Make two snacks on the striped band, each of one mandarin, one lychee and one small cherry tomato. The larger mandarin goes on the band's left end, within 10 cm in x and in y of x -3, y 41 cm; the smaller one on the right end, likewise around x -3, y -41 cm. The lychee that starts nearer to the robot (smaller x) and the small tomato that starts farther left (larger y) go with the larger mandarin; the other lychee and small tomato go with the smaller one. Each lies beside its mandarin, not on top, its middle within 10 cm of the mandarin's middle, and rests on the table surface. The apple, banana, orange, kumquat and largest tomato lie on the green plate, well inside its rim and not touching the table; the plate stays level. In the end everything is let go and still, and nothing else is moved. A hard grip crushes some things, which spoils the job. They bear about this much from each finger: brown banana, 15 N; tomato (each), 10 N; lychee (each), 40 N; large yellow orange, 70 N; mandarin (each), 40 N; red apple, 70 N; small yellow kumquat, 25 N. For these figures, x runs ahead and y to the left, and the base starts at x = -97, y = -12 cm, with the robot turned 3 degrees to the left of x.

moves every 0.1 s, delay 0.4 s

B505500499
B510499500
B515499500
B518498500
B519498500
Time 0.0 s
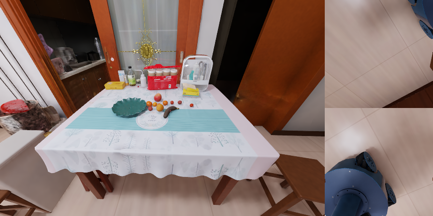C533 R627575254499600509585505448068 L382576255503598483580488441068

B518497500
B518497500
B518497500
B518497500
B519497500
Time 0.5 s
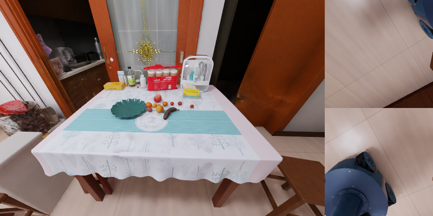C534 R623576250499600509585505448068 L379577251503598483580488441068

B519498500
B519498500
B519498500
B518497500
B518497500
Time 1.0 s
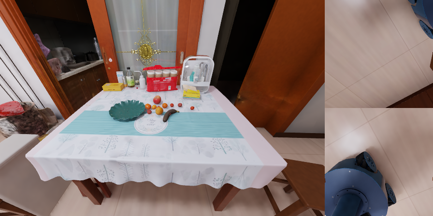C533 R626574253499600509586505449068 L381576253503598483580488442068

B518497500
B519497500
B519497500
B519497500
B519497500
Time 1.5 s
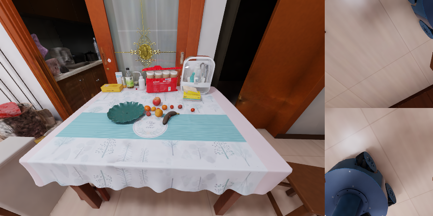C533 R626574252499600509585505448068 L381576253503598483580488441068

B518498500
B518498500
B518498500
B519497500
B519497500
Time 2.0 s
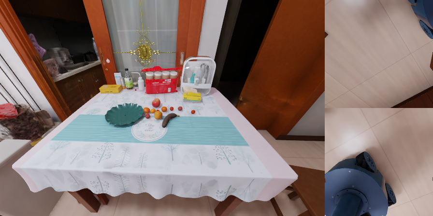C534 R625575245499600509585505447068 L380576250502598483579488440068

B519497500
B519497500
B518497499
B518497499
B518497500
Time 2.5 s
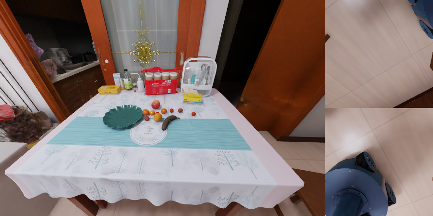C532 R623574250499600509585505448068 L379575253502598483580488441068

B518498500
B519498500
B519498500
B519497500
B519497500
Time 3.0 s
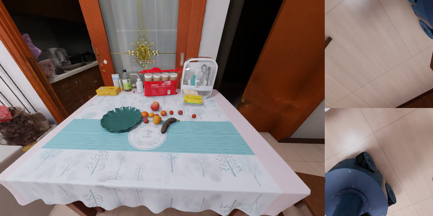C533 R623570251499600509585505448068 L379572252503598483580488441068

B518497500
B518497500
B518497500
B519497500
B519497500
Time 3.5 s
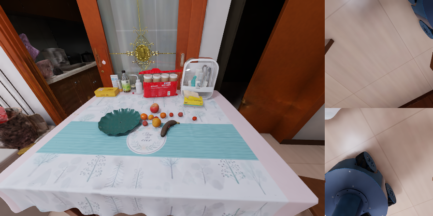C533 R623575252499600509585505448068 L379577254502598483580488441068

B519498500
B519498500
B518498500
B518497500
B518497500
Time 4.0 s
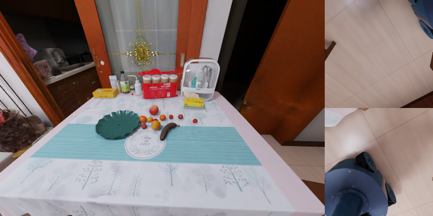C533 R625574251499600509585505448068 L380575252503598483580488441068

B519497500
B519497500
B519497500
B519497500
B518497500
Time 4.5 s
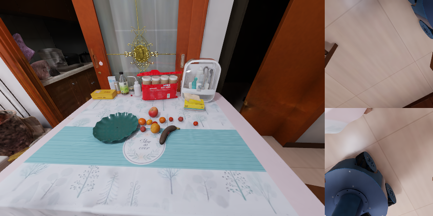C533 R623574251499600509585505448068 L379576254502598483580488441068

B518498500
B518498500
B518498500
B519497500
B519497500
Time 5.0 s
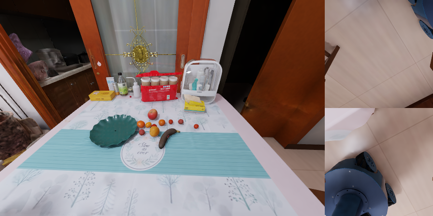C533 R625579250499600509585505448068 L381580252503598483580488441068

B519497500
B519497500
B518497500
B518497500
B518497500
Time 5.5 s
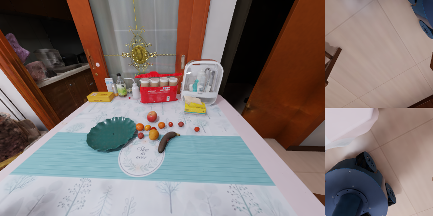C533 R625575249499600509585505448068 L380576252502598483580488441068

B519498500
B519498500
B519498500
B519497500
B518497500
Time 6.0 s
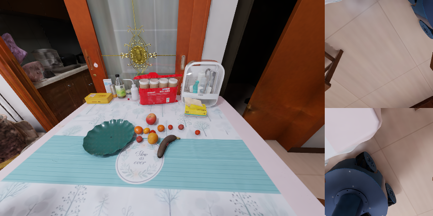C532 R626574253499600509586505450068 L381575250503598483581488443068

B518497500
B518497500
B518497500
B519497500
B519498500
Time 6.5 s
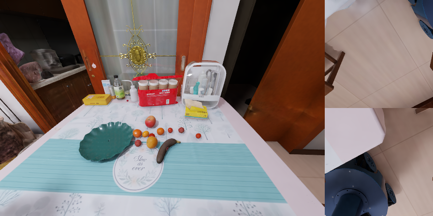C532 R625576246499600509585505448068 L380578249502598483580488441068

B519498500
B519498500
B518497500
B518497500
B518497500
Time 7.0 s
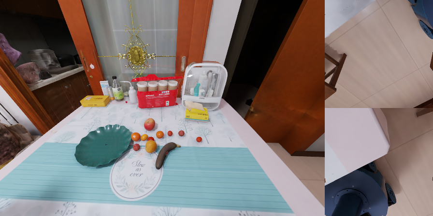C533 R624573250499600509585505448068 L379575251503598483580488441068

B518497500
B519497500
B519497500
B519497500
B519498500
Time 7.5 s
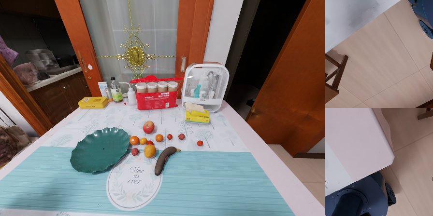C534 R625579256499600509586505449068 L380580254503598483581488442068

B518498500
B518498500
B518497500
B519497500
B519497500
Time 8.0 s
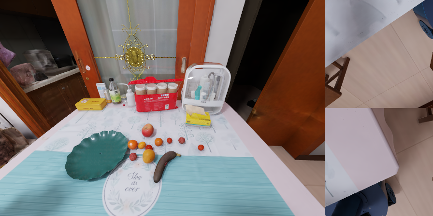C533 R624575250499600509585505448068 L379576251503598483580488442068

B519497500
B519497500
B518497500
B518498500
B518498500
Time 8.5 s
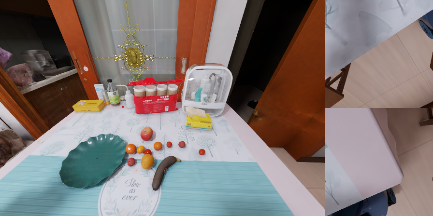C533 R626576252499600509586505449068 L381577251503598483580488442068

B518498500
B519497500
B519497500
B519497500
B519497500
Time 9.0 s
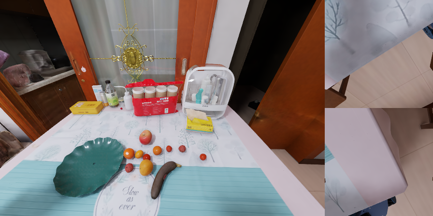C533 R623572251499600509585505447068 L378574254502598483579488441068

B519497500
B518497500
B518497500
B518498500
B518498500
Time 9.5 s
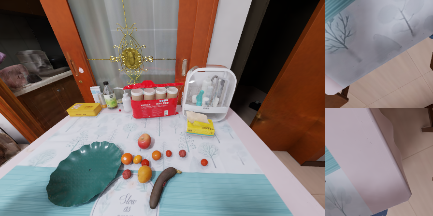C534 R624575251499600509585505447068 L379576255502598483579488440068

B519498500
B519497500
B519497500
B519497500
B519497500
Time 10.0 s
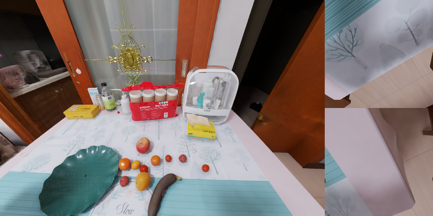C533 R622577251499600509585505448068 L377579253502598483580488441068

B518497500
B518497500
B513498500
B509499500
hold
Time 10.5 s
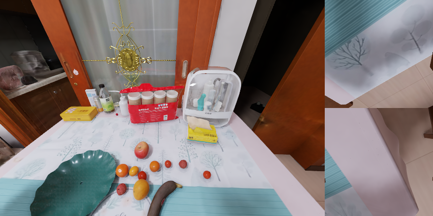C533 R626574250499600509585505448068 L381576252502598483580488441068

hold
hold
hold
hold
L500499500500500500489
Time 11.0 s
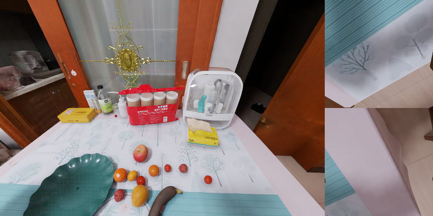C533 R625575250499600509585505448068 L380576252502598483580488441068

L500497500500500500489
L500498500
hold
hold
hold
L501499502
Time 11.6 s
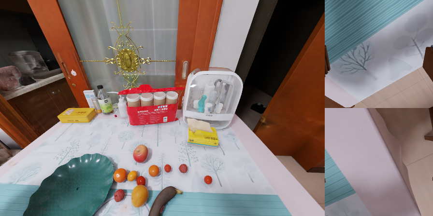C533 R625575249499600509585505448068 L380575252503598483580488441058

L505499509501502500500
L510498518502504500500
L516497527502505500500
L522498534502507501500
L529500540503509501500
L536503544504511500500
L544506545504512500500
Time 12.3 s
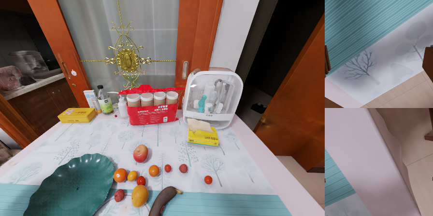C533 R625575250499600509585505448068 L384574259502599485577489437058

L551509545504513500500
L557512543504514499500
L563516540504514498500
L566519534504514498500
L567521527504514498500
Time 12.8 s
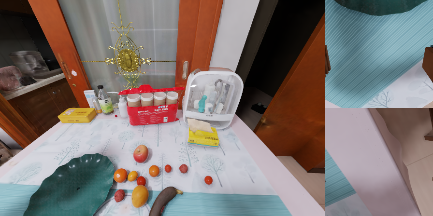C532 R625575249499600509585505448068 L405576282500600492563494422058

L566522521504514498500
L562521515503513498500
L555519509502512497500
L546517505502510497500
L534513502502506498500
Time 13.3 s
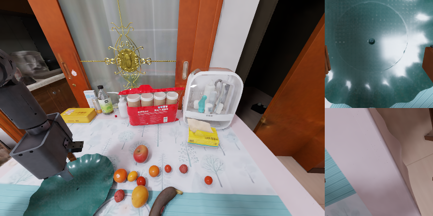C532 R625575249499600509585505448068 L442587300503600500538498408058

L520507501501504499500
L508502500
L502501500
hold
hold
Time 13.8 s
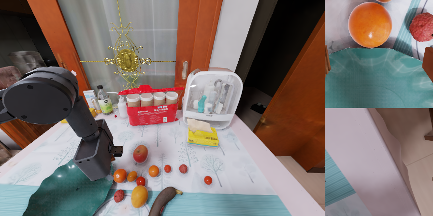C532 R625575249499600509585505448068 L460594302507600502526500403058

hold
L500518504
L501552509
L502559507
L501531501
L500507500
hold
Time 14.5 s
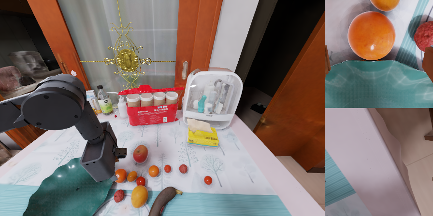C532 R625575250499600509585505448068 L461607304507600502526500403058

hold
hold
L500500500500500500474
L500500500500500500474
L500500500500500500491
L500500500500500500495
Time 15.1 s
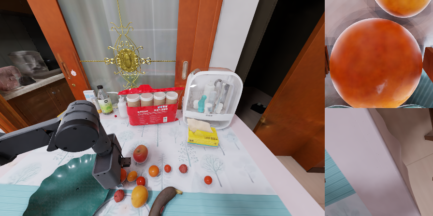C532 R625575249499600509585505448068 L461611304507600502526500403050

L500500500500500500495
L500500500500500500495
L502494500500500500505
L504489500
L505487500
L505486500
L505486500
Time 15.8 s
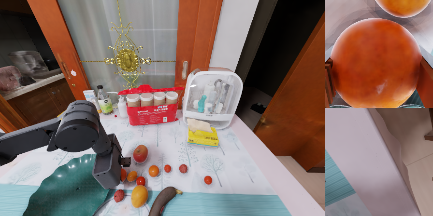C533 R625575249499600509585505448068 L461610304507600502526500403038

L504490500
L502490500
L501488500
L502486500
L501489500
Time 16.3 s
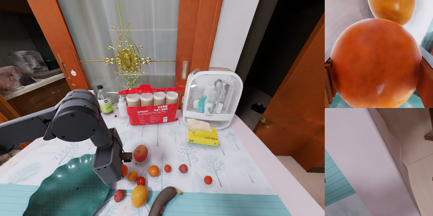C533 R625575249499600509585505448068 L463604304507600502526500403038

L500496500
L500499500
hold
hold
L497500500500499500500
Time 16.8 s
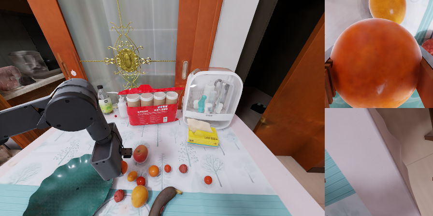C533 R625575249499600509585505448068 L464599304507600502526500403038

L486499503500496501500
L471498507499492501500
L458497508499488501500
L446496507499485502500
L436496505499482502500
L429497502499480502500
L424498496498478502500
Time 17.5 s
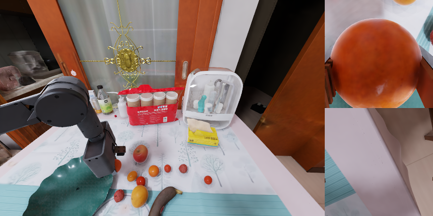C533 R625575249499600509585505448068 L450598307505600501539499408038

L422499489498477502500
L422500482498476502500
L425502476497476502500
L430503471497477502500
L436504467497477502500
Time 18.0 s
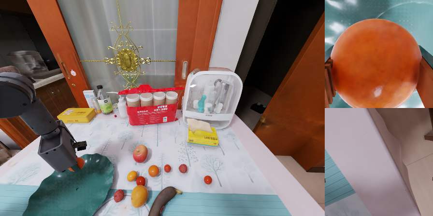C533 R625575249499600509585505448068 L416597305501600500568499427038

L444505465497479502500
L453505465497481501500
L462505468498483501500
L470505473498487501500
L479504479498490501500
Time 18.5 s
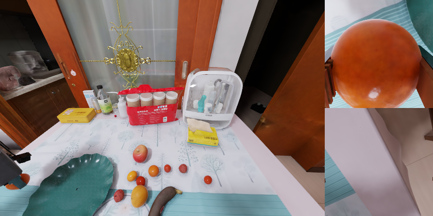C533 R625574249499600509585505448068 L380599290498600494592499461038

L489502487499494500500
L496500495
hold
hold
hold
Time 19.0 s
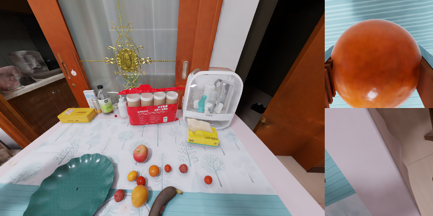C533 R625574249499600509585505448068 L366601277498600491598500482038

hold
L500511500
L500530500
L500533499
L499517499
L499504500
hold
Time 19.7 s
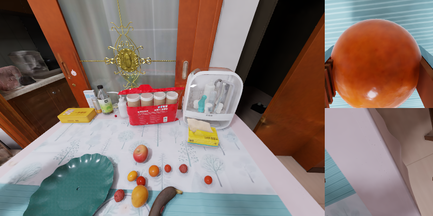C533 R625574249499600509585505448068 L366606277499600491599500483038

hold
hold
L500500500500500500531
L500499500500500500531
L500493501500500500510
L500488501
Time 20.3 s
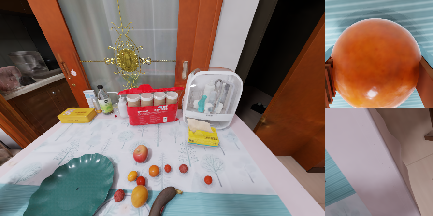C533 R625574249499600509585505448068 L366611277499600490598500483038

L501486501
L501486501
L500486501
L500486502
L501487502
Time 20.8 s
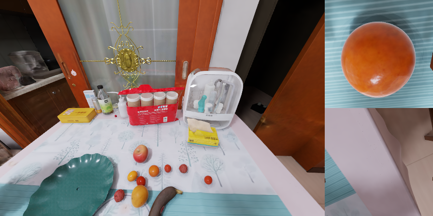C533 R625574249499600509585505448068 L366607277498600491598500483068

L501493500
hold
hold
hold
L501499502
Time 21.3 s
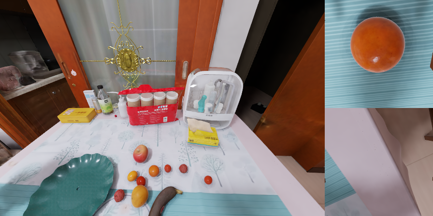C533 R625574249499600509585505448068 L366601278498600491598500482068

L503499508
L508497516501501500500
L513495523502502500500
L518494530503502500500
L523494535503502500500
L529493539503503500500
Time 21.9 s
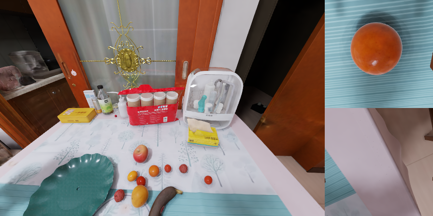C533 R625574249499600509585505448068 L368600283498600492598500481068

L536492542503504500500
L543492543503504500500
L550493542503504500500
L556494540504504500500
L562495537504504499500
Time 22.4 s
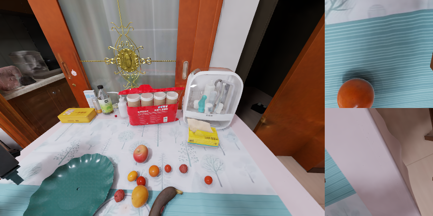C533 R625575249499600509585505448068 L384596303499600497597501477068

L566496533504504499500
L570497528503504499500
L572499522503505499500
L572500516504505499500
L570501510503504499500
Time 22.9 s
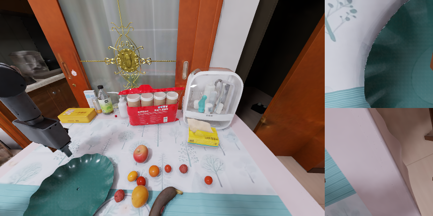C532 R625575249499600509585505448068 L411593321500600504596501471068

L568502505503504499500
L565503500503504499500
L558503496502504499500
L551504493502503499500
L543504492502502499500
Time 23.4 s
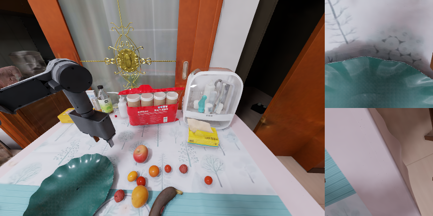C532 R625575249499600509585505448068 L451593329503599510593501464068

L534503493501502499500
L525502495501502499500
L515502496
L505501498
hold
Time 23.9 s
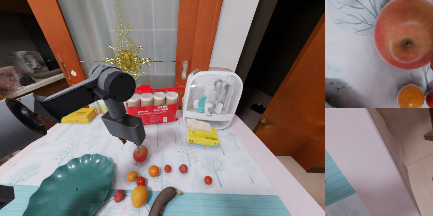C532 R625575249499600509585505448068 L474595326505599513592500461068

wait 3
L500505500499497497500
L500510500498495495500
L499510500498495494500
L500509499498495495500
L499507500499496497500
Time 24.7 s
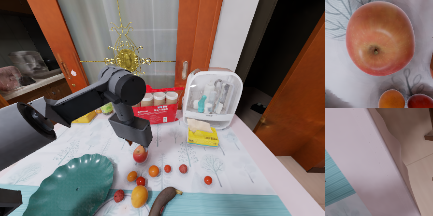C532 R625575249499600509585505448068 L476597325508599513593497462068

L500506500
L501507501
L501507501
L501506501
L501505501
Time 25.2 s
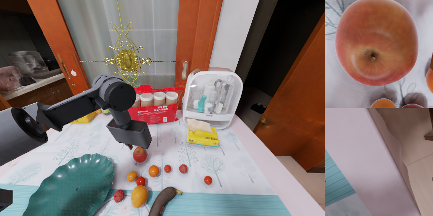C532 R625575249499600509585505448068 L476601325513598511594491468068

L501505500
L501504500
L500504500
L500504500
L500503501
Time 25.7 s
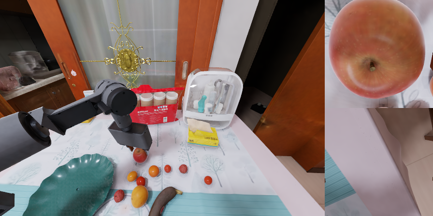C532 R625575249499600509585505448068 L477604325513598511595491469068

L501503501
L500503501
L500503500
L500502500
L501502500
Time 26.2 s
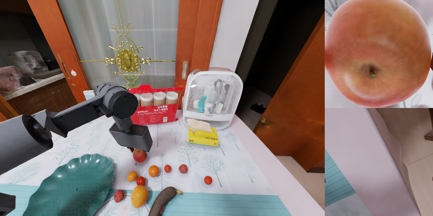C532 R625575249499600509585505448068 L477605325513598511595491469068

L501502500
L500503500
L500503500
L500502501
L501502501
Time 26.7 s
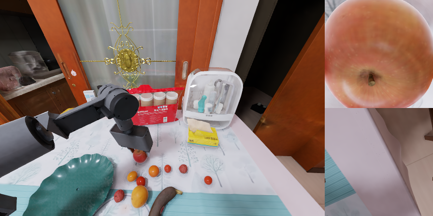C532 R625575249499600509585505448068 L477607325513598511595491469068

L501503500
hold
hold
hold
hold
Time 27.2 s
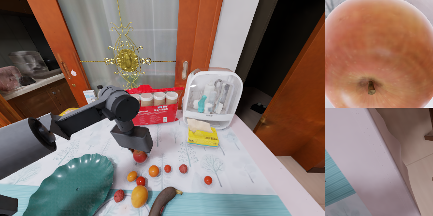C532 R625575249499600509585505448068 L477608326513598511595491469068

hold
L500500500500500500483
L500500500500500500483
L500500500500500500488
L500500500500500500488
L500500500500500500488
L500494500
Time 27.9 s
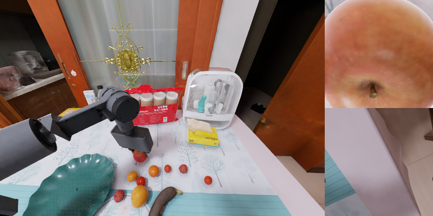C532 R625575249499600509585505448068 L477608326513598511595491469064

L500488500
L500485500
L501485500
L500486500
L500492500
L500498500
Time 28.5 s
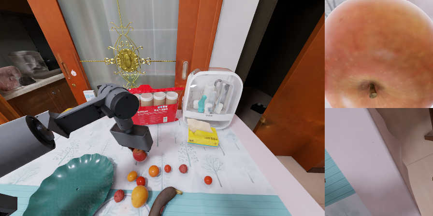C532 R625575249499600509585505448068 L477604326513598511595491469064

L500499500
hold
hold
hold
L498499500500502500490
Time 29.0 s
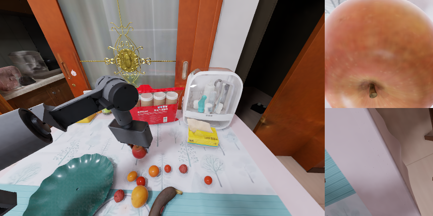C532 R625575249499600509585505448068 L477601326513598511595491469064

L492498498499506500490
L484495495499512501490
L476493492499517502490
L469491488499521502490
L463490483499525501490
L458490479498527501490
L455491474498528502490
L455492468498530501490
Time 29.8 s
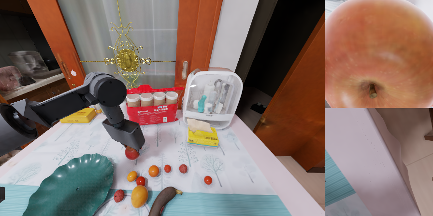C532 R625575249499600509585505448068 L466598321513599505580492440064

L455493464498530500490
L457494463498528500490
L461496463498526500490
L467498465498523500490
L473499470499519500490
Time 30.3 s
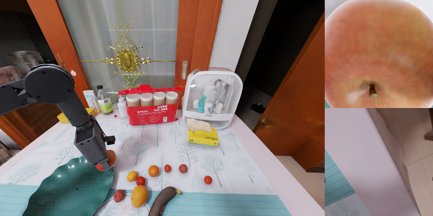C533 R625575249499600509585505448068 L445594306512599495541491409064

L480499477499513499490
L489500487499507499490
L496500495
hold
hold
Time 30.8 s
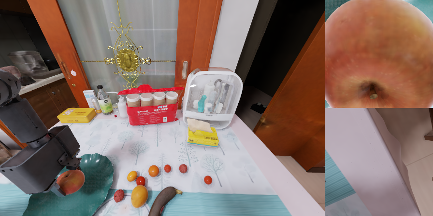C533 R625575249499600509585505448068 L429593289509599488501488401064

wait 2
L500514501
L499541501
L499546499
L500523499
L500505500
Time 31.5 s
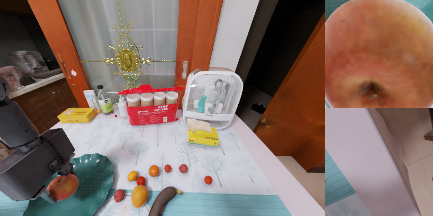C533 R625574249499600509585505448068 L428597288509599487500487401064

hold
hold
hold
L500500500500500500514
L500499500500500500505
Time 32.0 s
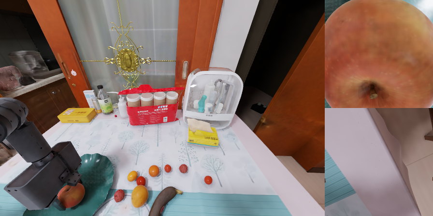C533 R625575249499600509585505448068 L428606288509599487499487401064

L500494501
L499488502
L499486502
L499486501
L499490501
L499490501
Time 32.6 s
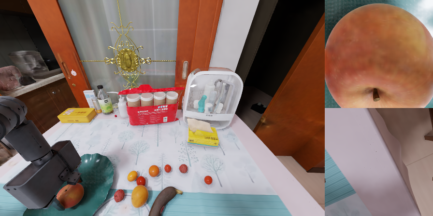C533 R625575249499600509585505448068 L428603288509599487500487401069

L499487501
L499486502
L499486502
L499490501
L499496500
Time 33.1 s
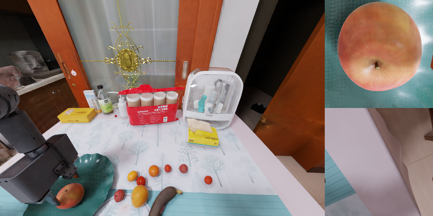C533 R625575249499600509585505448068 L427597289509599487500487401069

hold
hold
hold
L504499501501502500500
L513497504502506500500
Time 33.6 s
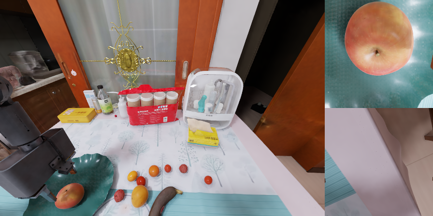C533 R625575249499600509585505448068 L427594290509599488499488401069

L525495508502511501500
L537494510503516501500
L547494508504519501500
L554494506505522501500
L559494502505523501500
L560496497505523501500
L558499493504523502500
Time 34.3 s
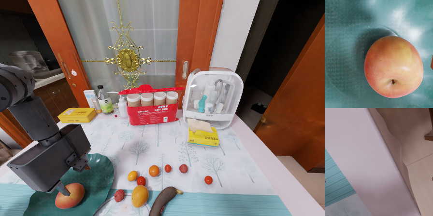C533 R625575249499600509585505448068 L442591293505599490477492403069

L553500490504521502500
L546501488503517501500
L534502489502513501500
L520502493501508501500
L508501497
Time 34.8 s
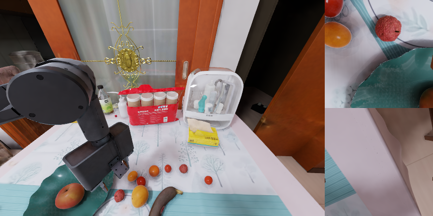C533 R625575249499600509585505448068 L472590291501600497439498421069

hold
hold
hold
hold
L500512501
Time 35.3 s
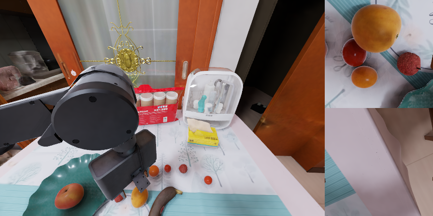C533 R625575249499600509585505448068 L481590288499600499429499429069

L500540502
L500559499
L501549496
L501521497
L501504499
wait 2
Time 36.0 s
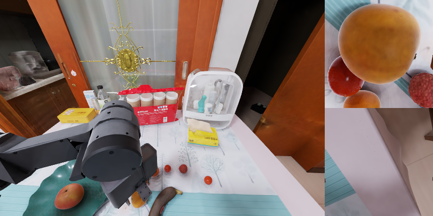C532 R625575249499600509585505448068 L482609288500600499429499430069

hold
L500500500500500500472
L500500501500500500472
L500500501501500500489
L500500500500500500491
L500500499500500500491
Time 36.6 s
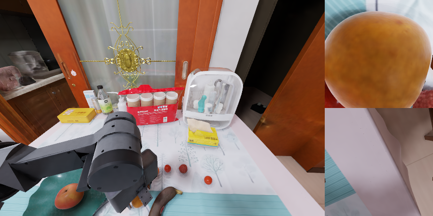C532 R625575249499600509585505448068 L482610288500600499429499430051

L500500500500500500491
L500494500
L500488500
L500486500
L500486500
L500486500
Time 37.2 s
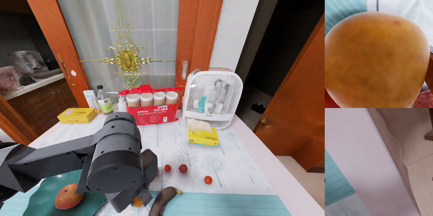C532 R625575249499600509585505448068 L482608288500600500429500429051

L500492500
L500498500
hold
hold
L494498504
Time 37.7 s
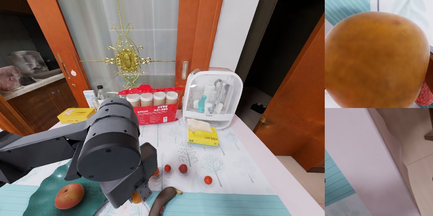C533 R625575249499600509585505448068 L482602288500600500429500429051

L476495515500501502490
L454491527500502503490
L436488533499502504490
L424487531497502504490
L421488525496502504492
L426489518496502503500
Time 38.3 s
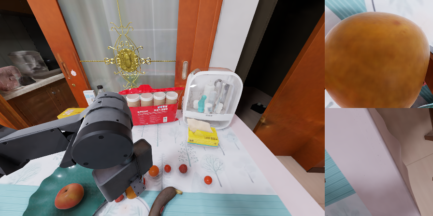C533 R625575249499600509585505448068 L472600294497600499427498431051

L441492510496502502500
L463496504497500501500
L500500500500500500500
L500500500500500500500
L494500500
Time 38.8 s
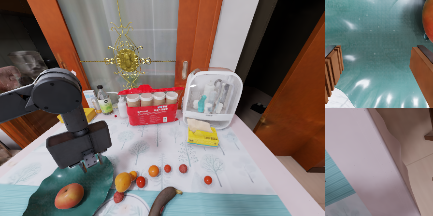C533 R625575250499600509585505448068 L433594306491599492424488436041

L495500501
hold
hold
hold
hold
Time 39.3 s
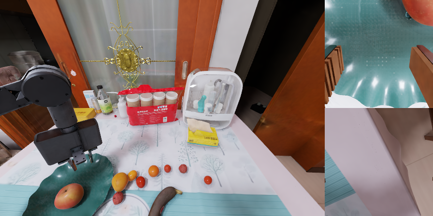C533 R625575249499600509585505448068 L431594306491599492424488436041

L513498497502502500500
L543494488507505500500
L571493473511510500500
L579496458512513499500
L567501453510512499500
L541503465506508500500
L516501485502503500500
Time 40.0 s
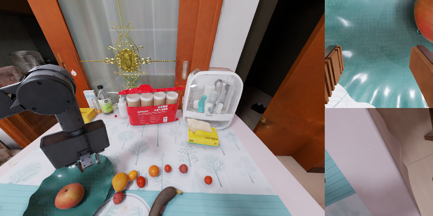C533 R625575249499600509585505448068 L447592300490599502420493441041

L503500497
hold
hold
hold
L498513502500498500500
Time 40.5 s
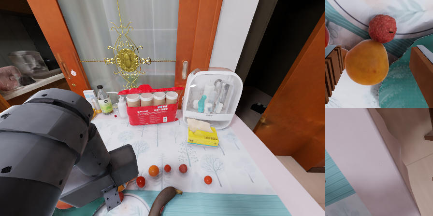C533 R625575249499600509585505448068 L467593286492599513413499450041

L495540504500492500500
L494559501500489500500
L496549498500492500500
L498522498500497500500
L499505499
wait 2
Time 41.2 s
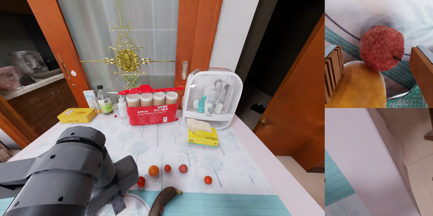C532 R625575249499600509585505448068 L465612287491599512420500440041

hold
L500500500500500500477
L500500500500500500477
L500500500500500500492
L500500500500500500495
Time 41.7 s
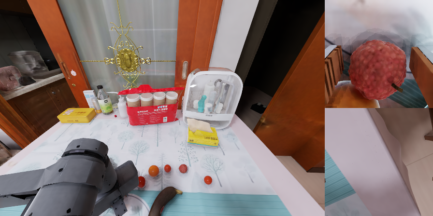C533 R625575249499600509585505448068 L464612287491599512420500440034

L500500500500500500495
L500500500500500500495
L500494498500500500505
L500488496
L500486496
L500487496
L500487495
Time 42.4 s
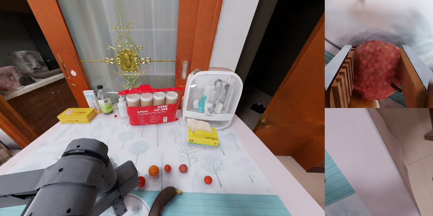C533 R625575249499600509585505448068 L465612286491599512420500439024

L500490497
L500490499
L500487499
L500486499
L500486500
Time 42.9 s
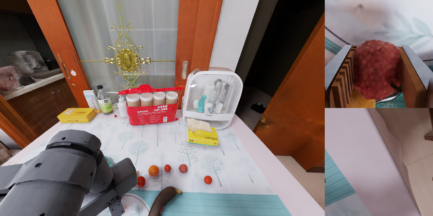C533 R625575249499600509585505448068 L465605284491599512420500440024

L500486500
L500486499
L500486499
L500488500
L500494500
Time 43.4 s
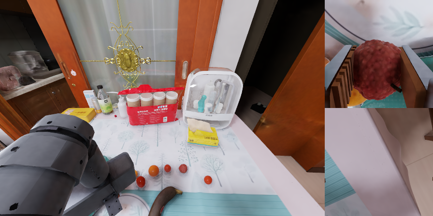C533 R625575249499600509585505448068 L465598284491599512421500439024

hold
hold
hold
L494500503500497500500
L479497510500488500500
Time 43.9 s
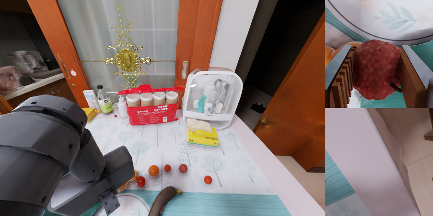C533 R625575249499600509585505448068 L465594284491599512421500439024

L459495517500477500500
L439495521500468500500
L423496519501460500500
L412498513501454501500
L406500504499452503500
L405503493498452503500
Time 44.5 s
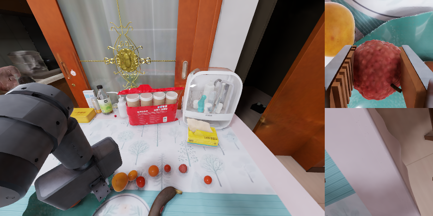C533 R625575249499600509585505448068 L449592290487599509443500418024

L410505483499454504500
L420506477498458505500
L434506474498465504500
L452505477498473504500
L472503485499484503500
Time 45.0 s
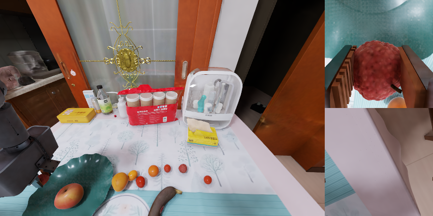C533 R625575249499600509585505448068 L401592290480598494528500404024

L490502494499494501500
L498501499
hold
hold
hold
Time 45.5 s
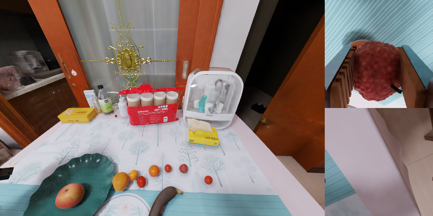C533 R625575249499600509585505448068 L379594281479596483564500423024

L500518501
L500552501
L500558498
L499529497
L500506499
hold
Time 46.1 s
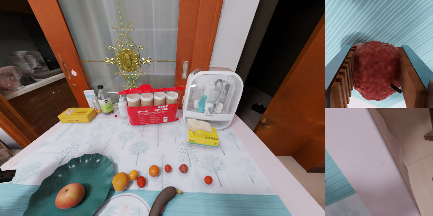C533 R625574249499600509585505448068 L379607281479596482564500423023

hold
hold
L500500500501500500540
L500500500500500500540
L501494501500500500522
L502488502500500500505
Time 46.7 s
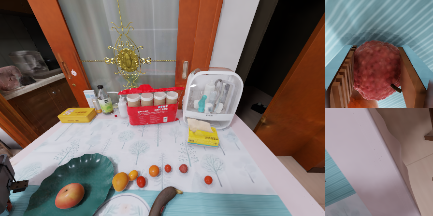C533 R625575249499600509585505448068 L379612280479596482564500423035

L503486503
L503487503
L503487503
L502491502
L502491502
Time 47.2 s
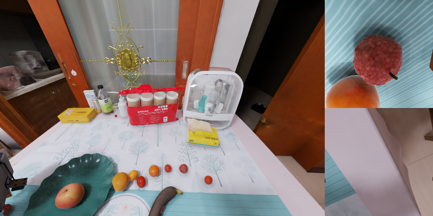C533 R625575249499600509585505448068 L380608281479596482564500423068

L503488502
L503486502
L503486502
L503486503
L502491502
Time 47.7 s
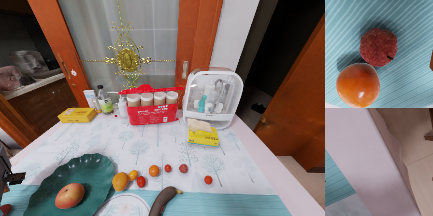C533 R625575249499600509585505448068 L381601283479596482564500423068

L501497501
hold
hold
hold
L506499503501502499500
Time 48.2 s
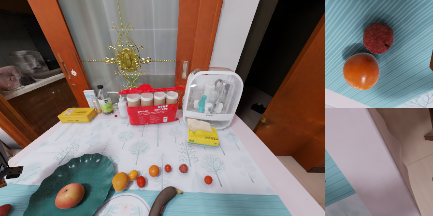C533 R625575249499600509585505448068 L382597283479596482564500424068

L521498512502504497500
L541496522504507495500
L560494528505511493500
L576492529506513491500
L588491525506514490500
L594490518506515490500
L594491510505515491500
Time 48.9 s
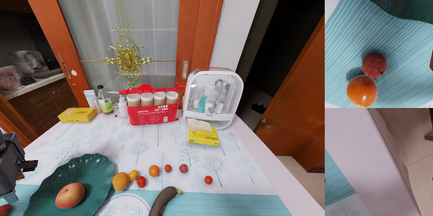C533 R625575249499600509585505448068 L402595293486599490555500416068

L589493502504514492500
L577494496502511493500
L558496493501508494500
L535498494501505497500
L513499498
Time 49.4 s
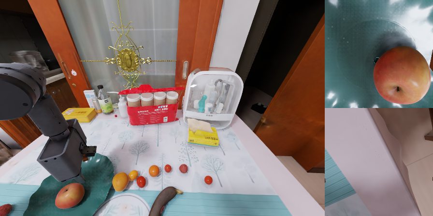C533 R625575249499600509585505448068 L450591299502600501532500405068

L503500500
hold
hold
hold
L500512501
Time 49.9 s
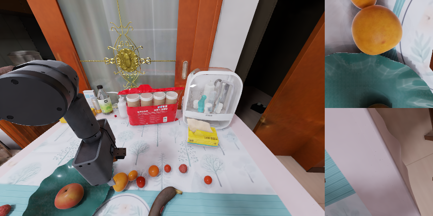C533 R625575249499600509585505448068 L462590298506600501526500404068

L501540503
L503560501
L504549498
L502522498
L500505500
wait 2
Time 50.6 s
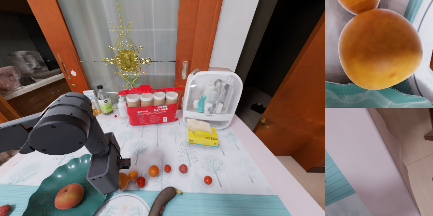C532 R625575249499600509585505448068 L463609298506600501526500403068

hold
L500500500500500500473
L500500500500500500473
L500500500500500500489
L500500500500500500491
L500500500500500500490
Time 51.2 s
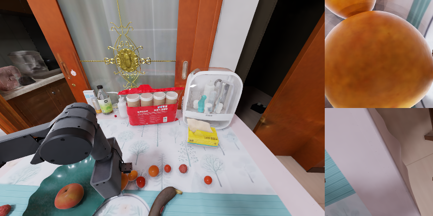C533 R625575249499600509585505448068 L463610298506600501526500403053

L500500500500500500490
L502494500
L504488500
L505486500
L505487500
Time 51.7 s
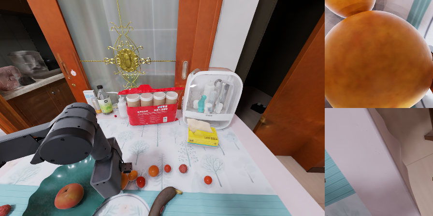C533 R625575249499600509585505448068 L463609298507600502526500403051

L505487500
L504490500
L502490500
L501488500
L501486500
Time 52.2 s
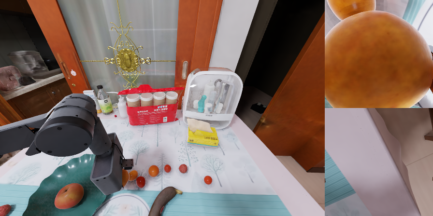C533 R625575249499600509585505448068 L466603298507600502526500403051

L501489500
L501496500
hold
hold
hold
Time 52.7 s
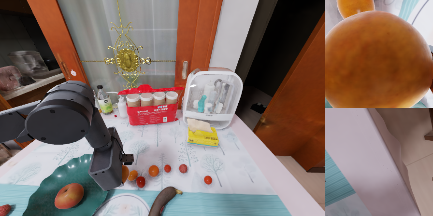C533 R625575249499600509585505448068 L466597298507600502527500404051

L478500507499492502490
L430501518496475508490
L394502520493464512490
L412502510494471510490
L460501502498487505490
L492500500
hold
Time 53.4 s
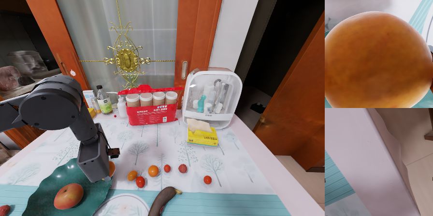C533 R625575249499600509585505448068 L441598304496600497554499416051

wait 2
L500511500
L500530500
L500533500
L500517500
L500504500
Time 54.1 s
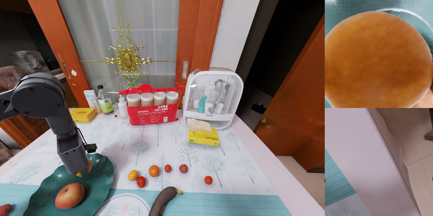C533 R625575249499600509585505448068 L431602304492600494564500423051

hold
hold
hold
L500499500500500500514
L500499500500500500511
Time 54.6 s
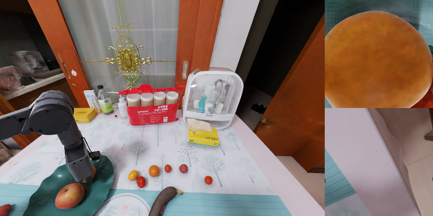C533 R625575249499600509585505448068 L431608304492600494564500423051

L501494501
L501488501
L501485501
L501485501
L501491500
L501491500
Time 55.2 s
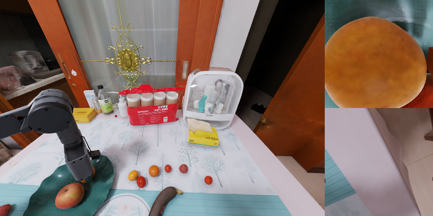C533 R625575249499600509585505448068 L431605305492600494564500423062

L501487501
L502485501
L502486501
L501491500
L500496500
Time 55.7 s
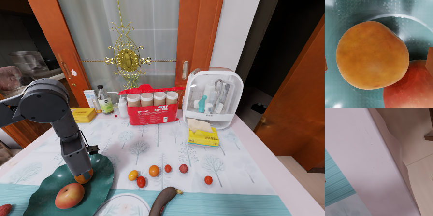C533 R625575249499600509585505448068 L431598305492600494564500424062

hold
hold
hold
L506499500500499499500
L520498499501497498500
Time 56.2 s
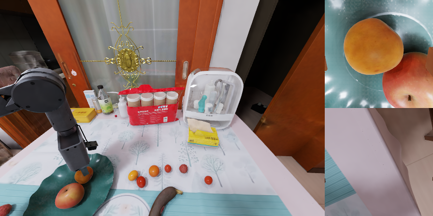C533 R625575249499600509585505448068 L432595305493600494564500423062

L538496496501495497500
L555494492501493496500
L566494487502491496500
L572494481501491496500
L574495475500491495500
L571497470500490495500
L564499468499491496500
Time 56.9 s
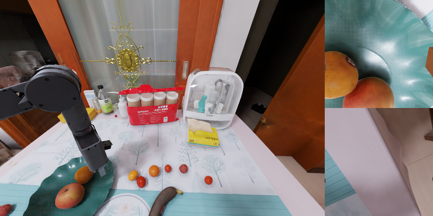C533 R625575249499600509585505448068 L458593301500600496574498433062

L553500470498493497500
L539501475498495498500
L523501484499497499500
L509501494
L502500499
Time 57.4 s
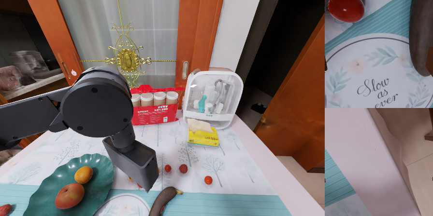C533 R625575249499600509585505448068 L488592287507600495584491446062

hold
hold
hold
L501513501
L504540500
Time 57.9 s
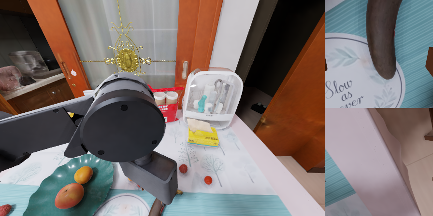C533 R625575249499600509585505448068 L494592283508600494585490448062

L507559496500501501500
L507549494
L504522496
L501504499
hold
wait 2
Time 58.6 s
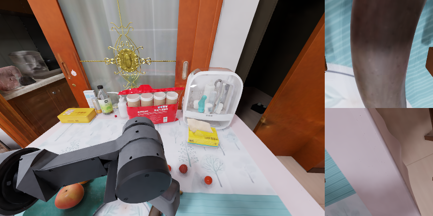C532 R625575249499600509585505448068 L496612282508600494585491448062

L500500500500500499461
L500500500500500499461
L500500500500500500486
hold
hold
hold
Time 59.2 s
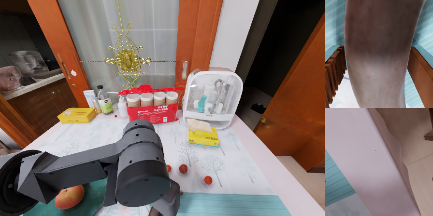C532 R625575249499600509585505448068 L497612281508599494585490448027

hold
L499494500
L499488501
L499486501
L499486501
L499491501
L500491501
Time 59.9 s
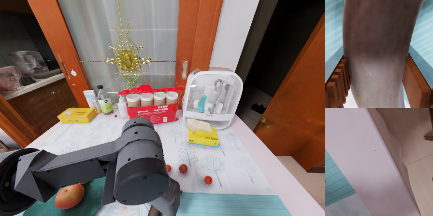C533 R625575249499600509585505448068 L496609282508600495585490448027

L499488500
L499486500
L499486501
L500491501
L500496500
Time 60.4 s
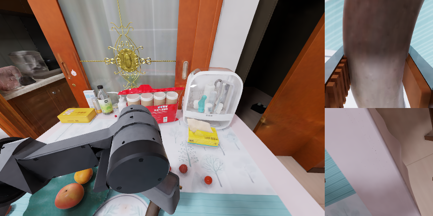C533 R625575249499600509585505448068 L496603282508600495585490448027

hold
hold
hold
L497500503
L487497509500498500500
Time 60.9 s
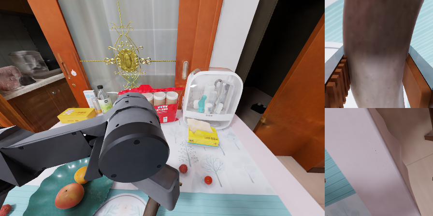C533 R625575249499600509585505448068 L496599282508600495585490449027

L473494517500496500500
L460492525501494500500
L449490528501493500500
L439490529501492500500
L432490526500491500500
L427491522500490500500
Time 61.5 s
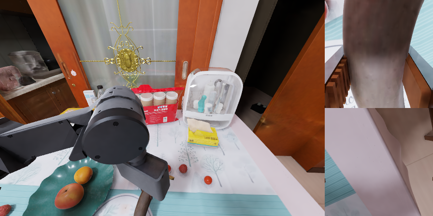C533 R625575249499600509585505448068 L485597289509600495588490453027

L426493516500489500500
L426495510500489500500
L429497504500490499500
L436499498500491499500
L445500494499492500500
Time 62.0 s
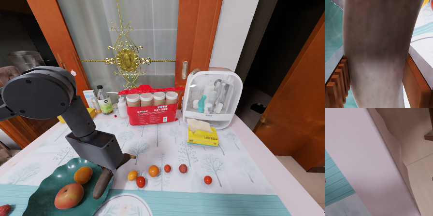C533 R625575249499600509585505448068 L450593301509600497594491468027

L455501493499494500500
L467501494500495500500
L481501496500497500500
L493500498
hold
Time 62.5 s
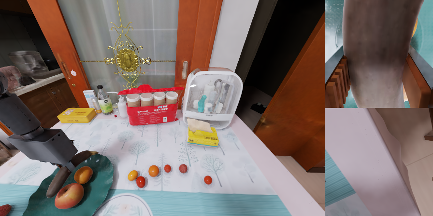C533 R625574250499600509585505448068 L417592300510600498598490483027

hold
hold
hold
L500519501
L500552501
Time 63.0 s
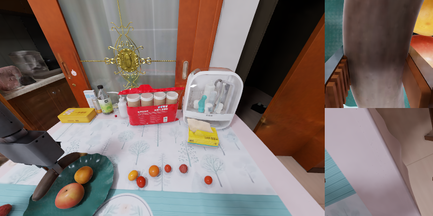C533 R625574249499600509585505448068 L414593299509600498598490485027

L500558499
L499530498
L500507499
hold
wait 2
L500500500500500500518
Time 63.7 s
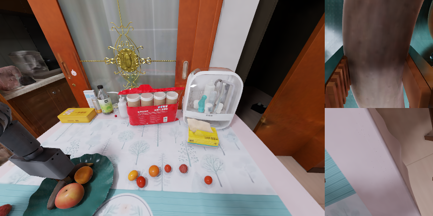C533 R625574249499600509585505448068 L414609299509600498598490485027

L500499500500500500518
L499493500500500500505
L499488500
L498486501
L498486501
L499491500
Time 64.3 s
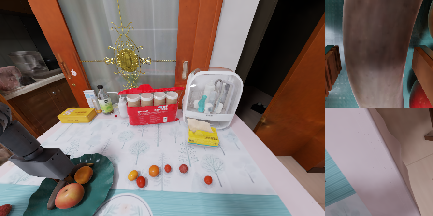C533 R625574249499600509585505448068 L413608299509600498598491485044

L500490500
L499487500
L499486500
L499486500
L499490500
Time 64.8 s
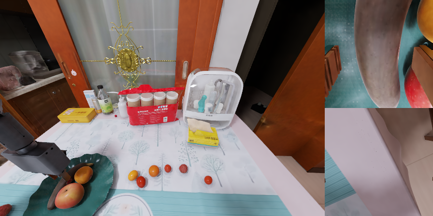C533 R625574249499600509585505448068 L413602299509600498598491485044

L500496500
hold
hold
hold
L503499502
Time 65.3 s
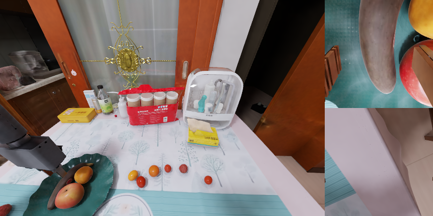C533 R625574249499600509585505448068 L412597299509600498598491485044

L512498508502503499500
L525497514504508499500
L538495519505511499500
L550495522505513499500
L561495522506515499500
L570494520508517499500
L576495515508518499500
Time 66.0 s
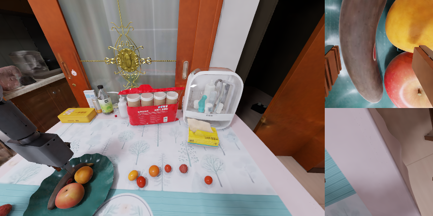C533 R625575249499600509585505448068 L422596304511599501596490475044

L580496509508518499500
L581498503508518498500
L579499497507518498500
L574500491506517499500
L565501487506515499500
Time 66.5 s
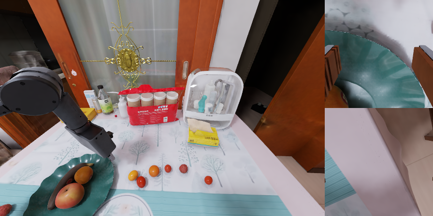C533 R625575249499600509585505448068 L463593314516598512582494443044

L553501487505512499500
L539501489503509499500
L523501493502505500500
L509501497
L502500499
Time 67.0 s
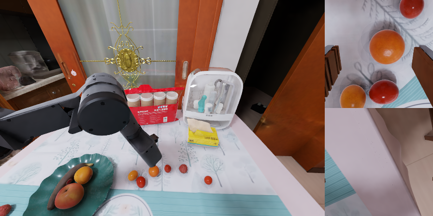C533 R625575249499600509585505448068 L497593309523596517563499423044

hold
hold
hold
L504512504
L511538510
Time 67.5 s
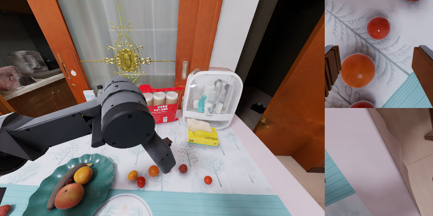C533 R625575249499600509585505448068 L501594308523596518561500421044

L515557510
L513548505
L506522501
L501505500
hold
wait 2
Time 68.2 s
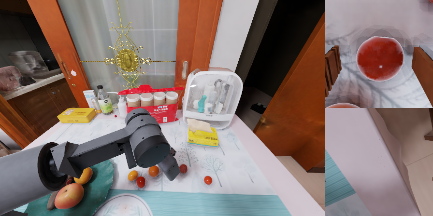C532 R625575249499600509585505448068 L506612311523596517561500421044

L500500500500500500474
L500500500500500500474
L501500500500500500491
hold
hold
hold
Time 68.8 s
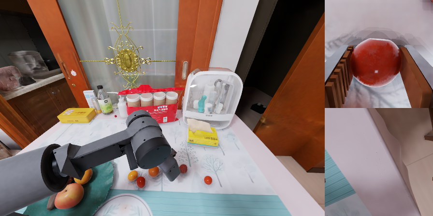C532 R625575249499600509585505448068 L506612311523596518561500421021

hold
L500494500
L500488500
L500486500
L500486500
L500486500
L500485500
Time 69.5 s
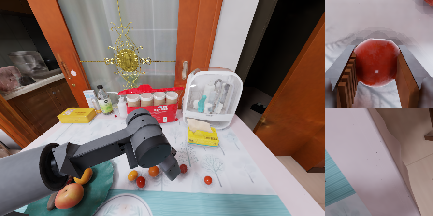C532 R625575249499600509585505448068 L506610312523596518561500421020

L500487500
L500494500
hold
hold
hold
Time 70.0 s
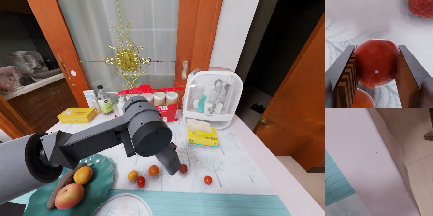C533 R625575249499600509585505448068 L506602312523596518561500421020

L498500501500499500500
L489499506499496500500
L475498512498491500500
L462498516497485501500
L451498520497481502500
L440497521497478502500
L430496520496475501500
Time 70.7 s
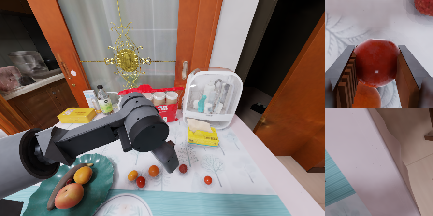C533 R625575249499600509585505448068 L498602315521596518569498427020

L421496518496472501500
L415497514496469502500
L409497508496467502500
L406498501496465502500
L404499494496464502500
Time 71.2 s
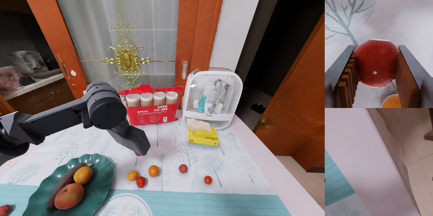C533 R625575249499600509585505448068 L463600325510598518594497466020

L405499486496464502500
L407500478497463503500
L411501471497463503500
L417501465497465503500
L425502461498466503500
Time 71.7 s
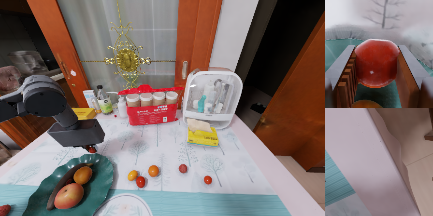C533 R625575249499600509585505448068 L418600323496599513597500526020

L433503458498467503500
L440503457498470503500
L449502458499473504500
L458502460499475503500
L466503464499479502500
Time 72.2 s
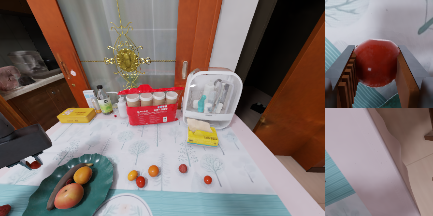C533 R625574249499600509585505448068 L373600302485599501555508583020

L474502471499484502500
L483501479499488502500
L491501488499493501500
L496501495
hold
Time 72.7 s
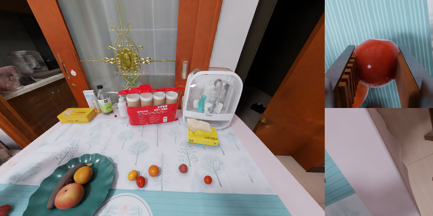C533 R625574250499600509585505448068 L355601284481598492519512597020

hold
hold
hold
L500510500
L500530500
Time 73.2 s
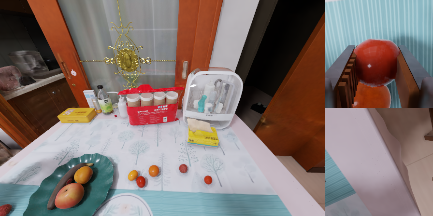C533 R625574249499600509585505448068 L353601282481598491515512598020

L500533500
L500517499
L500504499
hold
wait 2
L499500500500500500527
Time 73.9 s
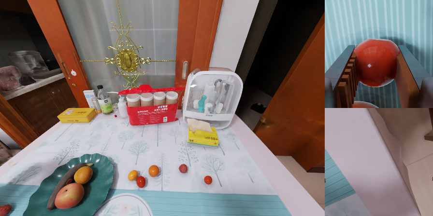C533 R625574249499600509585505448068 L353611281481598491515513598020

L500500500501500500527
L501494501500500500507
L502488501
L503486502
L503486502
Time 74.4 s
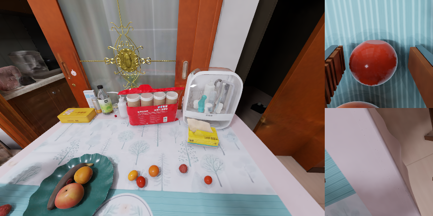C533 R625574249499600509585505448068 L353611281481598491515512598047

L503486501
L503486501
L503488501
L502493501
hold
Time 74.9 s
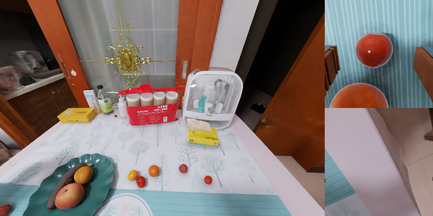C533 R625574249499600509585505448068 L355604282480598491515513598047

hold
hold
L502500502
L509499508501501499500
L519498516502501498500
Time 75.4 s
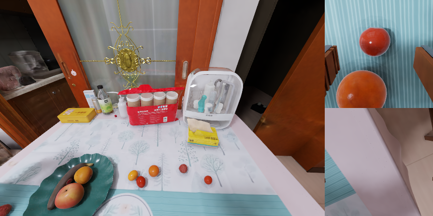C533 R625574249499600509585505448068 L355601283480598491515512598047

L529497524503501497500
L540495530503502497500
L550494533503503496500
L559493533503503495500
L567492532503503494500
L575492529503503493500
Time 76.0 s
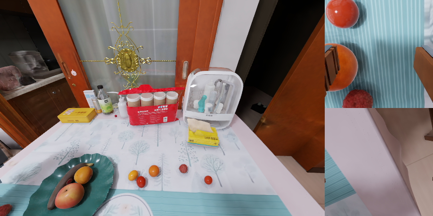C533 R625574250499600509585505448068 L370600294485599495517508598047

L582492524502503493500
L585492518501503493500
L588493512501503493500
L589494504500503494500
L586495497499503494500
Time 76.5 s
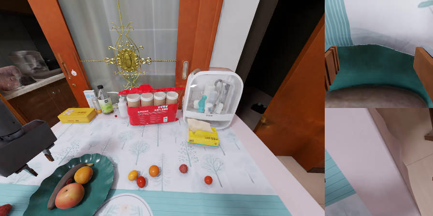C533 R625575249499600509585505448068 L404596308495600500521501598047

L582496491499502494500
L575498486498502495500
L567499483498502496500
L558500482498501496500
L546500484499501497500
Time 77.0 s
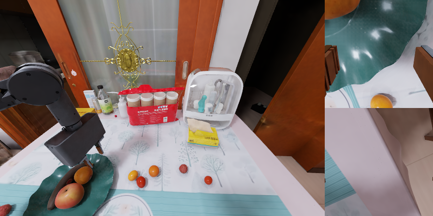C533 R625575249499600509585505448068 L449593309508600500524499597047

L533500487499501498500
L519500492
L507500497
hold
hold
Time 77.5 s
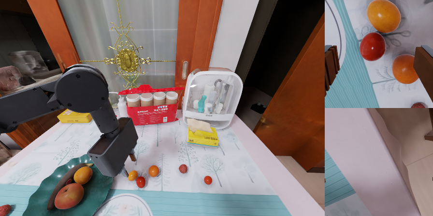C533 R625575249499600509585505448068 L477593301514599496526500597047

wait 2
L502521501
L507559498
L509566493
L505534495
L501507499
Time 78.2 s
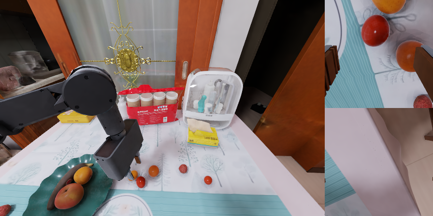C533 R625574249499600509585505448068 L479600300514599496526500597047

hold
hold
hold
L500500500500500500476
L500500500500500500476
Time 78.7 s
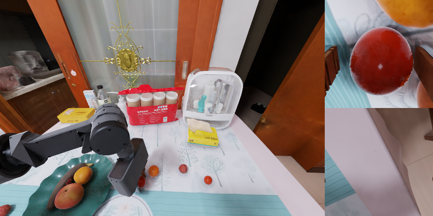C533 R625575249499600509585505448068 L481613298514599496526500597047

L500500500500500500492
hold
hold
hold
L500494500
L500488500
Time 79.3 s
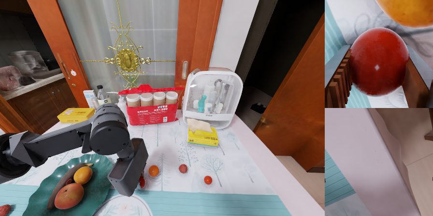C533 R625575249499600509585505448068 L481613298514599496526500597025

L500486500
L500486500
L500486500
L501492500
L501498500
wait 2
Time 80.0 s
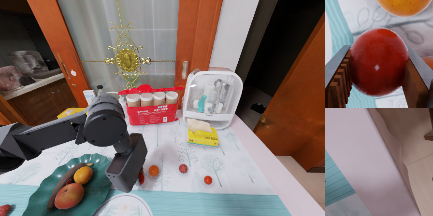C533 R625575249499600509585505448068 L481606299514599496525500597025

hold
L488496498499501502500
L459486494498503506500
L429476487497505509500
L415472480496505511500
L421474477496505510500
L447482483497503506500
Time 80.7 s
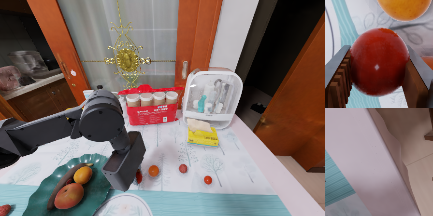C533 R625575249499600509585505448068 L473603298510599494528503596025

L478492493
L496498498
hold
hold
hold
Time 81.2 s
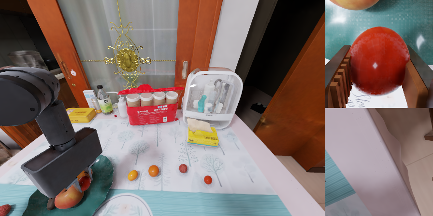C533 R625575250499600509585505448068 L442592289496599488533512594025

L500519502
L500552502
L500558499
L500530498
L500507499
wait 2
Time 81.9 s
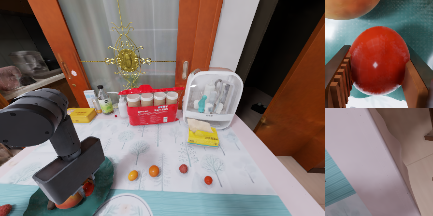C532 R625575249499600509585505448068 L442609289496599488534513593025

hold
L500500500500500500522
L500499500500500500522
L500493501500500500506
L500488502
L501486502
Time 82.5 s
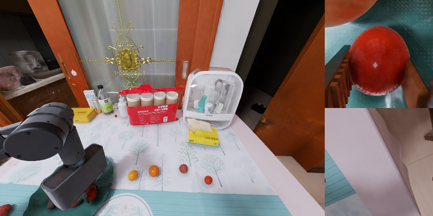C533 R625575249499600509585505448068 L442610289496599488534513593041

L501486501
L501486501
L500486501
L500487501
L501493501
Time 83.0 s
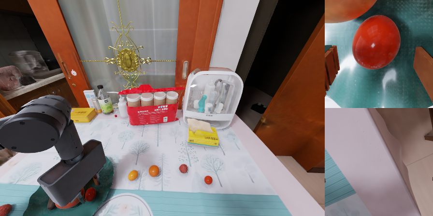C533 R625575249499600509585505448068 L442604289496599488533512594047

hold
hold
hold
hold
L506499503501497500500
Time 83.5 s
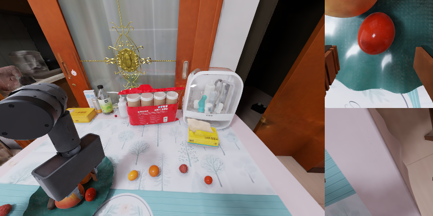C533 R625575249499600509585505448068 L442600290496599489533512593047

L522495514503489499500
L540490524505481497500
L552487528507476495500
L555487526507475495500
L548489520505479496500
L532493511503487497500
L513497504501496499500
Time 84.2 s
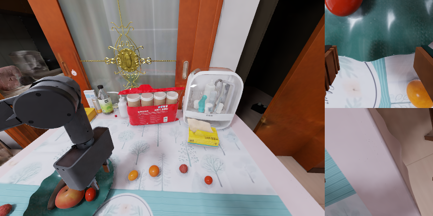C533 R625575249499600509585505448068 L460595300503600496503504600047

L502499501
hold
hold
hold
L501521502
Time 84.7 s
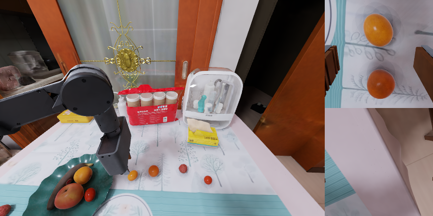C533 R625575249499600509585505448068 L471593304507600501487500599047

L503560502
L504567499
L502534498
L501507499
hold
hold
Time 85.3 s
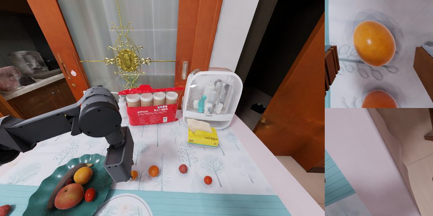C532 R625575250499600509585505448068 L472611305507600501488500599047

hold
L500500500500500500475
L500500500500500500475
L500500500500500500491
hold
hold
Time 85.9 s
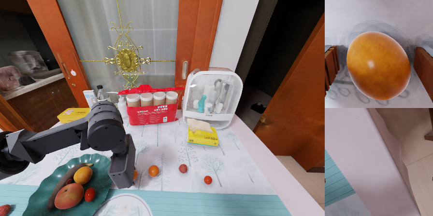C533 R625575249499600509585505448068 L472613304507600500488500599028

hold
L500494500500500500507
L499488500
L499486500
L499486500
L499486500
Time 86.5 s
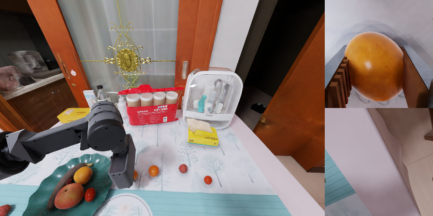C533 R625575249499600509585505448068 L472611304507600501488500599025

L500492500
L500498500
hold
hold
hold
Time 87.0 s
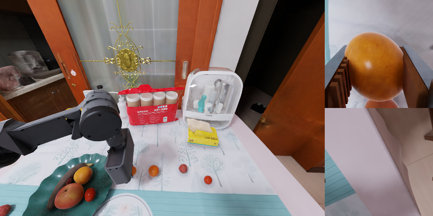C533 R625575249499600509585505448068 L471605305507600501487500599025

L482492501500502503500
L441474500500507509500
L414461496499511513500
L429467494499508511500
L469485497500502505500
L494497500
hold
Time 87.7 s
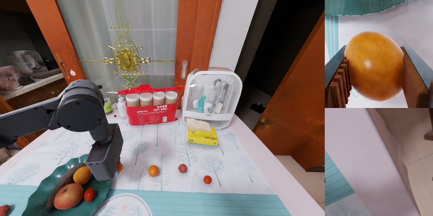C534 R625575247499600509585505448068 L447595300493600500498500600025

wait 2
L499518501
L499552501
L500559499
L500530498
L500506499
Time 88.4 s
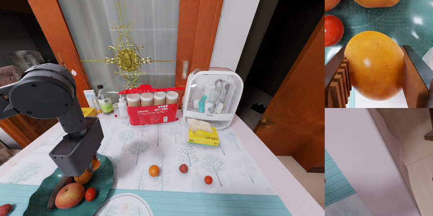C533 R625574249499600509585505448068 L443595303491600500500500600025

hold
hold
hold
L500500500500500500516
L500499500500500500516
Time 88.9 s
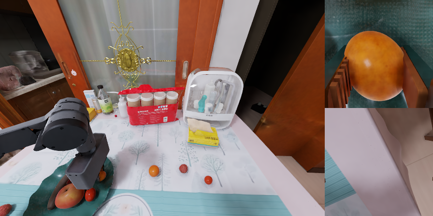C533 R625575249499600509585505448068 L442610303491600500500500600025

L501493500500500500505
L501488500
L501486500
L502486500
L502486500
L501486500
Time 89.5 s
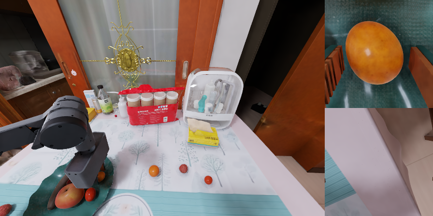C533 R625575249499600509585505448068 L443606303491600500500500600041

L501490500
L501490500
L501487500
L502486500
L502486500
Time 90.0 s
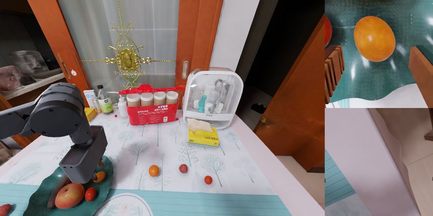C533 R625575249499600509585505448068 L443600303491600500499500600041

L501486500
L501486499
L501490499
L501496500
hold
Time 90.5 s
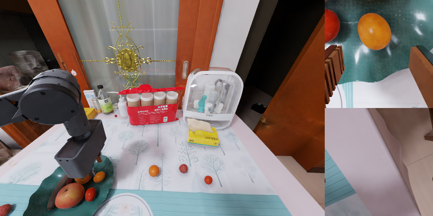C533 R625575249499600509585505448068 L444593303491600500499500600041

hold
hold
R500500501
R499498506500498500500
R497495512501496499500
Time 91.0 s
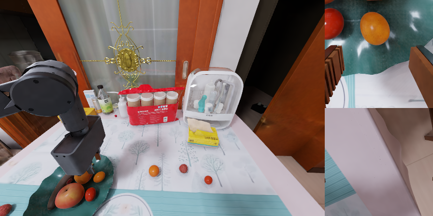C533 R625574250499600509585505448068 L444591303491600500499500600041

R495493518501494499500
R493492524501492499500
R490491529501490498500
R485490534502488498500
R480490538502487498500
R475491541502486498500
R469492544502484498500
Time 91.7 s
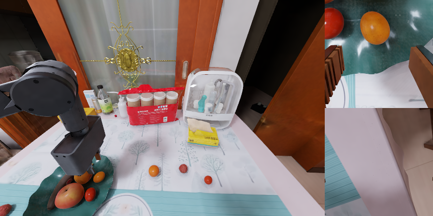C533 R621570262500599511592505462068 L444591303491600500499500600041

R463494545502483498500
R456498546502482498500
R449501545502482498500
R442504542502481498500
R436508539502480498500
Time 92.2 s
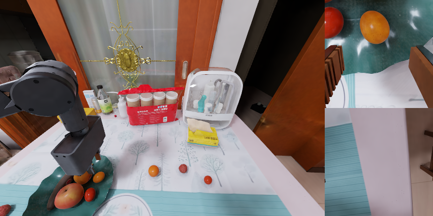C533 R605566285499599516599503490068 L444591303491600500499500600041

R431512535502480499500
R427515529502480500500
R425518523502480500500
R423520517502481500500
R423522510501481501500
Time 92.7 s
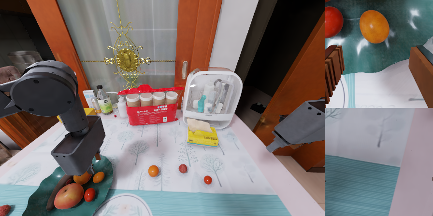C533 R573570306495598519597500525068 L444591303491600500499500600041

R424523504501482501500
R427523499502483501500
R431522494502484501500
R437521489502485502500
R442519487502487502500
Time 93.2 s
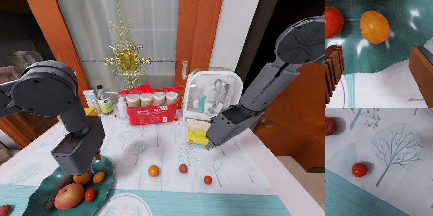C533 R537579313487597519584501554068 L444591303491600500499500600041

R450516486501489502500
R458514486501490501500
R467511488501492501500
R476508490500495501500
R487505494500497501500
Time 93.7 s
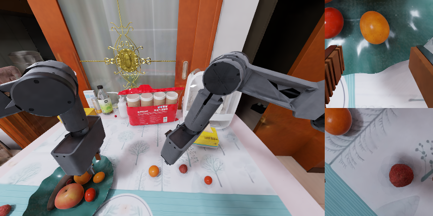C532 R503590307479596518566501575068 L444591303491600500499500600041

R495502497
hold
hold
hold
hold
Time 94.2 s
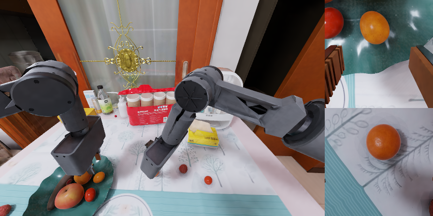C532 R495593304476596517561501579068 L444591303491600500499500600041

R495519507
R488556516
R487565513
R493535503
R498508499
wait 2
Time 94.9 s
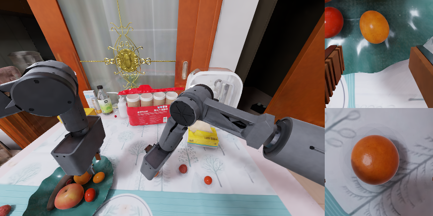C532 R492610309476596517561501579068 L444591303491600500499500600041

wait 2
R500500500500500500460
R500500500500500500460
R500500500500500500482
R500500500500500500493
R500500500500500500494
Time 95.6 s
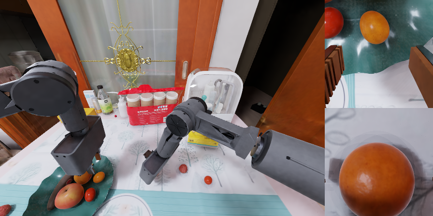C533 R491612309476596517561501579044 L444591303491600500499500600041

R500500500500500500495
R500500500500500500495
R501494499500500500505
R502489498
R503486498
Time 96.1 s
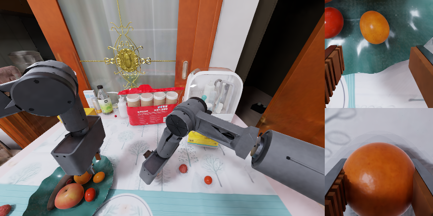C533 R491612309476596517561501579031 L444591303491600500499500600041

R504486498
R504486498
R502491499
R501496500
hold
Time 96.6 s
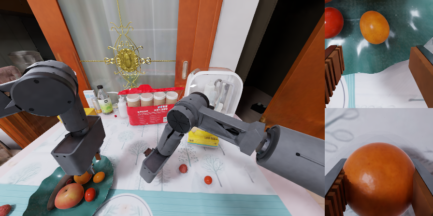C533 R492606308476595518560500580031 L444591303491600500499500600041

hold
hold
R503500500500499499500
R510499500500496498500
R521497500499493498500
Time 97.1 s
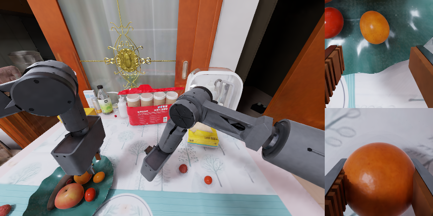C533 R493604308476595518560500580031 L444591303491600500499500600041

R532495499498490497500
R542494498498487496500
R549493494498484496500
R556492490497482496500
R560491485496481496500
R562490480496480497500
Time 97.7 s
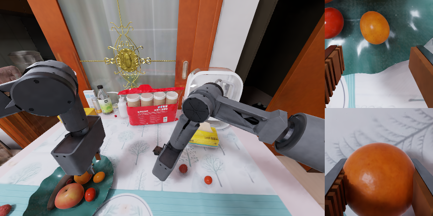C533 R508602306479597511543499590031 L444591303491600500499500600041

R563490474496479498500
R561491469496479499500
R558491466496479499500
R553492464496480499500
R546494465496483500500
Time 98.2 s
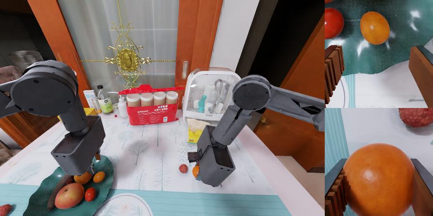C533 R537598297483599498509503600031 L444591303491600500499500600041

R538495467497485501500
R530496471497487501500
R522497478498491501500
R513498487499495501500
R505499496
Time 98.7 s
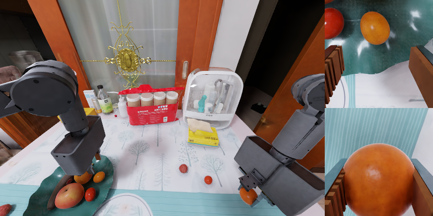C533 R563595278487598486473510596031 L444591303491600500499500600041

hold
hold
hold
hold
R500518501
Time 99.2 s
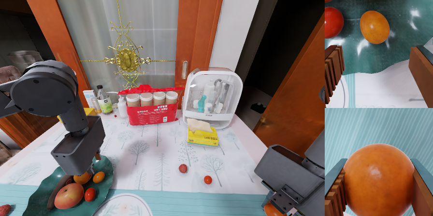C533 R569594272487598483464512593031 L444591303491600500499500600041

R500552501
R500558498
R500530497
R500507499
hold
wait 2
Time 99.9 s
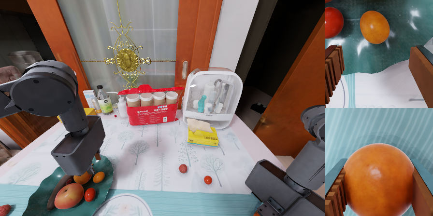C533 R569611271487598482464512592031 L444591303491600500499500600041

R500500500500500500518
R500499500500500500518
R501493501500500500506
R502488502
R502486503
R502486503
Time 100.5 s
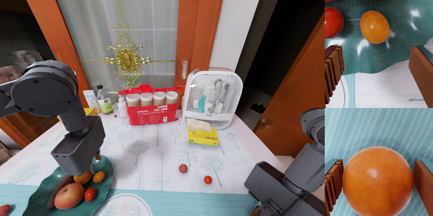C533 R569611272487598482464512592049 L444591303491600500499500600041

R501486502
R501486502
R502487502
R501493502
R500498501
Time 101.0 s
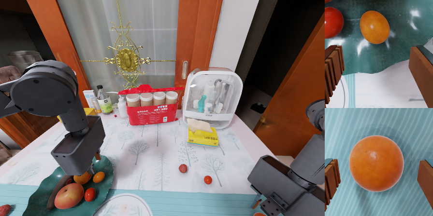C533 R570604273487598483464512593049 L444591303491600500499500600041

hold
hold
R498499502500501499500
R492498510501505499500
R485497521502510499500
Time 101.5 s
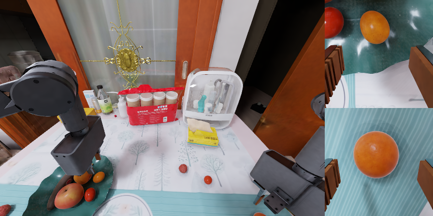C533 R570601274487598483464512593049 L444591303491600500499500600041

R477496530502514498500
R470494535502517498500
R463493537503519498500
R458492538504521498500
R454492536504522498500
R453492531504522499500
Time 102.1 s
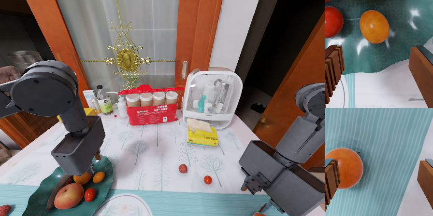C533 R559599287486598488489510599049 L444591303491600500499500600041

R453492526503520500500
R455493521503519500500
R459494516503518500500
R466495511503514500500
R475497506502510500500
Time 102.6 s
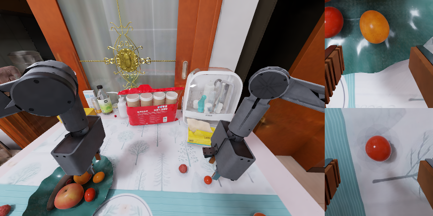C533 R538595304486599499527505596049 L444591303491600500499500600041

R485498503501506500500
R494499501
hold
hold
hold
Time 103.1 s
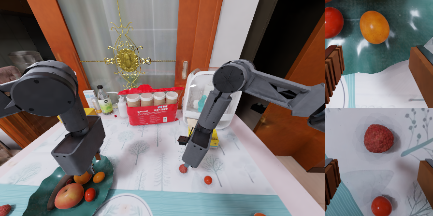C533 R523593309487599506549501587049 L444591303491600500499500600041

hold
R498520503
R494559506
R494567504
R497535499
R499508499
hold
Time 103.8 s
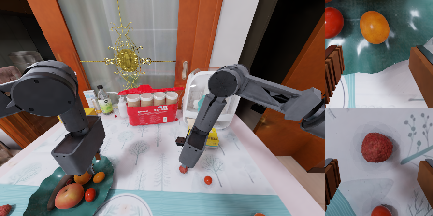C532 R521603312487599507550500587049 L444591303491600500499500600041

hold
hold
R500500500500500500471
R500500500500500500471
R500500500500500500490
R500500500500500500494
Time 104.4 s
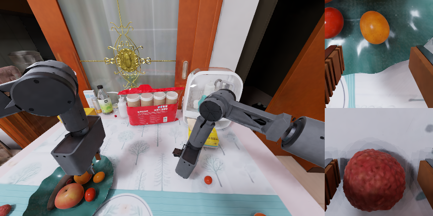C533 R521612311487599507550501587049 L444591303491600500499500600041

R500499500500500500494
R500500500500500500494
R501494500500500500504
R501488500
R502486500
R502486499
R501485499
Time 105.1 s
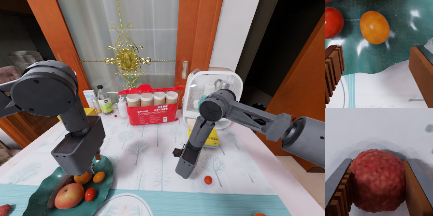C533 R521612311487599507550500587026 L444591303491600500499500600041

R501491499
R500497500
hold
hold
hold
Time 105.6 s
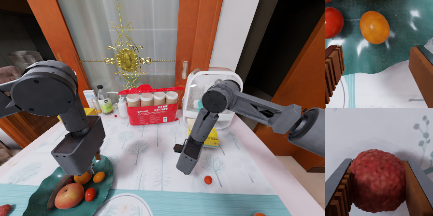C533 R521605311487599508549500587026 L444591303491600500499500600041

hold
R504499496499501500500
R513498487497504498500
R525496476494508496500
R535493466491510494500
R544491459491512492500
R549490455492513490500
R550490456493512489500
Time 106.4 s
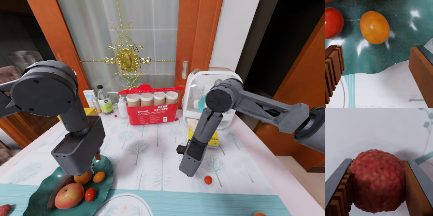C533 R526604305491600503555503583026 L444591303491600500499500600041

R546491460494511490500
R537492468496509492500
R523495481498505495500
R509498493
R502500499
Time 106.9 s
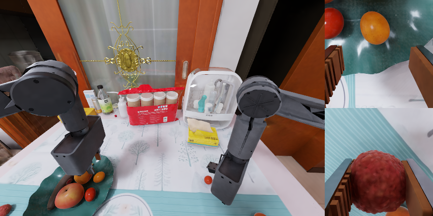C533 R552599280509599488574502567026 L444591303491600500499500600041

hold
hold
hold
R500514501
R500541501
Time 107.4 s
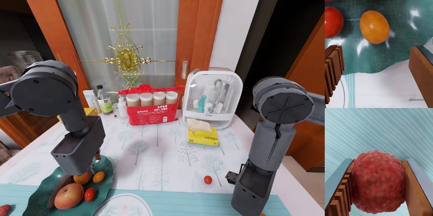C533 R557599277511598486576500565026 L444591303491600500499500600041

R500546499
R500523498
R500505499
hold
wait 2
R500500500500500500518
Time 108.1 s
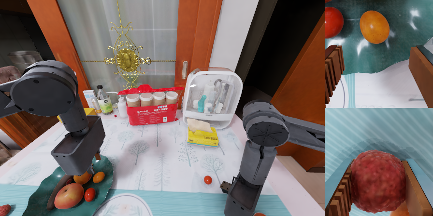C533 R556612276511598486576501565026 L444591303491600500499500600041

R500500500500500500518
R499494501500500500506
R499488502
R499486503
R498486502
R498486502
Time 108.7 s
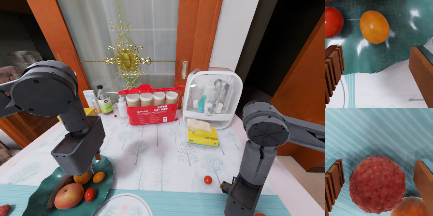C533 R556611277511598486576500565044 L444591303491600500499500600041

R498486502
R499487501
R499493501
hold
hold
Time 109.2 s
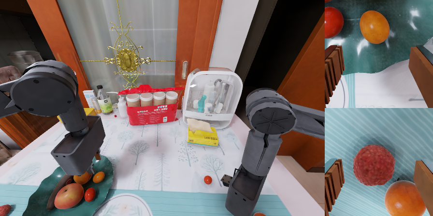C533 R556604278511598486577500564044 L444591303491600500499500600041

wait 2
R486493521505501505500
R460475562516504514500
R456468570519504515500
R478482535510502507500
R495496507
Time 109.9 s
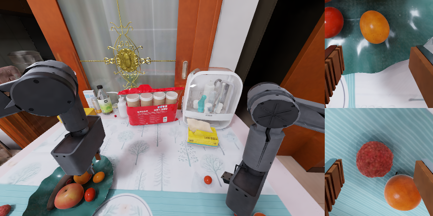C533 R551599286505600493578501563044 L444591303491600500499500600041

hold
hold
hold
R500521502
R500559504
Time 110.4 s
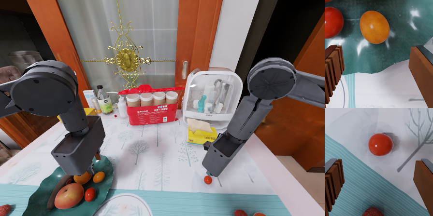C533 R542593300494600505579501561044 L444591303491600500499500600041

R500566501
R500534498
R500508499
hold
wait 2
R500500500500500500475
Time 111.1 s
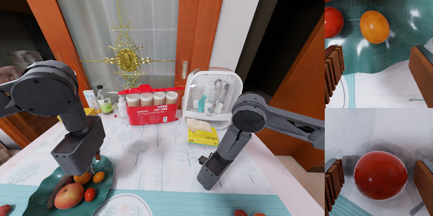C533 R542613300495600505579501561044 L444591303491600500499500600041

R500500500500500500475
R500500500500500500491
hold
hold
hold
R500494500
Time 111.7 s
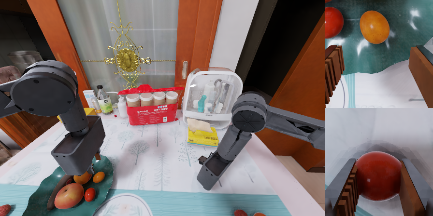C533 R542613300495600505579501561021 L444591303491600500499500600041

R500488500
R501486500
R501486499
R500485499
R500491500
R500498500
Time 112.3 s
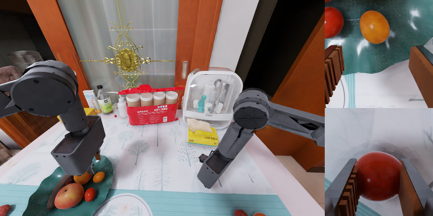C533 R542608300495600506579501561021 L444591303491600500499500600041

hold
hold
hold
R510499496499497498500
R534498485497491495500
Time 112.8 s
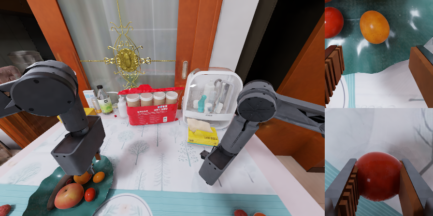C533 R543605300496600505579500562021 L444591303491600500499500600041

R560496472494485492500
R576494461492481490500
R577493456491480490500
R565494459491484491500
R541496472494491495500
R516498489498496498500
R503499498
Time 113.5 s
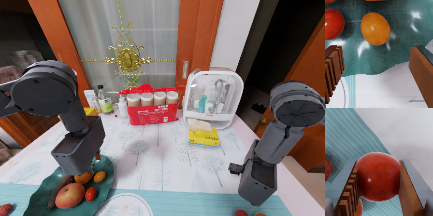C533 R575603282512599493555499583021 L444591303491600500500500600041

hold
hold
hold
R500511501
R500530500
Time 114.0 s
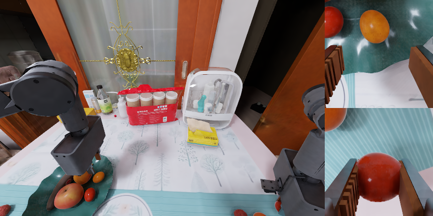C533 R583602277515598491550500587021 L444591303491600500499500600041

R500533499
R500517499
R500504500
hold
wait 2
R500500500500500500515
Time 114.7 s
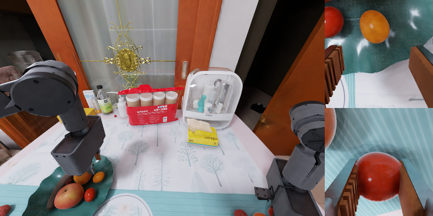C533 R582612276515598490549501587021 L444591303491600500499500600041

R500500500500500500515
R499494500
R498488501
R498486502
R498486501
R498486501
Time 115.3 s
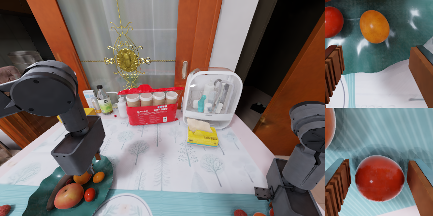C533 R582611277516598491549500587035 L444591303491600500499500600041

R498486501
R498490501
R498489501
R498487501
R498486502
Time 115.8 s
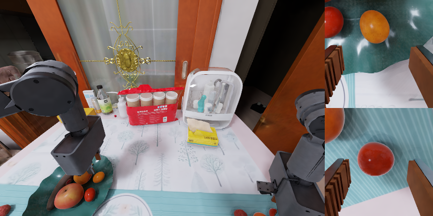C533 R581603278516598491550500587035 L444591303491600500499500600041

R498486502
R497486501
R497486501
R498490501
R499496500
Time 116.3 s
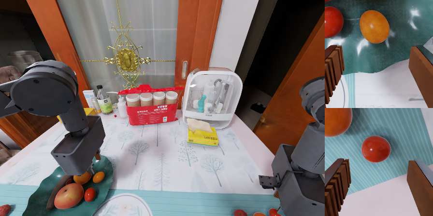C533 R580596278516598491550500587035 L444591303491600500499500600041

R500499500
hold
hold
hold
hold
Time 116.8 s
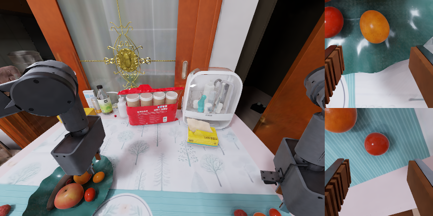C533 R580593279516598491550500587035 L444591303491600500499500600041

hold
hold
hold
hold
hold
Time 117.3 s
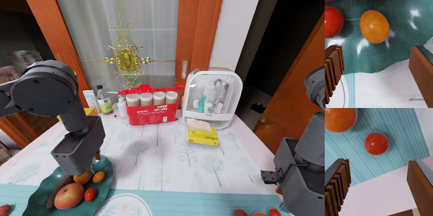C533 R580593279516598491550500587035 L444591303491600500499500600041

hold
hold
hold
hold
hold
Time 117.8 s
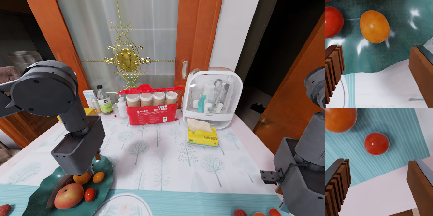C533 R580593279516598491550500587035 L444591303491600500499500600041

done
